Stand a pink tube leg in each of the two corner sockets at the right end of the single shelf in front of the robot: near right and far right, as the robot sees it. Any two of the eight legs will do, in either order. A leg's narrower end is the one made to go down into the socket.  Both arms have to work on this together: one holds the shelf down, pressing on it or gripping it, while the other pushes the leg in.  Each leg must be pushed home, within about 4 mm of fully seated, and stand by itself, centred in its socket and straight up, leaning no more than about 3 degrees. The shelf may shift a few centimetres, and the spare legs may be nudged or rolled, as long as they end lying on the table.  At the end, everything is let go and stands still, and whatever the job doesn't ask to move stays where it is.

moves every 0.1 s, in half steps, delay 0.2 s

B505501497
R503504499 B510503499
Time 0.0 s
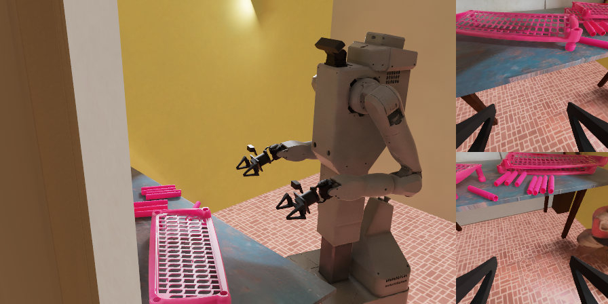C520 R515714770414537466464501593089e665702819 L554712656412535468466501594089e702703716 E500542

R503504499 B514504500
R501504498 B517505500
R501504498 B518506500
B519507500
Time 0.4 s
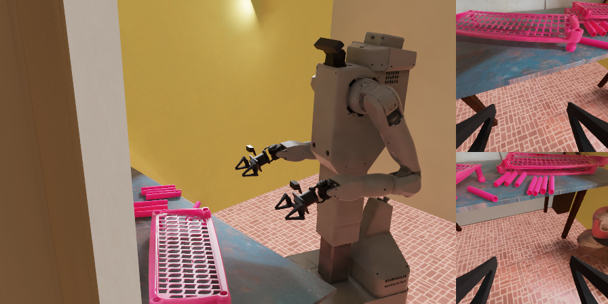C520 R512714768414537466464501593089e663702818 L552712655412535468466501594089e700703714 E500542

B519507500
B519507500
B519507500
B519507500
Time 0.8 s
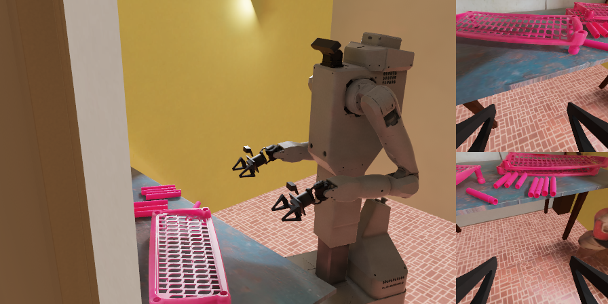C520 R509714765414537466464501593089e660702815 L548712652412535468466501594089e696703711 E500542

B519507500
B519507500
B519507500
B518506500
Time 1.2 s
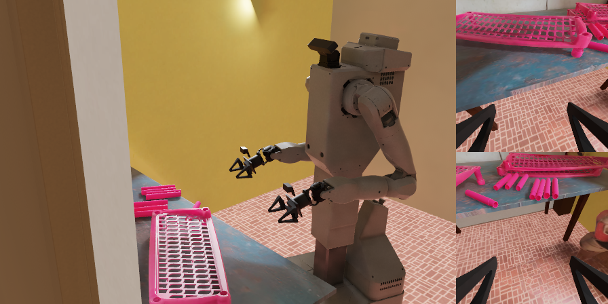C520 R505714763414537466464501593089e656702813 L545712649412535468466501594089e692703709 E500542

B518506500
B518506500
B519507500
B519507500
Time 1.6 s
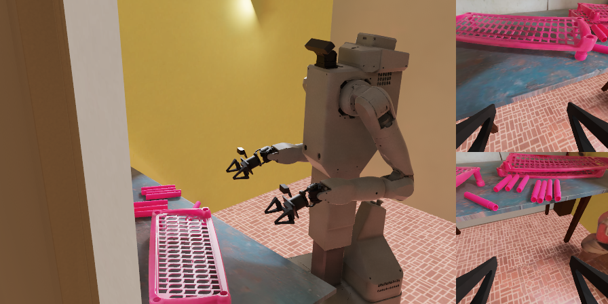C520 R501714759414537466464501593089e652702809 L540712646412535468466501594089e688703705 E500542

B519507500
B519507500
B519507500
B519507500
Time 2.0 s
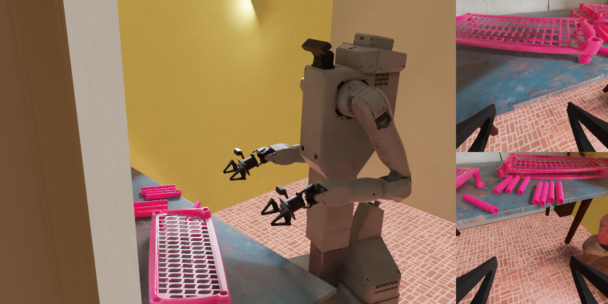C520 R497714756414537466464501593089e648702806 L537712643412535468466501594089e684703702 E500542

B519507500
B518507500
B518507500
B518507500
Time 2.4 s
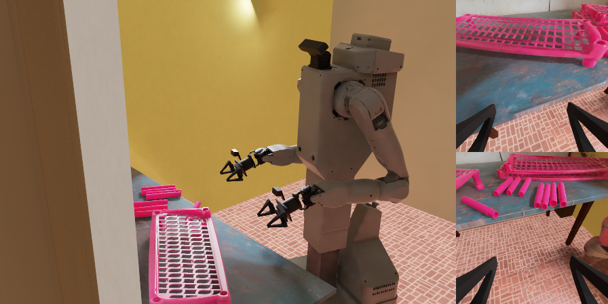C520 R493714753414537466464501593089e644702803 L533712640412535468466501594089e680703699 E500542

B519506500
B519506500
B519506500
B519507500
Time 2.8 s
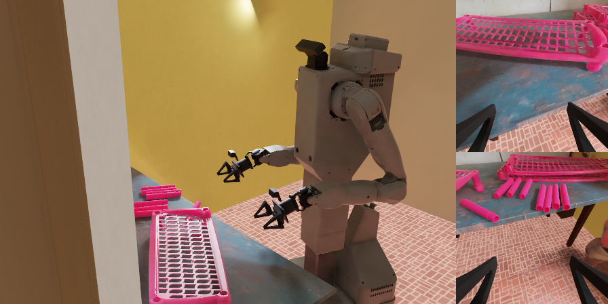C520 R489714750414537466464501593089e640702800 L529712637412535468466501594089e677703696 E500542

B519507500
B519507500
B519507500
B519507500
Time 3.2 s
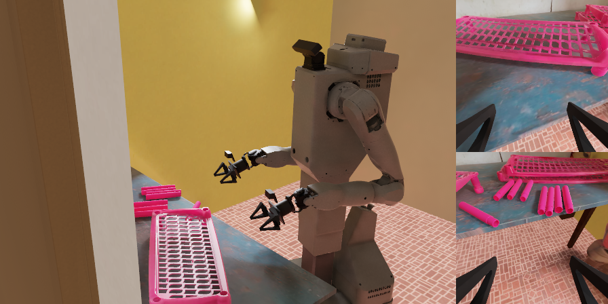C520 R486714748414537466464501593089e637702797 L525712634412535468466501594089e673703694 E500542

B518507500
B518507500
B518507500
B519506500
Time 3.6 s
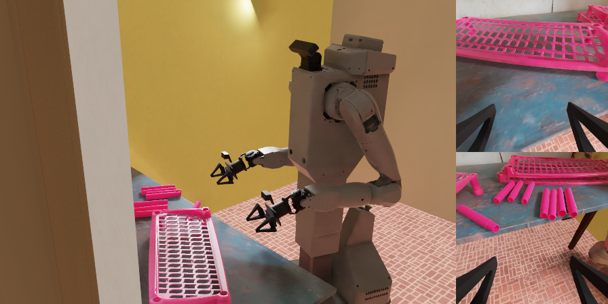C520 R481714744414537466464501593089e632702794 L521712631412535468466501594089e669703690 E500542

B519506500
B519506500
B519507500
B519507500
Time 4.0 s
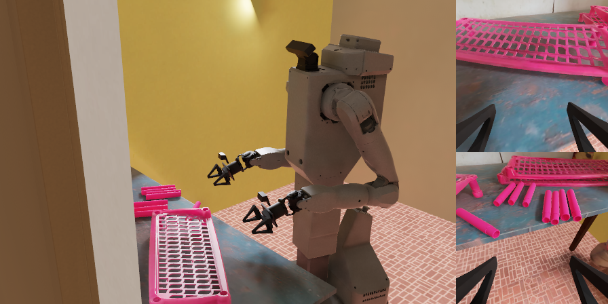C520 R477714741414537466464501593089e628702791 L517712628412535468466501594089e665703687 E500542

B519507500
B519507500
B519507500
B518507500
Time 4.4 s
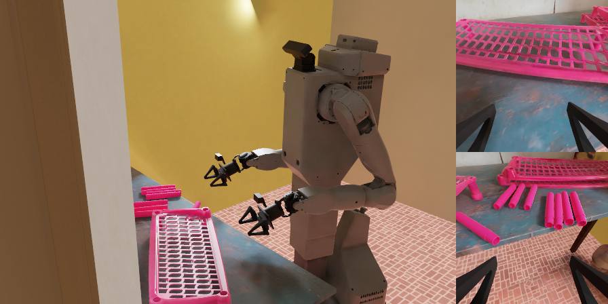C520 R474714738414537466464501593089e625702788 L513712625412535468466501594089e661703684 E500542

B518507500
B518507500
B519506500
B519506500
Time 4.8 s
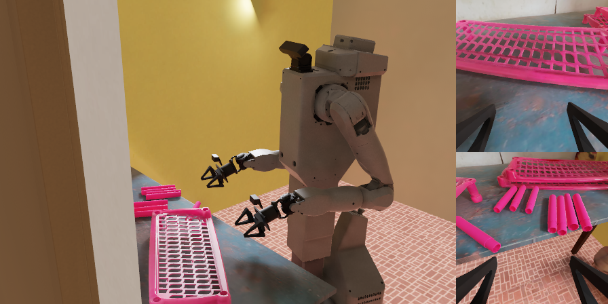C520 R470714735414537466464501593089e621702785 L509712621412535468466501594089e657703681 E500542

B519506500
B519507500
B519507500
B519507500
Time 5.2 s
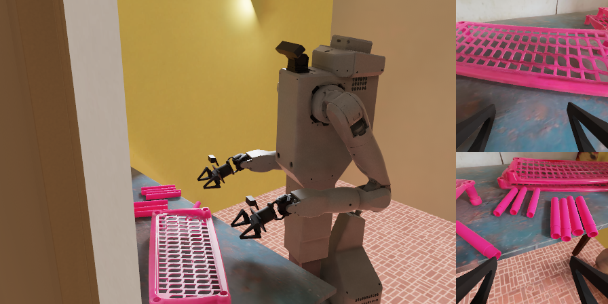C520 R466714732414537466464501593089e617702782 L505712619412535468466501594089e653703678 E500542

B519507500
B518507499
B518507500
B514505500
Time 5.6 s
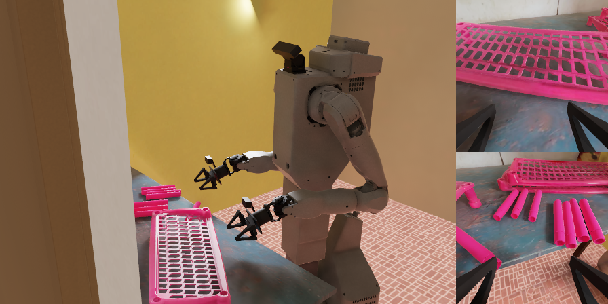C520 R462714729414537466464501593089e613702779 L502712615412535468466501594089e649703675 E500542

B509504500
B505502500
hold
hold
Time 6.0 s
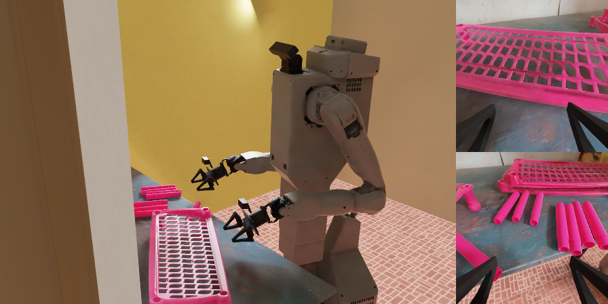C520 R459714727414537466464501593089e610702777 L499712614412535468466501594089e647703673 E500542

hold
R494498500501500496463 L499498502500504500460
R490494498503502492463 L496496505500508500460
R481488495504502489477 L493496506499512497460
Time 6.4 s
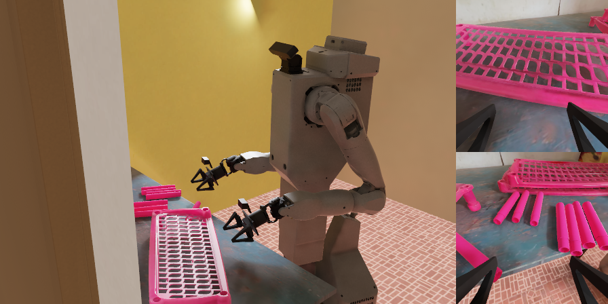C520 R459714727414538466464501593082e610702777 L499712614412535468467501594082e647703673 E500542

R473480492504504484500 L493494506499516497460
R469476491504504484500 L492492505499518497461
R470474489503504486500e440522490 L492490504498518499477
R472478490504504484500e439520492 L492490505498518499500
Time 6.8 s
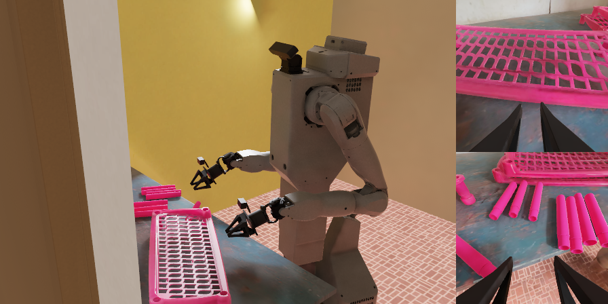C520 R456714726419550470466502594050e602705774 L498712616410537478477501597002e648703667 E500542

R470480493506502485500 L492492505499516497500
R469476491506502485500 L492492505499516497500
R471478491504502484500 L490490505499518497500
R470484493509500482500e338478685 L492492505499518497500
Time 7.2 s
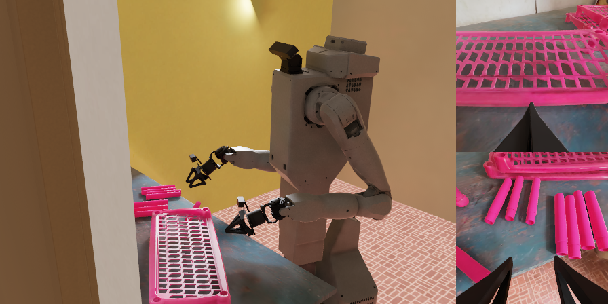C520 R451710725423559474471504595050e591708775 L496710618408537489488501599000e649703659 E500542

R467488503513502475500e312464686 L490492505498516499500
R461488501515502471500e295454674 L491496507499516497500
R456486497516502468500e284446650 L491498507499518497500
R452488502519504466500e284440629 L489494507499518497500
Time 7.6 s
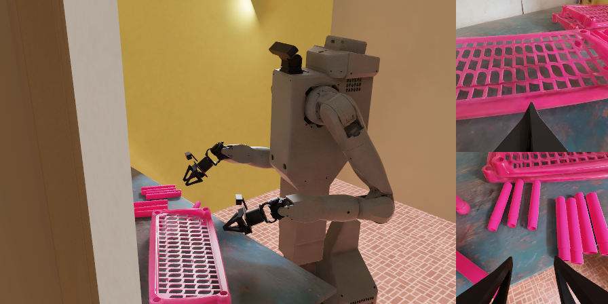C520 R448708723427563474471507596050e576707789 L495709619408538500500502600000e648703650 E500542

R449490507520504465500e315432585 L486494508499518497500
R446490508520504465500e343420555 L486496510499516497500
R442488508515502471500e376412529 L488492510499516497500
R454482509513504481500e428420505 L493486506498510499500
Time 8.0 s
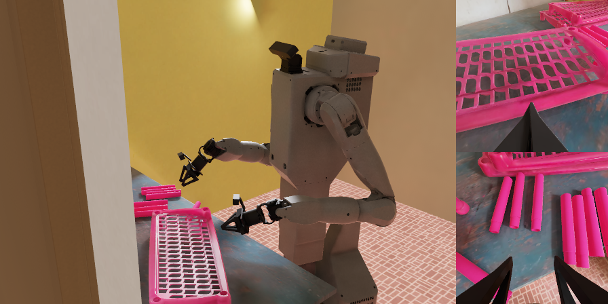C520 R444708720438575477473507596050e556701800 L492710621409540510512502599000e647700643 E500542

R462480505508502490500 L492482504498510499500
R489486494506502489500 L495486502500508500500
R487492489506502485500 L492486505498512499500
R473492492503502486500 L490486509499514497500
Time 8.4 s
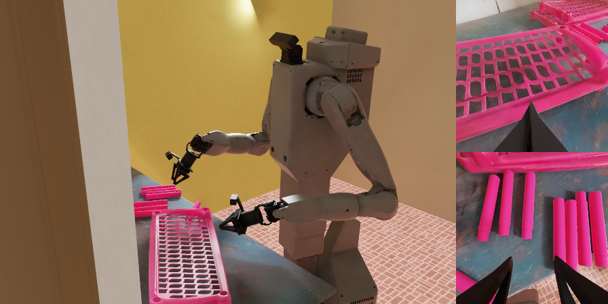C520 R437708721447583483475504597050e542689801 L491709623410540518520502598000e646690639 E500542

R476482495504504489500 L492484505499510497500
R472478496507506488500 L490482503498510499500
R472490490503502486500 L488486508498514499500
R482494491505504487500 L491488507499510497500
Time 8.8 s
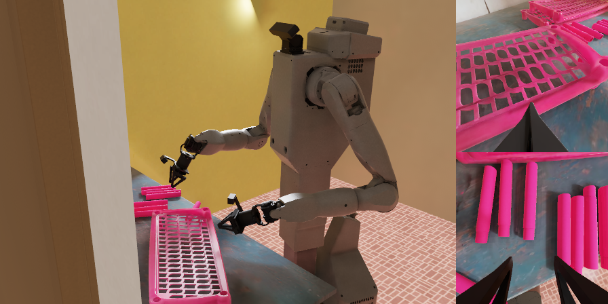C520 R432708720452587486477503597050e538679798 L490709625412541524527502596000e643681636 E500542

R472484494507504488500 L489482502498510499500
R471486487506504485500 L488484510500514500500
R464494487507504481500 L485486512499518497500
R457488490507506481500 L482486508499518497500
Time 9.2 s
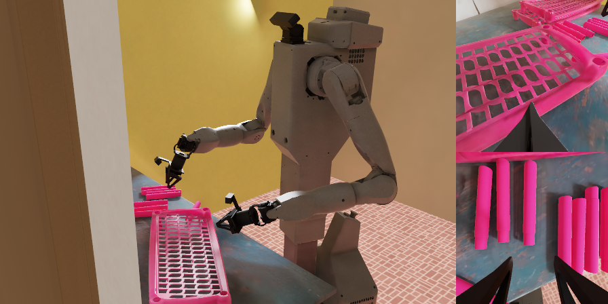C520 R430712717463592489478503598050e532669793 L488710628415542532536501593000e639671633 E500542

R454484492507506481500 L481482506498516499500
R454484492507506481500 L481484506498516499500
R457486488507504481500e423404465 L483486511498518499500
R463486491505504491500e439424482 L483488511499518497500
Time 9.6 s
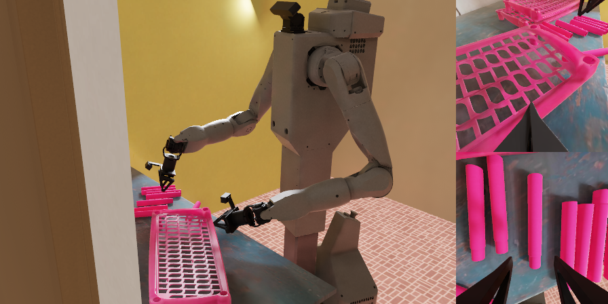C520 R423714717473596493481501598050e522657789 L485710630420543541546501589000e633664629 E500542

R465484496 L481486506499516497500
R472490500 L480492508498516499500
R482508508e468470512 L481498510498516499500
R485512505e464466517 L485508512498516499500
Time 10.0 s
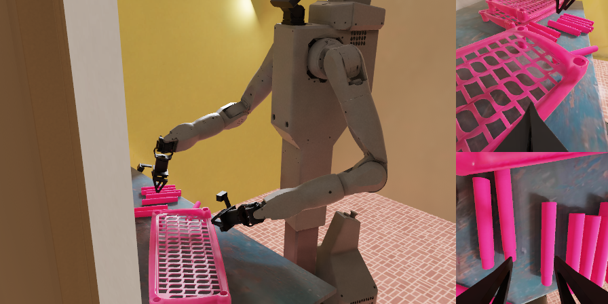C520 R417712713479598495482501598050e511646784 L482709634427544552558500582000e626658625 E500542

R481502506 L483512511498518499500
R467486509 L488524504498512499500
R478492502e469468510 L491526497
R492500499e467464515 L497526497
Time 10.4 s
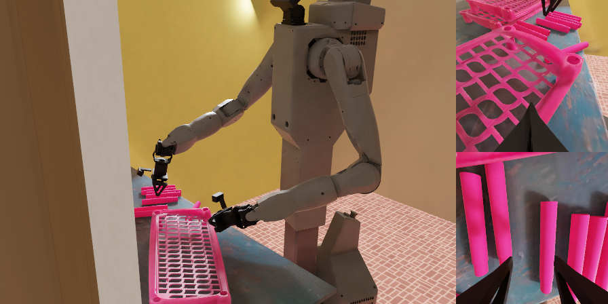C520 R415716713480598496482500598050e506642786 L480713637434545560567500574000e620658623 E500542

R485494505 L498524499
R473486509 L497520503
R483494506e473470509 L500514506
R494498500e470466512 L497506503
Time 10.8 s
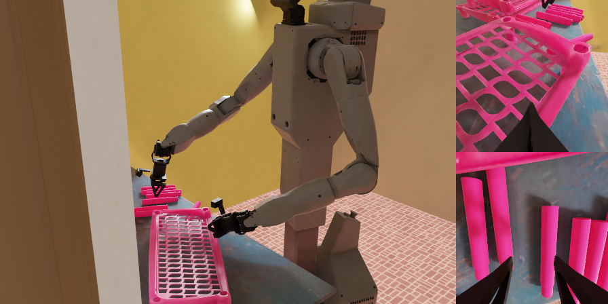C520 R414717713480598496482500598050e502638788 L480719636434546559567500574000e617658622 E500542

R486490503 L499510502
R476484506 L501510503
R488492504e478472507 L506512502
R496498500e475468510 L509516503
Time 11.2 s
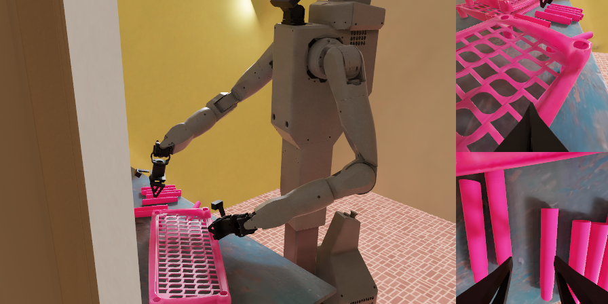C520 R414717713480598496482500598050e498635789 L480719636433544560567501574000e617658623 E500542

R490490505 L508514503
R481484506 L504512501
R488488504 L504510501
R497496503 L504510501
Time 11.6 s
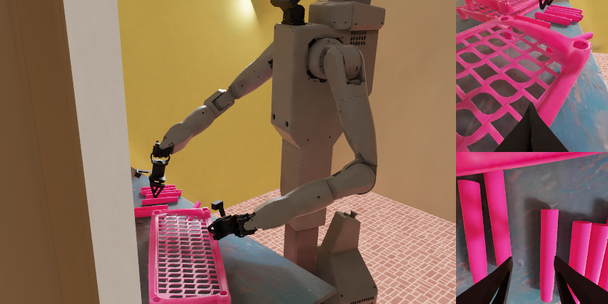C520 R414718712480598496481500598050e496632790 L479719636433544560567502574000e616658623 E500542

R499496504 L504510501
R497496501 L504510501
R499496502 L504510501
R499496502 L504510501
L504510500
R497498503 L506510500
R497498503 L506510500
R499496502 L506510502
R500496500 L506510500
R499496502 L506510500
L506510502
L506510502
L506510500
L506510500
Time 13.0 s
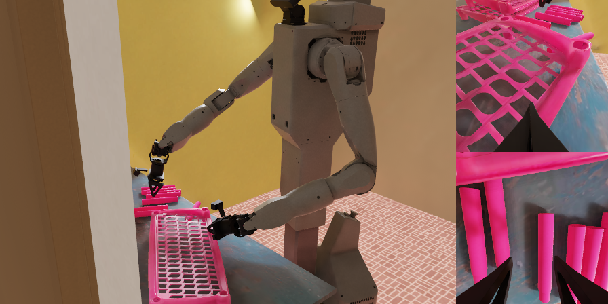C520 R413717713479598496482500598050e495631790 L479719636433544560567502574000e616659623 E500542

L506510500
R505500504 L506510500
R510502508 L508512501
R517504517501498496500 L508514501
R524506522e490474528 L508514501
R528510523e488470532 L510516502
R519504524501498498500 L510516502
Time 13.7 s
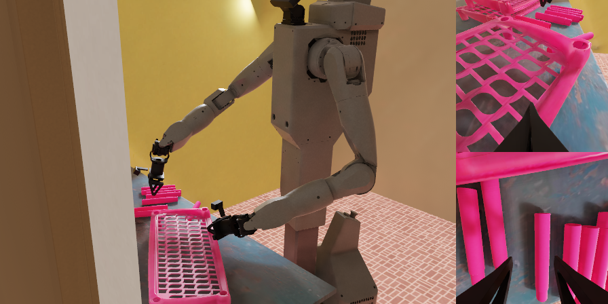C520 R416719715481598496482500598050e496630793 L479719636433543560567502574000e616659623 E500542

R504498518 L510516502
R510506512499500497500 L510516502
R512520507e490486503 L510516502
R506526500e487486495 L510516502
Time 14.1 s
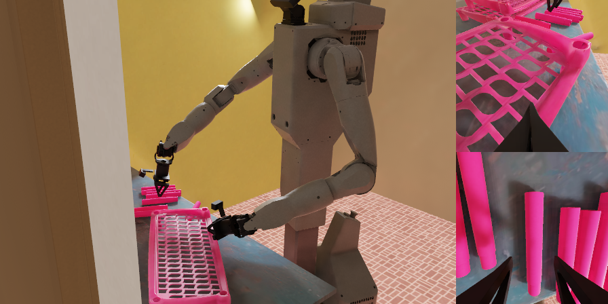C520 R419721720482598497481500598050e495628797 L479719636433543560567502574000e616659623 E500542

R500524500 L510516502
R485510499 L510516502
R493506495 L510516502
R499508491 L510516502
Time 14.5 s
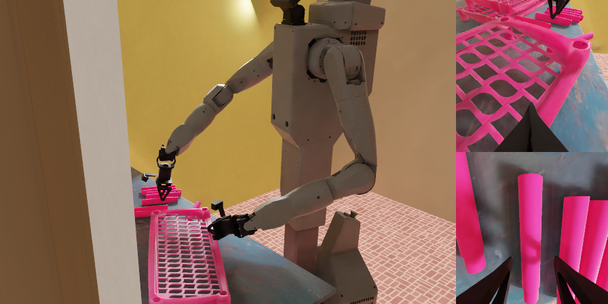C520 R421727721483599497481500598050e494627797 L479719636433543560567502574000e616659623 E500542

R500510494e488488491 L510516502
R500508496e488486493 L510516502
R495502496 L510516502
R491500495 L510516502
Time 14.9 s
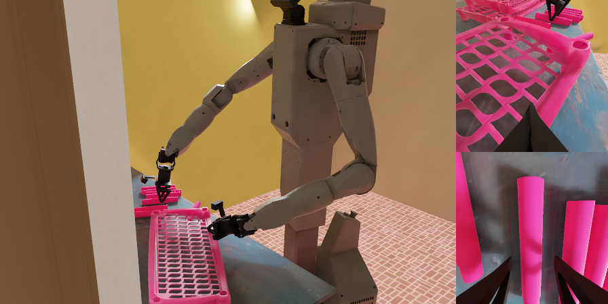C520 R422730721484599497480499598050e493627795 L479719636433543560567502574000e616659623 E500542

R495502496 L510516502
R500504494 L510516502
R500502494 L510516502
R500500496e492490497 L510516502
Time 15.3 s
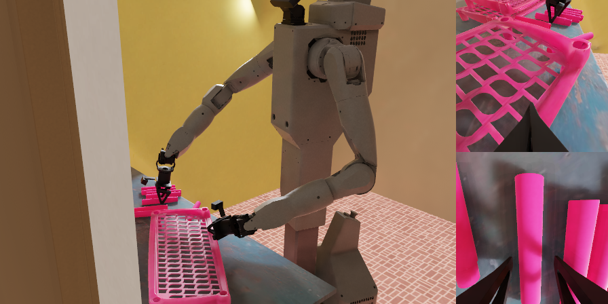C520 R421731721483599497481500598050e493626795 L479719636433543560567502574000e616659623 E500542

R501498496e492490497 L510516502
R497492497 L510516502
R495492496 L510516502
R497494497 L510516502
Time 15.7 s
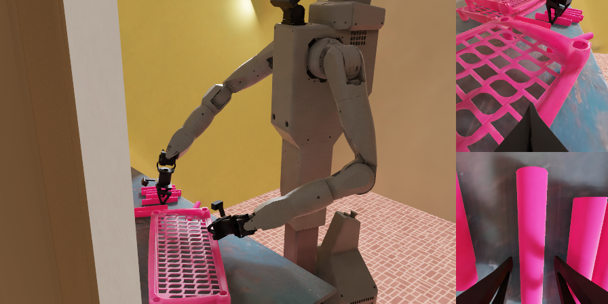C520 R421732720483599497480500598050e492626794 L479719636433543560567502574000e616659623 E500542

R498494495 L510516502
R498494495 L510516502
R498494495 L510516502
R497494497 L510516502
R499494497 L510516502
R499496497 L510516502
L510516502
L510516502
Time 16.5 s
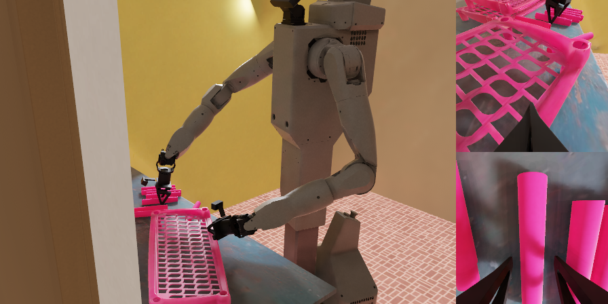C520 R421731720483599497480500598050e492626794 L479719636433543560567502574000e616659623 E500542

L510516502
L510516502
R500498500500500500460 L510516502
R500496500500500500460 L510516502
R500496500500500500463 L510516502
R500498500500500500478 L510516502
R501498498500500500479 L510516502
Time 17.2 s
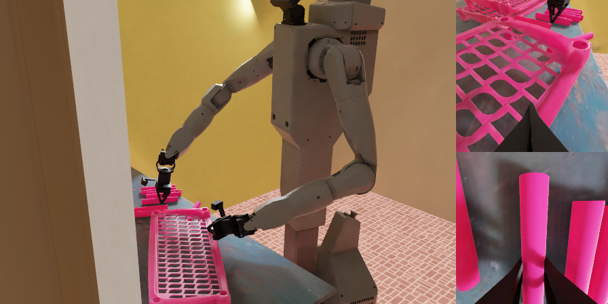C520 R421731720483599497480500598022e492626794 L479719636433543560567502574000e616659623 E500542

R500496500500500500479 L510516502
R508472501499498502490 L510516502
R514448503499498504490 L510516502
R517418495490492515490 L510516502
R514404497485488524490 L510516502
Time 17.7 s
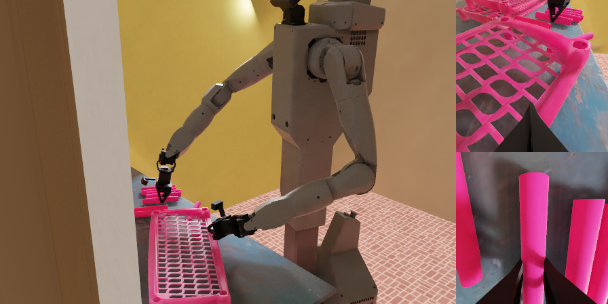C520 R423727718482598495479501598022e492624798 L479719636433543560567502574000e616659623 E500542

R526410488481484527490 L510516502
R531420475481484529490 L510516502
R543434465481484527490 L510516502
R551440455481482527490 L510516502
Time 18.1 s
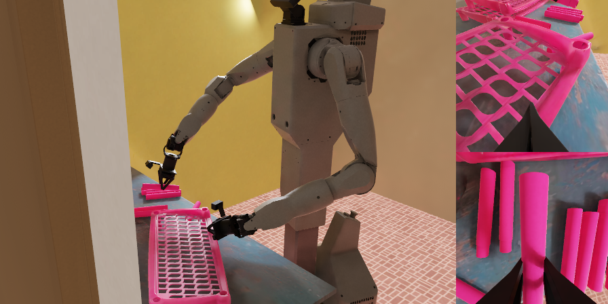C520 R423708715463591481470508595022e494618811 L479719636433543560567502574000e616659623 E500542

R554450452481482527490 L510516502
R554456452481482527490 L510516502
R555466454482484525490e531512520 L510516502
R555472454482484525490e532518516 L510516502
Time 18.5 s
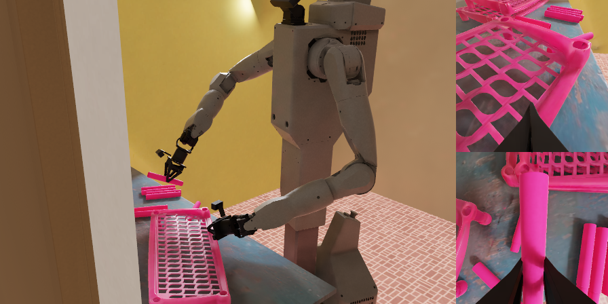C520 R432696704449578463456513589022e498616818 L479719636433543560567502574000e616659623 E500542

R546492472489490513490 L510516502
R548496469489490513490 L510516502
R546484457483488522490 L510516502
R534486466487490517490 L510516502
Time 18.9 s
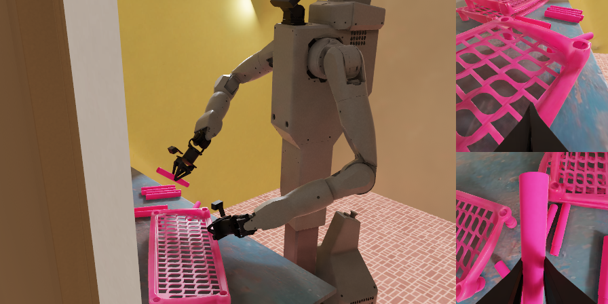C520 R441693697443566451446515583022e503619820 L479719636433543560567502574000e616659623 E500542

R546490464488488515490 L510516502
R552488453485486522490 L510516502
R544494463488490515490 L510516502
R549498459487488512490e521528489 L510516502
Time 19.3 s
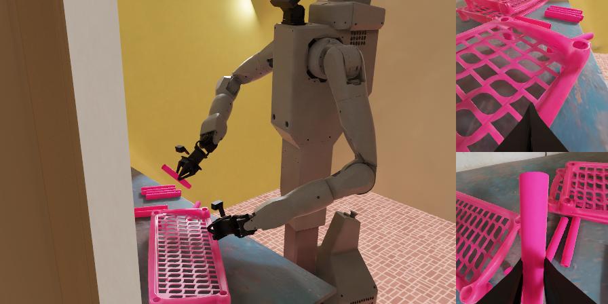C520 R446689690437550441438512577022e505621820 L479719636433543560567502574000e616659623 E500542

R550490452483486522490e525532486 L510516502
R540496466488492515490 L510516502
R550504463489490513490 L510516502
R551496455485486522490 L510516502
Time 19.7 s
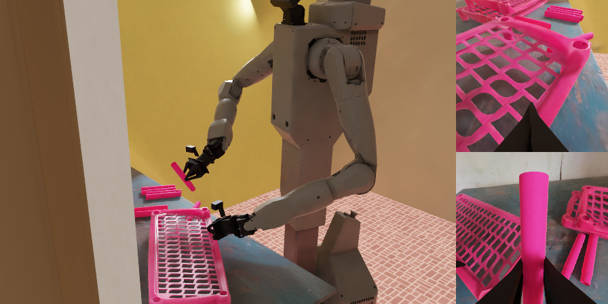C520 R453686682436537432431512571022e507625818 L479719636433543560567502574000e616659623 E500542

R539498465487490517490 L510516502
R539502465490492511490 L510516502
R539498463488490515490 L510516502
R536498466489490517490 L510516502
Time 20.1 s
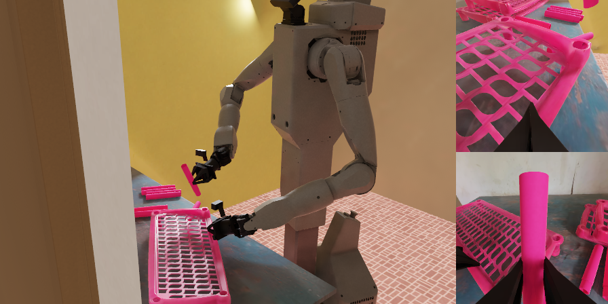C520 R462686674438522424424509564022e510631814 L479719636433543560567502574000e616659623 E500542

R529500474493494508490e518520485 L510516502
R524508481494496504490e518520487 L510516502
R522514487496496505490 L510516502
R518516487495496507490 L510516502
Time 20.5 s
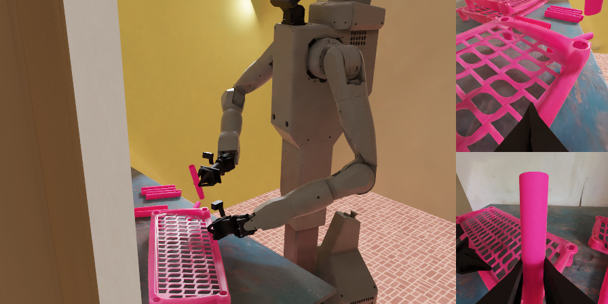C520 R467686669441512420420506560022e511634810 L479719636433543560567502574000e616659623 E500542

R516510487496496505490 L510516502
R515508488497498503490 L510516502
R514506490497498503490 L510516502
R516508491497498503490 L510516502
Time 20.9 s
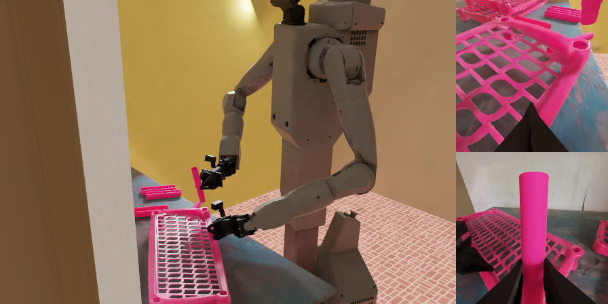C520 R468688667442508419419504559022e513637808 L479719636433543560567502574000e616659623 E500542

R516510491499498504490 L510516502
R511506493 L510516502
R508502496 L510516502
R504498500 L510516502
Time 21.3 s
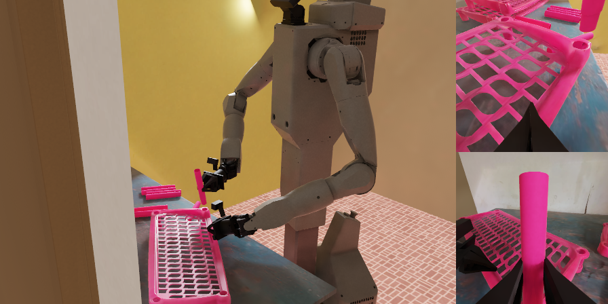C520 R471690665443505418418502557022e514638807 L479719636433543560567502574000e616659623 E500542

L510516502
L510516502
L510516502
L510516502
L510516502
L510516502
L510516502
L510516502
L510516502
R503502499 L510516502
R508508496 L510516502
R508508496499500497490 L510516502
R505508498 L510516502
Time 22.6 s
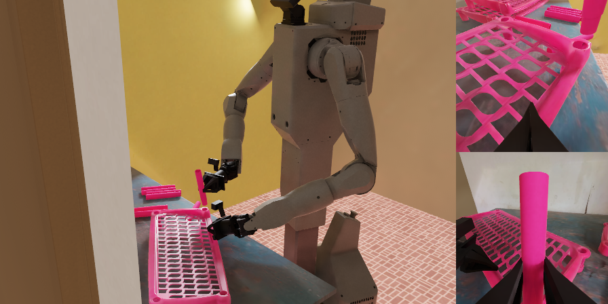C520 R471691665443505418418502557022e514639806 L479719636433543560567502574000e616659623 E500542

R503510499 L510516502
R500512500 L510516502
R501514498 L510516502
R501510498 L510516502
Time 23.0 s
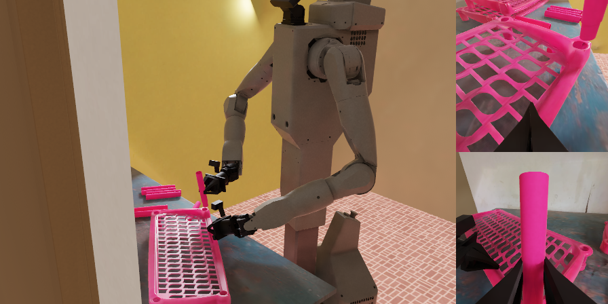C520 R472692665443505418418503557022e515640805 L479719636433543560567502574000e616659623 E500542

R501508498 L510516502
R501506498 L510516502
R501506498 L510516502
R501508498 L510516502
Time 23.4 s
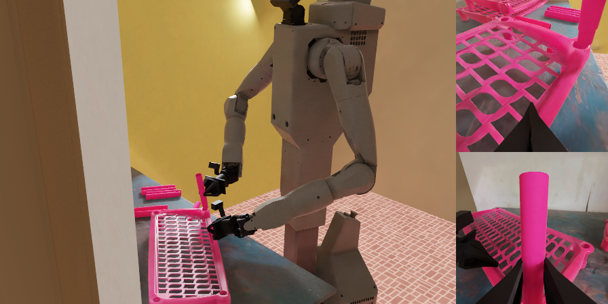C520 R472694664443505418418503557022e515641804 L479719636433543560567502574000e616659623 E500542

R500508500 L510516502
R500510500 L510516502
R499512502 L510516502
R501512503500500500490 L510516502
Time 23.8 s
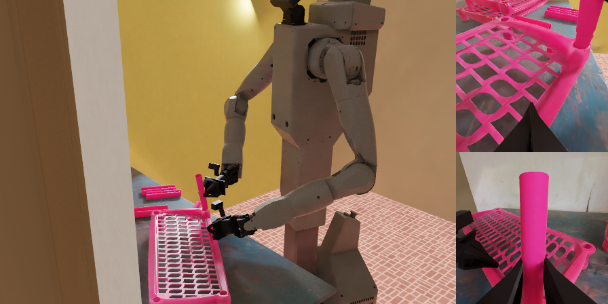C520 R472695664443504418418504557022e515641803 L479719636433543560567502574000e616659623 E500542

R503510503499500502490 L510516502
R505512504496500505490 L510516502
R506510507493500506490 L510516502
R506512507491500507490 L510516502
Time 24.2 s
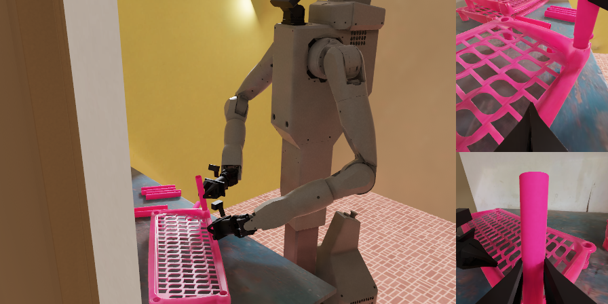C520 R472697664443501418418503557022e516642802 L479719636433543560567502574000e616659623 E500542

R506510507490500509490 L510516502
R506512507490500509490e529520490 L510516502
R506512507490500509490e534522489 L511516500
R512518509492500505490 L512516502
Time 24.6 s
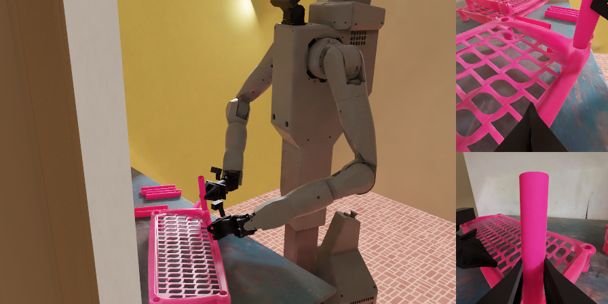C520 R473698665444491418418502557022e519645800 L479719636432543560567502574000e616659623 E500542

R508518507494500504490 L512516502
R507514505 L512516502
R502516505e523510496 L512516502
R503512503e522508499 L512516502
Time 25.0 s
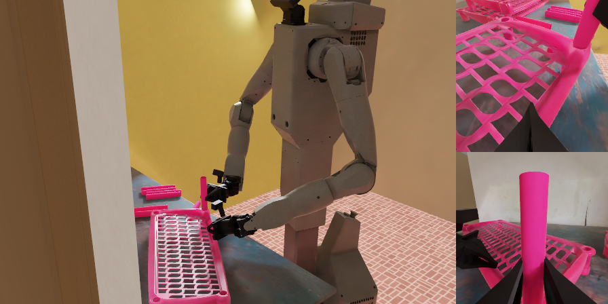C520 R474700666444483419417501556022e523648799 L479719636432543560567502574000e616659623 E500542

R509516503 L512516502
R505514504 L512516502498500495500
R503512503 L512516502498500495500
R503512503 L512516502
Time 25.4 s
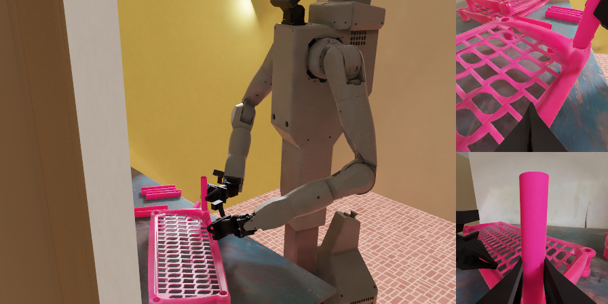C520 R473700666444482419417501556022e525649798 L479719636432543560567502574000e616659623 E500542

R503512503 L512516502
R503512503 L512516502
R503510503 L512516502
R501506503502500501530 L512516502
R500502500500500500530 L512516502
R513496522502502494525 L512516502498500495500
R527478538504504489506 L512516502
R531474550511508481500e535476573 L512516502
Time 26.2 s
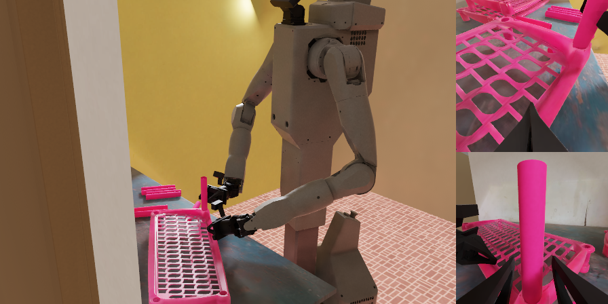C520 R474702667444485419418502557050e527648801 L479719636432543560567503574000e616659623 E500542

R525482560516514474500e537472578 L512516502
R503488548517516470500 L512516502
R484490530517512472500 L512516502
R451486516516512474500 L512516502
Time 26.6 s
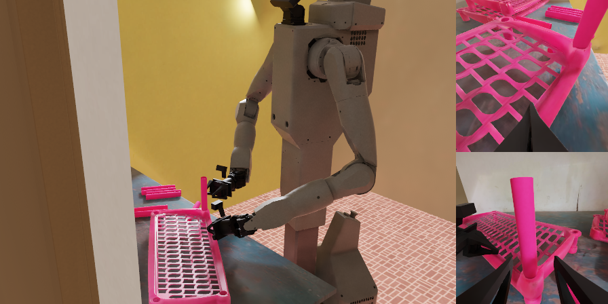C520 R480701677436505423424509564050e530645810 L479719636432543560567503574000e616659623 E500542

R433478509515514476500 L512516502
R432474505515514476500 L512516502
R433480507515514476500 L512516502
R433484507515514476500e481492493 L512516502
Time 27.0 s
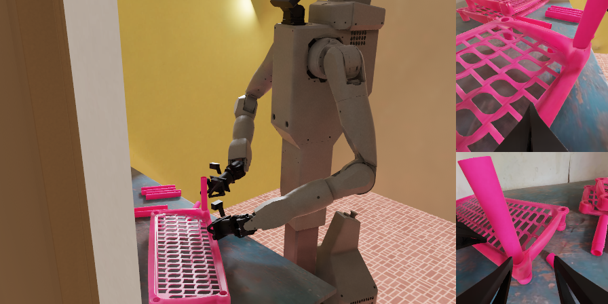C520 R473703680433527431432515572050e528642814 L479719636432543560567503574000e616659623 E500542

R432484505515514476500e481496487 L512516502
R435486504516516474500 L512516502
R439486499514514473500 L512516502
R436482493513512475500 L512516502
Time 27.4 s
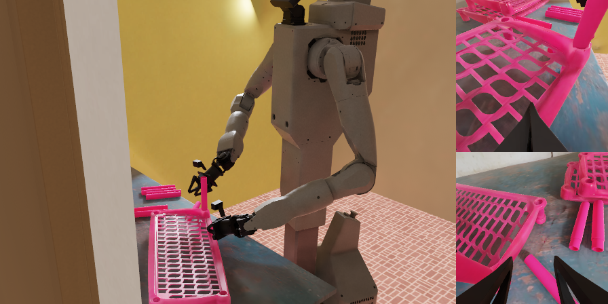C520 R457704684434552446445516582050e523641812 L479719636432543560567503574000e616659623 E500542

R430482498515514476500 L512516502498500493500
R423482501515516476500 L512516502
R426484498515514476500 L512516502
R430488498516514474500e475510442 L512516502
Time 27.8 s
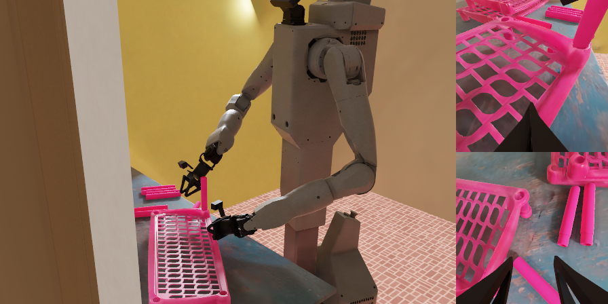C520 R447705685443571460457516589050e517641805 L479719636432543560567502574000e616659623 E500542

R430490498516514474500e476512433 L512516502
R431494496515516476500 L512516502
R436500495516514474500 L512516502
R431500496516514474500 L512516502
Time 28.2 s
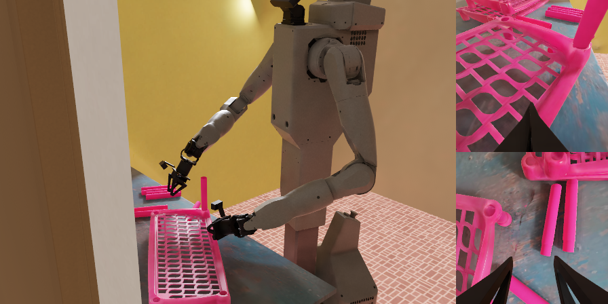C520 R435706688453585474468512594050e512643795 L479719636432543560567502574000e616659623 E500542

R431498496513514477500 L512516502
R447492493507510488500 L512516502
R466502494505506493500e462476471 L512516502
R476510495505504493500e463472480 L512516502
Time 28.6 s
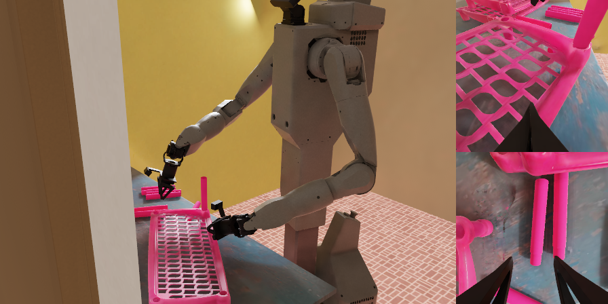C520 R423709689469595489480505598050e505642781 L479719636432543560567502574000e616659623 E500542

R475512505505506493500 L512516502
R466500506503506497500 L512516502
R475498499503504497500 L512516502
R481496495501504496500e467472490 L512516502
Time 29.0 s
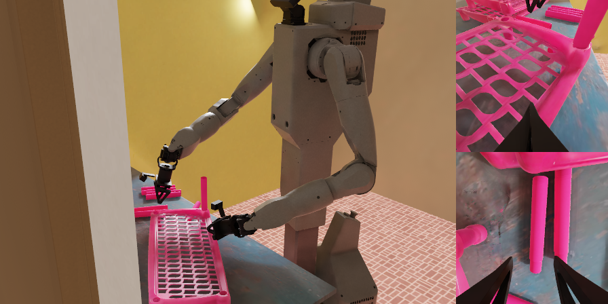C520 R423715689475597493481502598050e500640777 L479719636432543560567502574000e616659623 E500542

R487496489e464468493 L512516502
R474490497500502500500 L512516502
R466486505502506501500 L512516502
R477492504 L512516502
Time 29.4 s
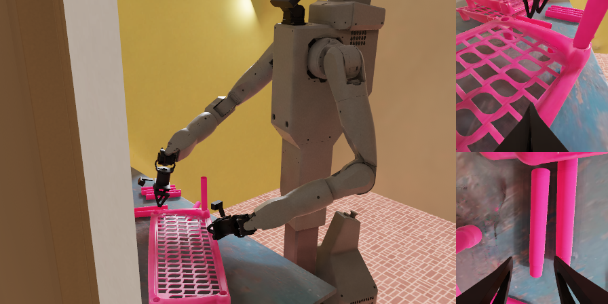C520 R422718688480598494482502598050e496637774 L479719636432543560567502574000e616659623 E500542

R489492496e479478499 L512516502
R495490492e480478501 L512516502
R485480494 L512516502
R480478497 L512516502
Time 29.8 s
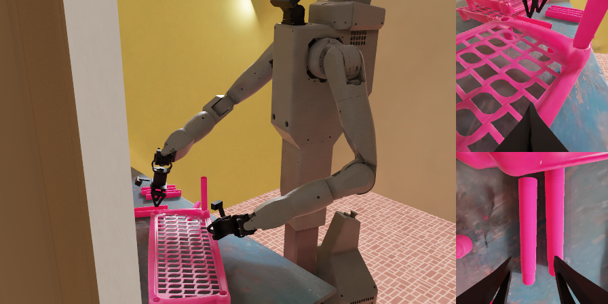C520 R422720690482598497483500599050e494635774 L479719636432543560567502574000e616659623 E500542

R484482496 L512516502
R488486498 L512516502
R491486497 L512516502
R491486497 L512516502
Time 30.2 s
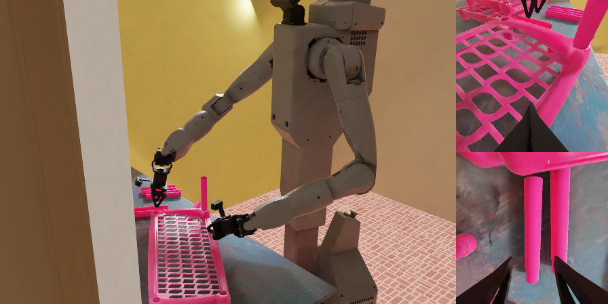C520 R420719689481598497484500599050e493634773 L479719636432543560567502574000e616659623 E500542

R492488499 L512516502
R492488499 L512516502
R492488499 L512516502
R492488499 L512516502
R492488497 L512516502
R494490498 L512516502
R496494499 L512516502
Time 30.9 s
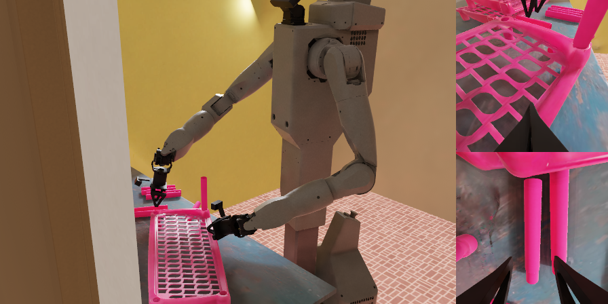C520 R419718689480598496484500599050e493634774 L479719636432543560567502574000e616659623 E500542

R498496499 L512516502
R500496500 L512516502
R500496500 L512516502
R500496500 L512516502
L512516502
L512516502
L512516502
L512516502
R498502499501500498495 L512518502
R497506497501500498495 L514518503
R494512493 L514518503
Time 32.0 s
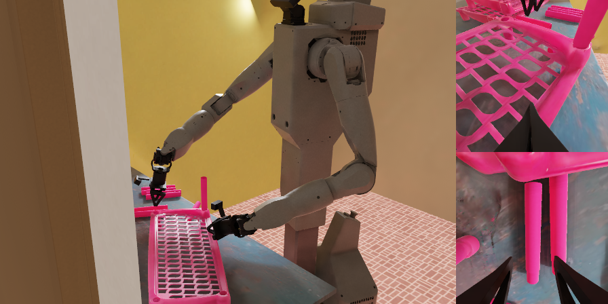C520 R419718689480598496484501599049e493634773 L479719636432543560567502574000e616659623 E500542

R491514490501500496500e478478479 L515520501
R494516487e475474476 L516520502
R485506488499500497500 L516520504
R482506491 L516522504
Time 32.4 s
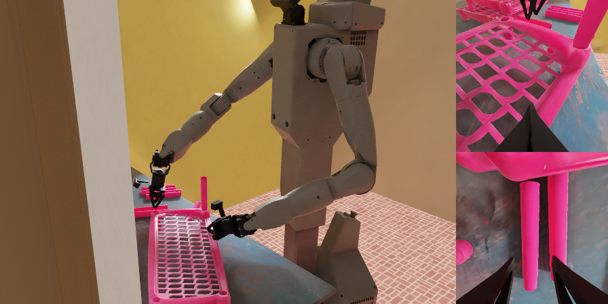C520 R419723689483599498484499599045e491632771 L479719636432543560567502574000e616659623 E500542

R492514497 L516522502
R501520496e490490486 L516520504
R504520495e488486485 L516520504
R499512497 L515520501
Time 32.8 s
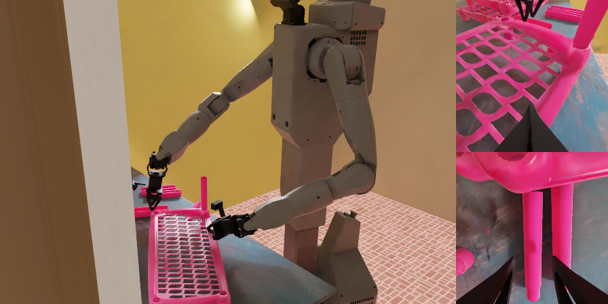C520 R416725688482598497484500599045e489631768 L479719636432543560567502574000e616659623 E500542

R493502495 L514520503
R494504493 L516522504
R500508496 L516520504
R501510496e492488488 L516520504
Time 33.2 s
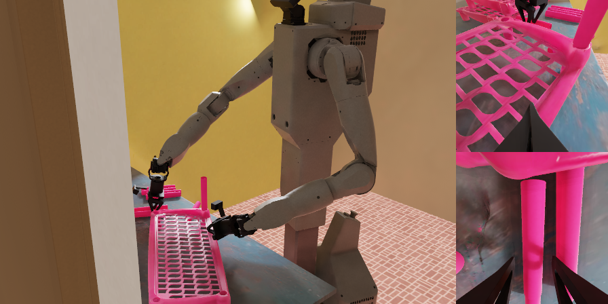C520 R417728688483598497485501599045e488630767 L479719636432543560567502574000e616659623 E500542

R501510496e491488490 L514520503
R496504499 L516520502
R495500496 L516520504
R496498494 L516522504
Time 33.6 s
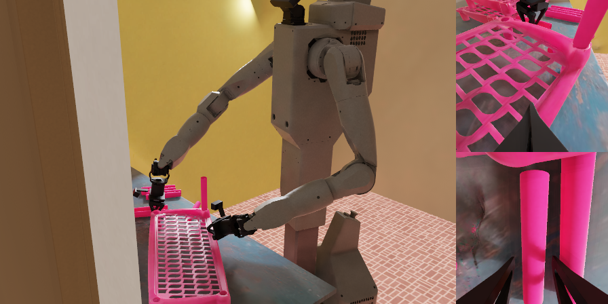C520 R417731689483599497484500599045e488629766 L479719636432543560567502574000e616659623 E500542

R500498496 L516522502
R500496496 L514520503
R499496497 L516520504
R499496497 L514520503
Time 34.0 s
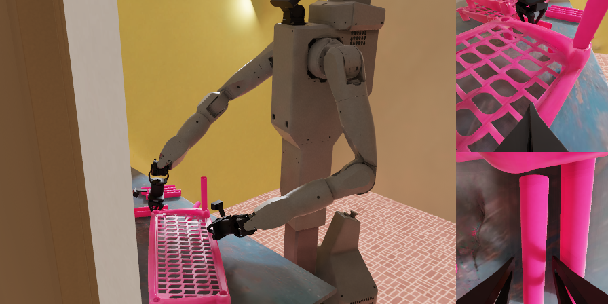C520 R417731688483598497485500599045e488629765 L479719636432543560567503574000e616659623 E500542

R500496496 L515522501
R499496497 L516522502
L516520504
L516520504
L516522502
R501498498500500500460 L516522504
R501498498500500500460 L514520503
R500498500500500500470 L516522504
R502498501501500498478 L516520504
R500498500500500500478 L516520502
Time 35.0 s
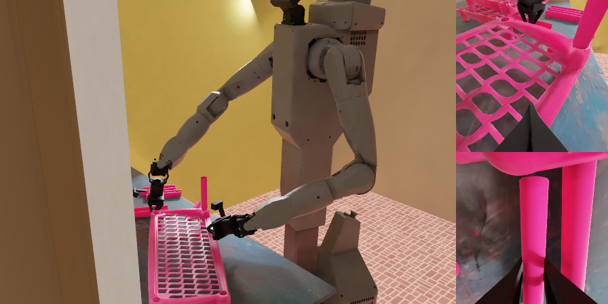C520 R417731688483598497484500599022e488629765 L479719636432543560567503574000e616659623 E500542

R500496500500500500478 L516522504
R516492502 L516522504
R530490505 L515520501
R533468504497498501490 L515520501
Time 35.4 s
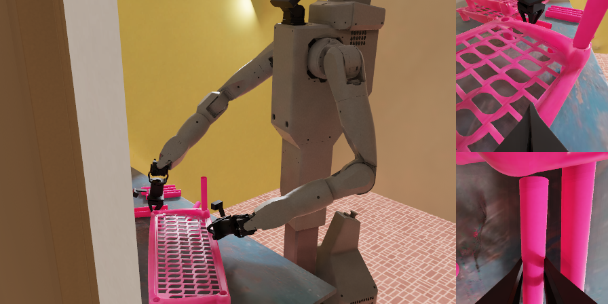C520 R417730688483598498484500599022e488629766 L479719636432543560567503574000e616659623 E500542

R526454512499498502490 L516522504
R513432511491492512490 L516522504
R504412501482486521490 L516520504
R498414495478482524490 L515520501
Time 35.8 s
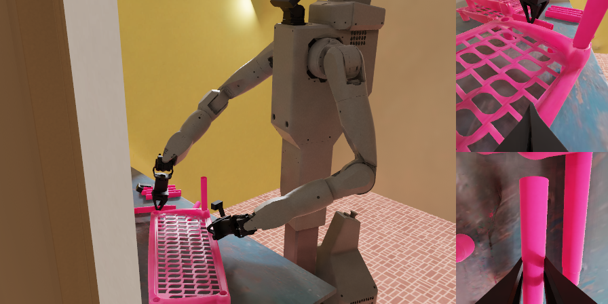C520 R422722687479598494481502598022e488627775 L479719636432543560567503574000e616659623 E500542

R491428497480482525490 L514520503
R487436489480482525490 L516522504
R487436484480482525490 L516520504
R493444478478482524490 L516520502
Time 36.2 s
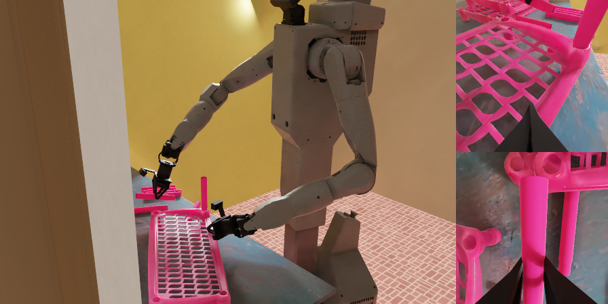C520 R420706685464590475467513594022e487623788 L479719636432543560567503574000e616659623 E500542

R495450479478482524490 L516522502
R499460480480482525490 L516522504
R500466483480484525490 L516520504
R501472479480484525490 L515520501
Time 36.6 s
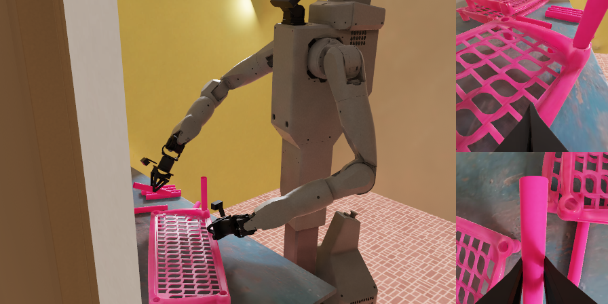C520 R419696678454577456452520585022e488620795 L479719636432543560567503574000e616659623 E500542

R506476477481482523490 L516522504
R510484478479482522490 L516520504
R510488478479482522490e520516510 L516520502
R510494480481482523490e519518505 L516522502
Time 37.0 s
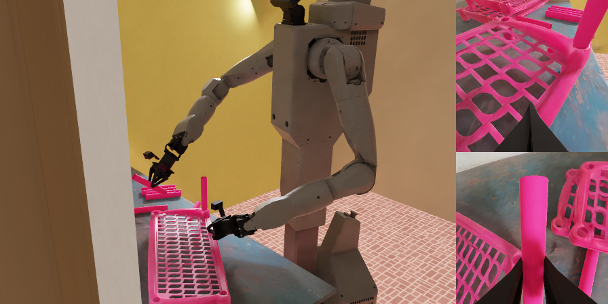C520 R418689671448559438437523574022e489620798 L479719636432543560567503574000e616659623 E500542

R514500480481484523490 L514520503
R512498479481484523490 L514520503
R512494473479482522490 L516520504
R513496471479482522490 L516520504
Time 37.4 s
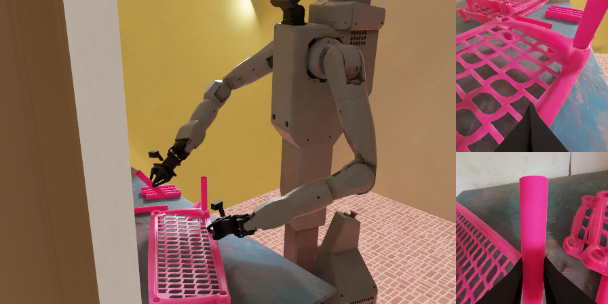C520 R420687667448540424424520562022e491623799 L479719636432543560567503574000e616659623 E500542

R512498474479484522490 L516522504
R514502473481482523490 L516522504
R514504473482484521490 L515520501
R509504482489490513490e513522477 L516520502
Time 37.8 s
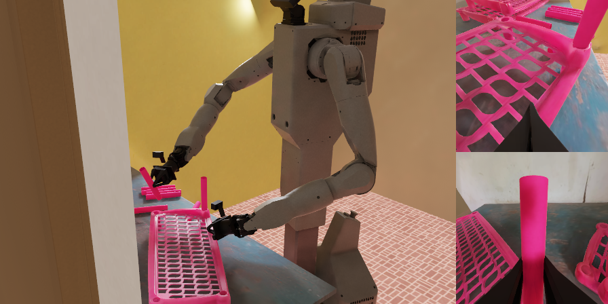C520 R421684662454518413414514548022e493626795 L479719636432543560567503574000e616659623 E500542

R509510488493494508490e513520481 L516522504
R507516494494496504490 L515522501
R504516495494496504490 L516520504
R505516493496496505490 L516520504
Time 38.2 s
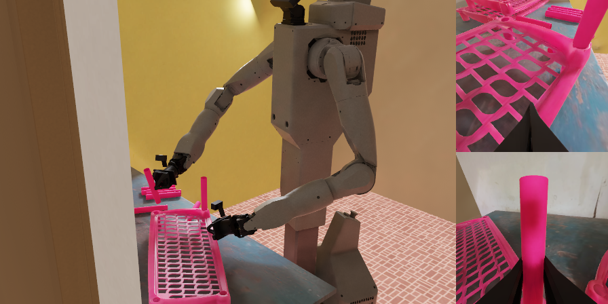C520 R422686659459508409410510542022e494630791 L479719636432543560567503574000e616659623 E500542

R507516492496496505490 L515520501
R508514490494496504490 L516520504
R507510494 L516522504
R505506498 L515522501
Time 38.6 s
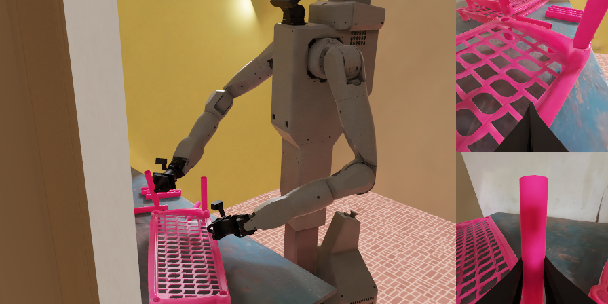C520 R422688657461504408408508539022e495632788 L479719636432543560567503574000e616659623 E500542

R504502501 L516520502
L516520504
L516522504
L514520503
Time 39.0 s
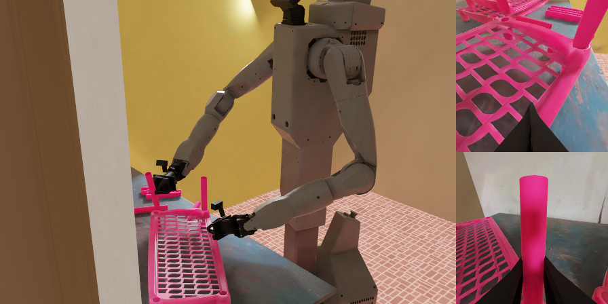C520 R423689657461503408408508539022e495633786 L479719636432543560567503574000e616659623 E500542

L514520503
L516522502
L516520504
R501496498 L516520504
L516522504
L516522504
L516522504
L516520502
R497504501 L516520504
R496508500503500499490 L516522504
R496512499 L516522504
R501512498 L516522504
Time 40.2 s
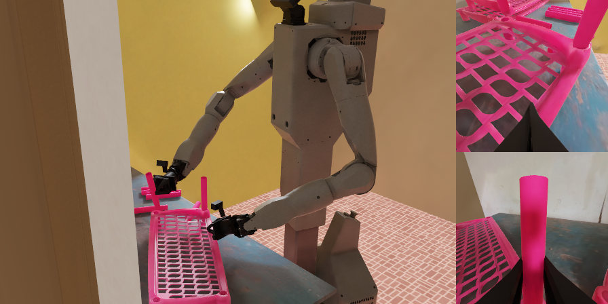C520 R423690657461503408408508539022e495633786 L479719636432543560567503574000e616659623 E500542

R501512496 L516520502
R503514497 L516520502
R503512499 L516522504
R501508498 L514522503
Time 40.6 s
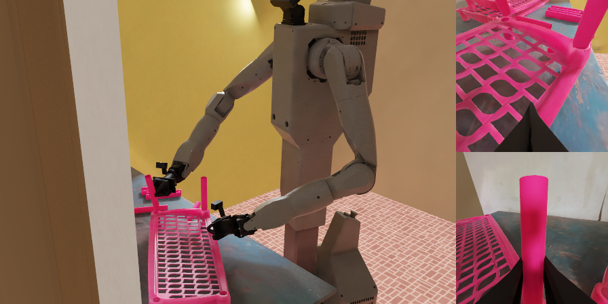C520 R422693657462504408408508539022e496634784 L479719636432543560567503574000e616659623 E500542

R501506498 L516520504
R501504498 L516520502
R501506498 L516522502
R501510498 L516522504
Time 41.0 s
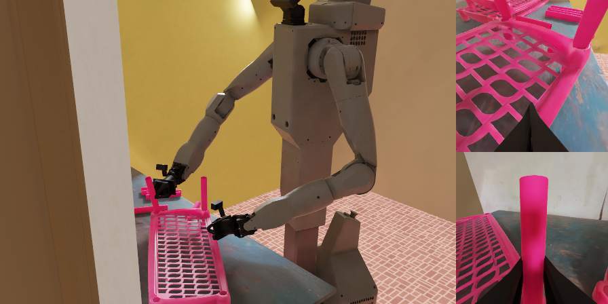C520 R423694657462504408408507538022e496634783 L479719636432543560567503574000e616659623 E500542

R499510497 L516520504
R501510498 L516522502
R502512501500500500490 L514520503
R501512503497500501490 L514520503
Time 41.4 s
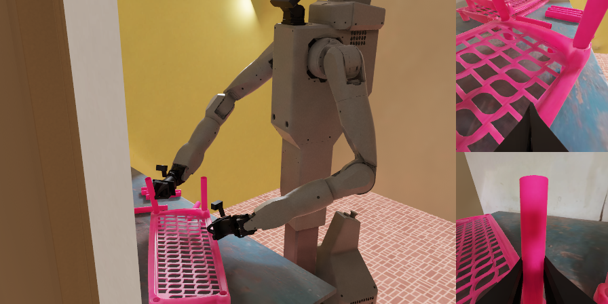C520 R422694656462503408408507538022e496635782 L479719636432543560567503574000e616659623 E500542

R505512504494500504490 L516522502
R506512507493500506490 L516520504
R506510507491500507490 L516520502
R509512505490500509490 L515522501
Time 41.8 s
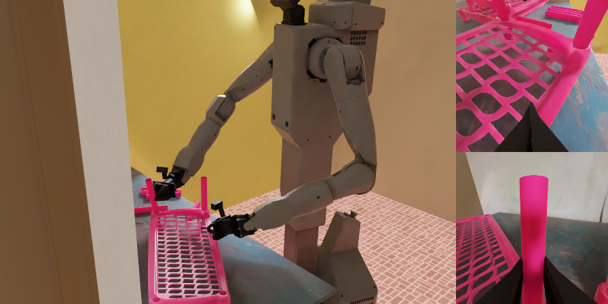C520 R422696657462498408408506538022e498637779 L479719636432543560567503574000e616659623 E500542

R509514505490500509490e532530476 L515520501
R509516505490500509490e536532473 L514520503
R511520506490502505490 L516522504
R511522506492502504490 L516522504
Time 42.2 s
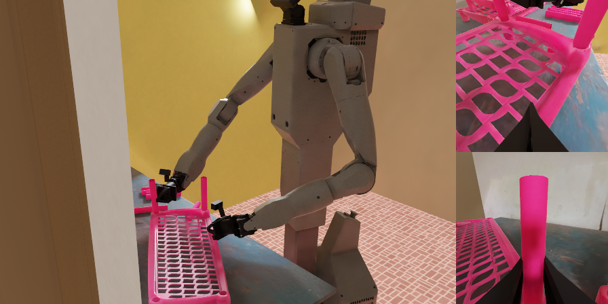C520 R424698658464488408407501536022e501641776 L479719636432543560567503574000e616659623 E500542

R508514503 L516520502
R506514502 L516520502
R504512501e519512494 L516522502
R501510503e518510496 L516520502
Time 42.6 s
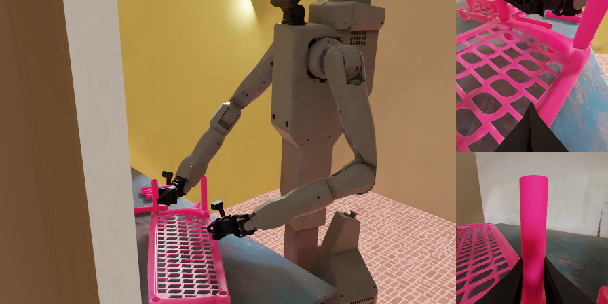C520 R424699659463482409407500537022e504644772 L479719636432543560567503574000e616659623 E500542

R506514502 L516522504
R504512501 L516522502
R501510503 L516520502
R501510503 L516520504
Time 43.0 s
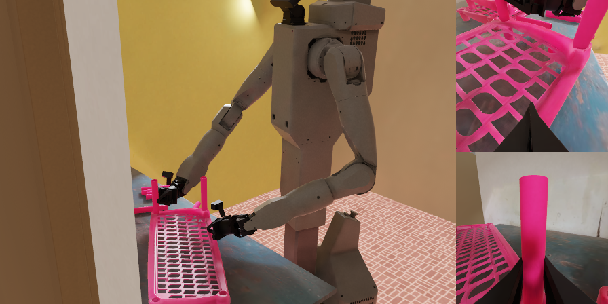C520 R424699659463482409407500537022e506645771 L479719636432543560567503574000e616659623 E500542

R501510503 L516522502
R501510503 L516522502
R502508501 L516520504
R500504500503500499530 L514518503
R500502500500500500530 L513516500
R506498513500500500525 L508504501
R511488523497500501506 L505494498
R517478540e527506553 L502474494
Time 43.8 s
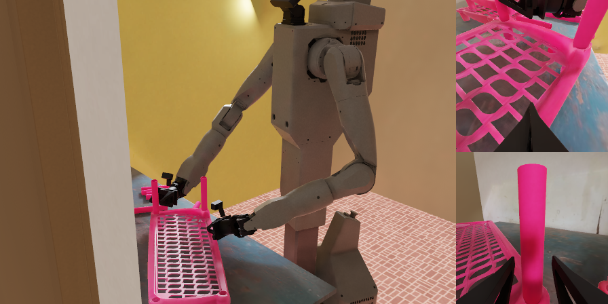C520 R425702660462484409407501538050e507646773 L479719636433544559567502574000e616659623 E500542

R518476562e536506571 L498456495
R522474568 L508446495
R528468557 L518444485
R519448547 L532450484
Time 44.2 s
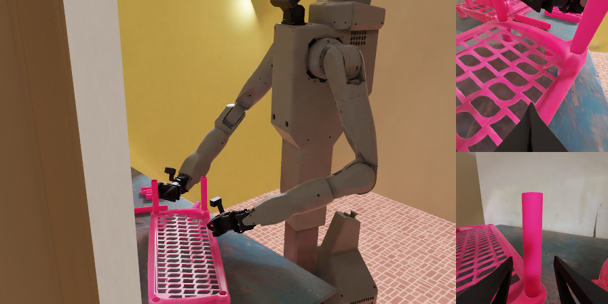C520 R428697668462483409408501538050e511646783 L479714636434546559567501574000e618658622 E500542

R514438542e523486570 L541456487
R505454525e520494539 L529476496
R501478513 L513490500
R510502502 L503496499
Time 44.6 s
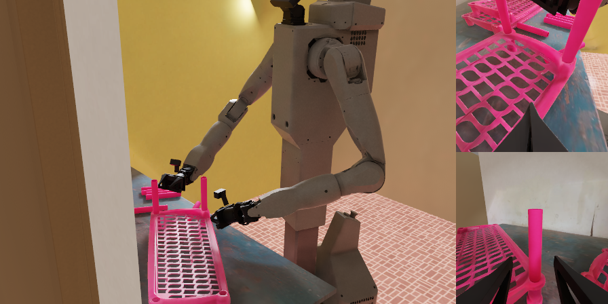C520 R431689676463483409407500538050e514644794 L483706634434546559567501574000e623656620 E500542

R508498495 L500494500
R501490496 L502494501
R500486496 L502494501
R497486497 L500492500
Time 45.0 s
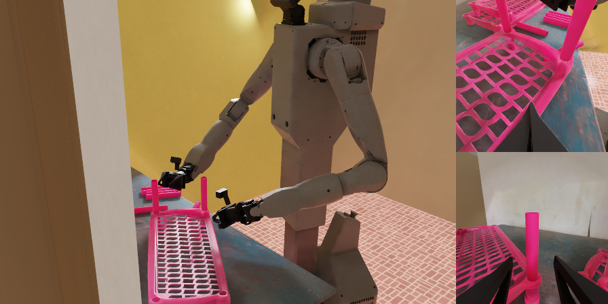C520 R432690677462483409408501538050e515644797 L485706633434547559567501574000e625655619 E500542

R497488497 L498492499
R499488497 L499492502
R499486497 L499494502
R497486497 L500494500
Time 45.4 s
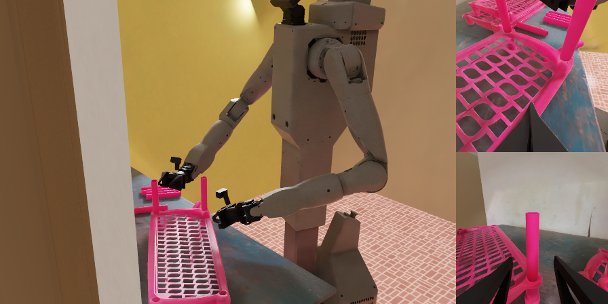C520 R432690677462483409408501538050e515644797 L485706633434547559567501574000e625655619 E500542

R497488497 L500494500
R499488497 L500494500
R499486497 L500494500
R499486497 L500492500
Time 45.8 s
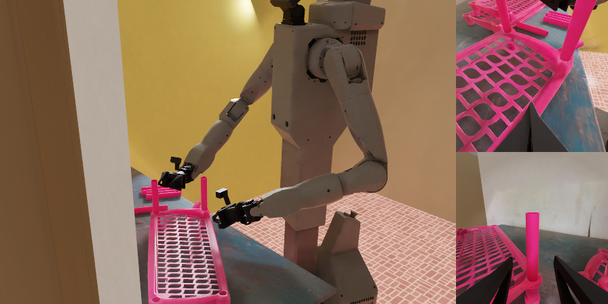C520 R432690677462483409408501538050e515644797 L485706633434547559567501574000e625655619 E500542

R497488497 L499494502
R497488497 L499496502
R497488497 L500496500
R499488497
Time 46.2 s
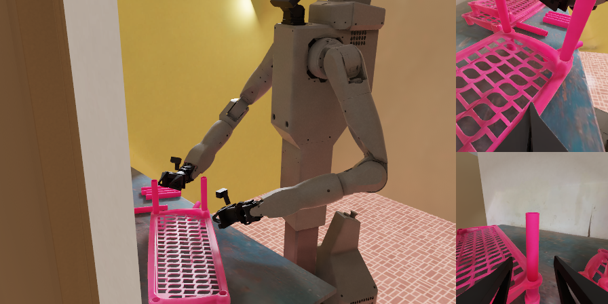C520 R432690677462483409408501538050e515644797 L485706633434546559567501574000e625655619 E500542

R499488497
R499486497
R499486497
R497488497
R496488499
R499488497
R499486497
R497488497
R496488499
R499486497
R499486497
R497488497
R497488497
R499486497
R499486497
R497488497
done
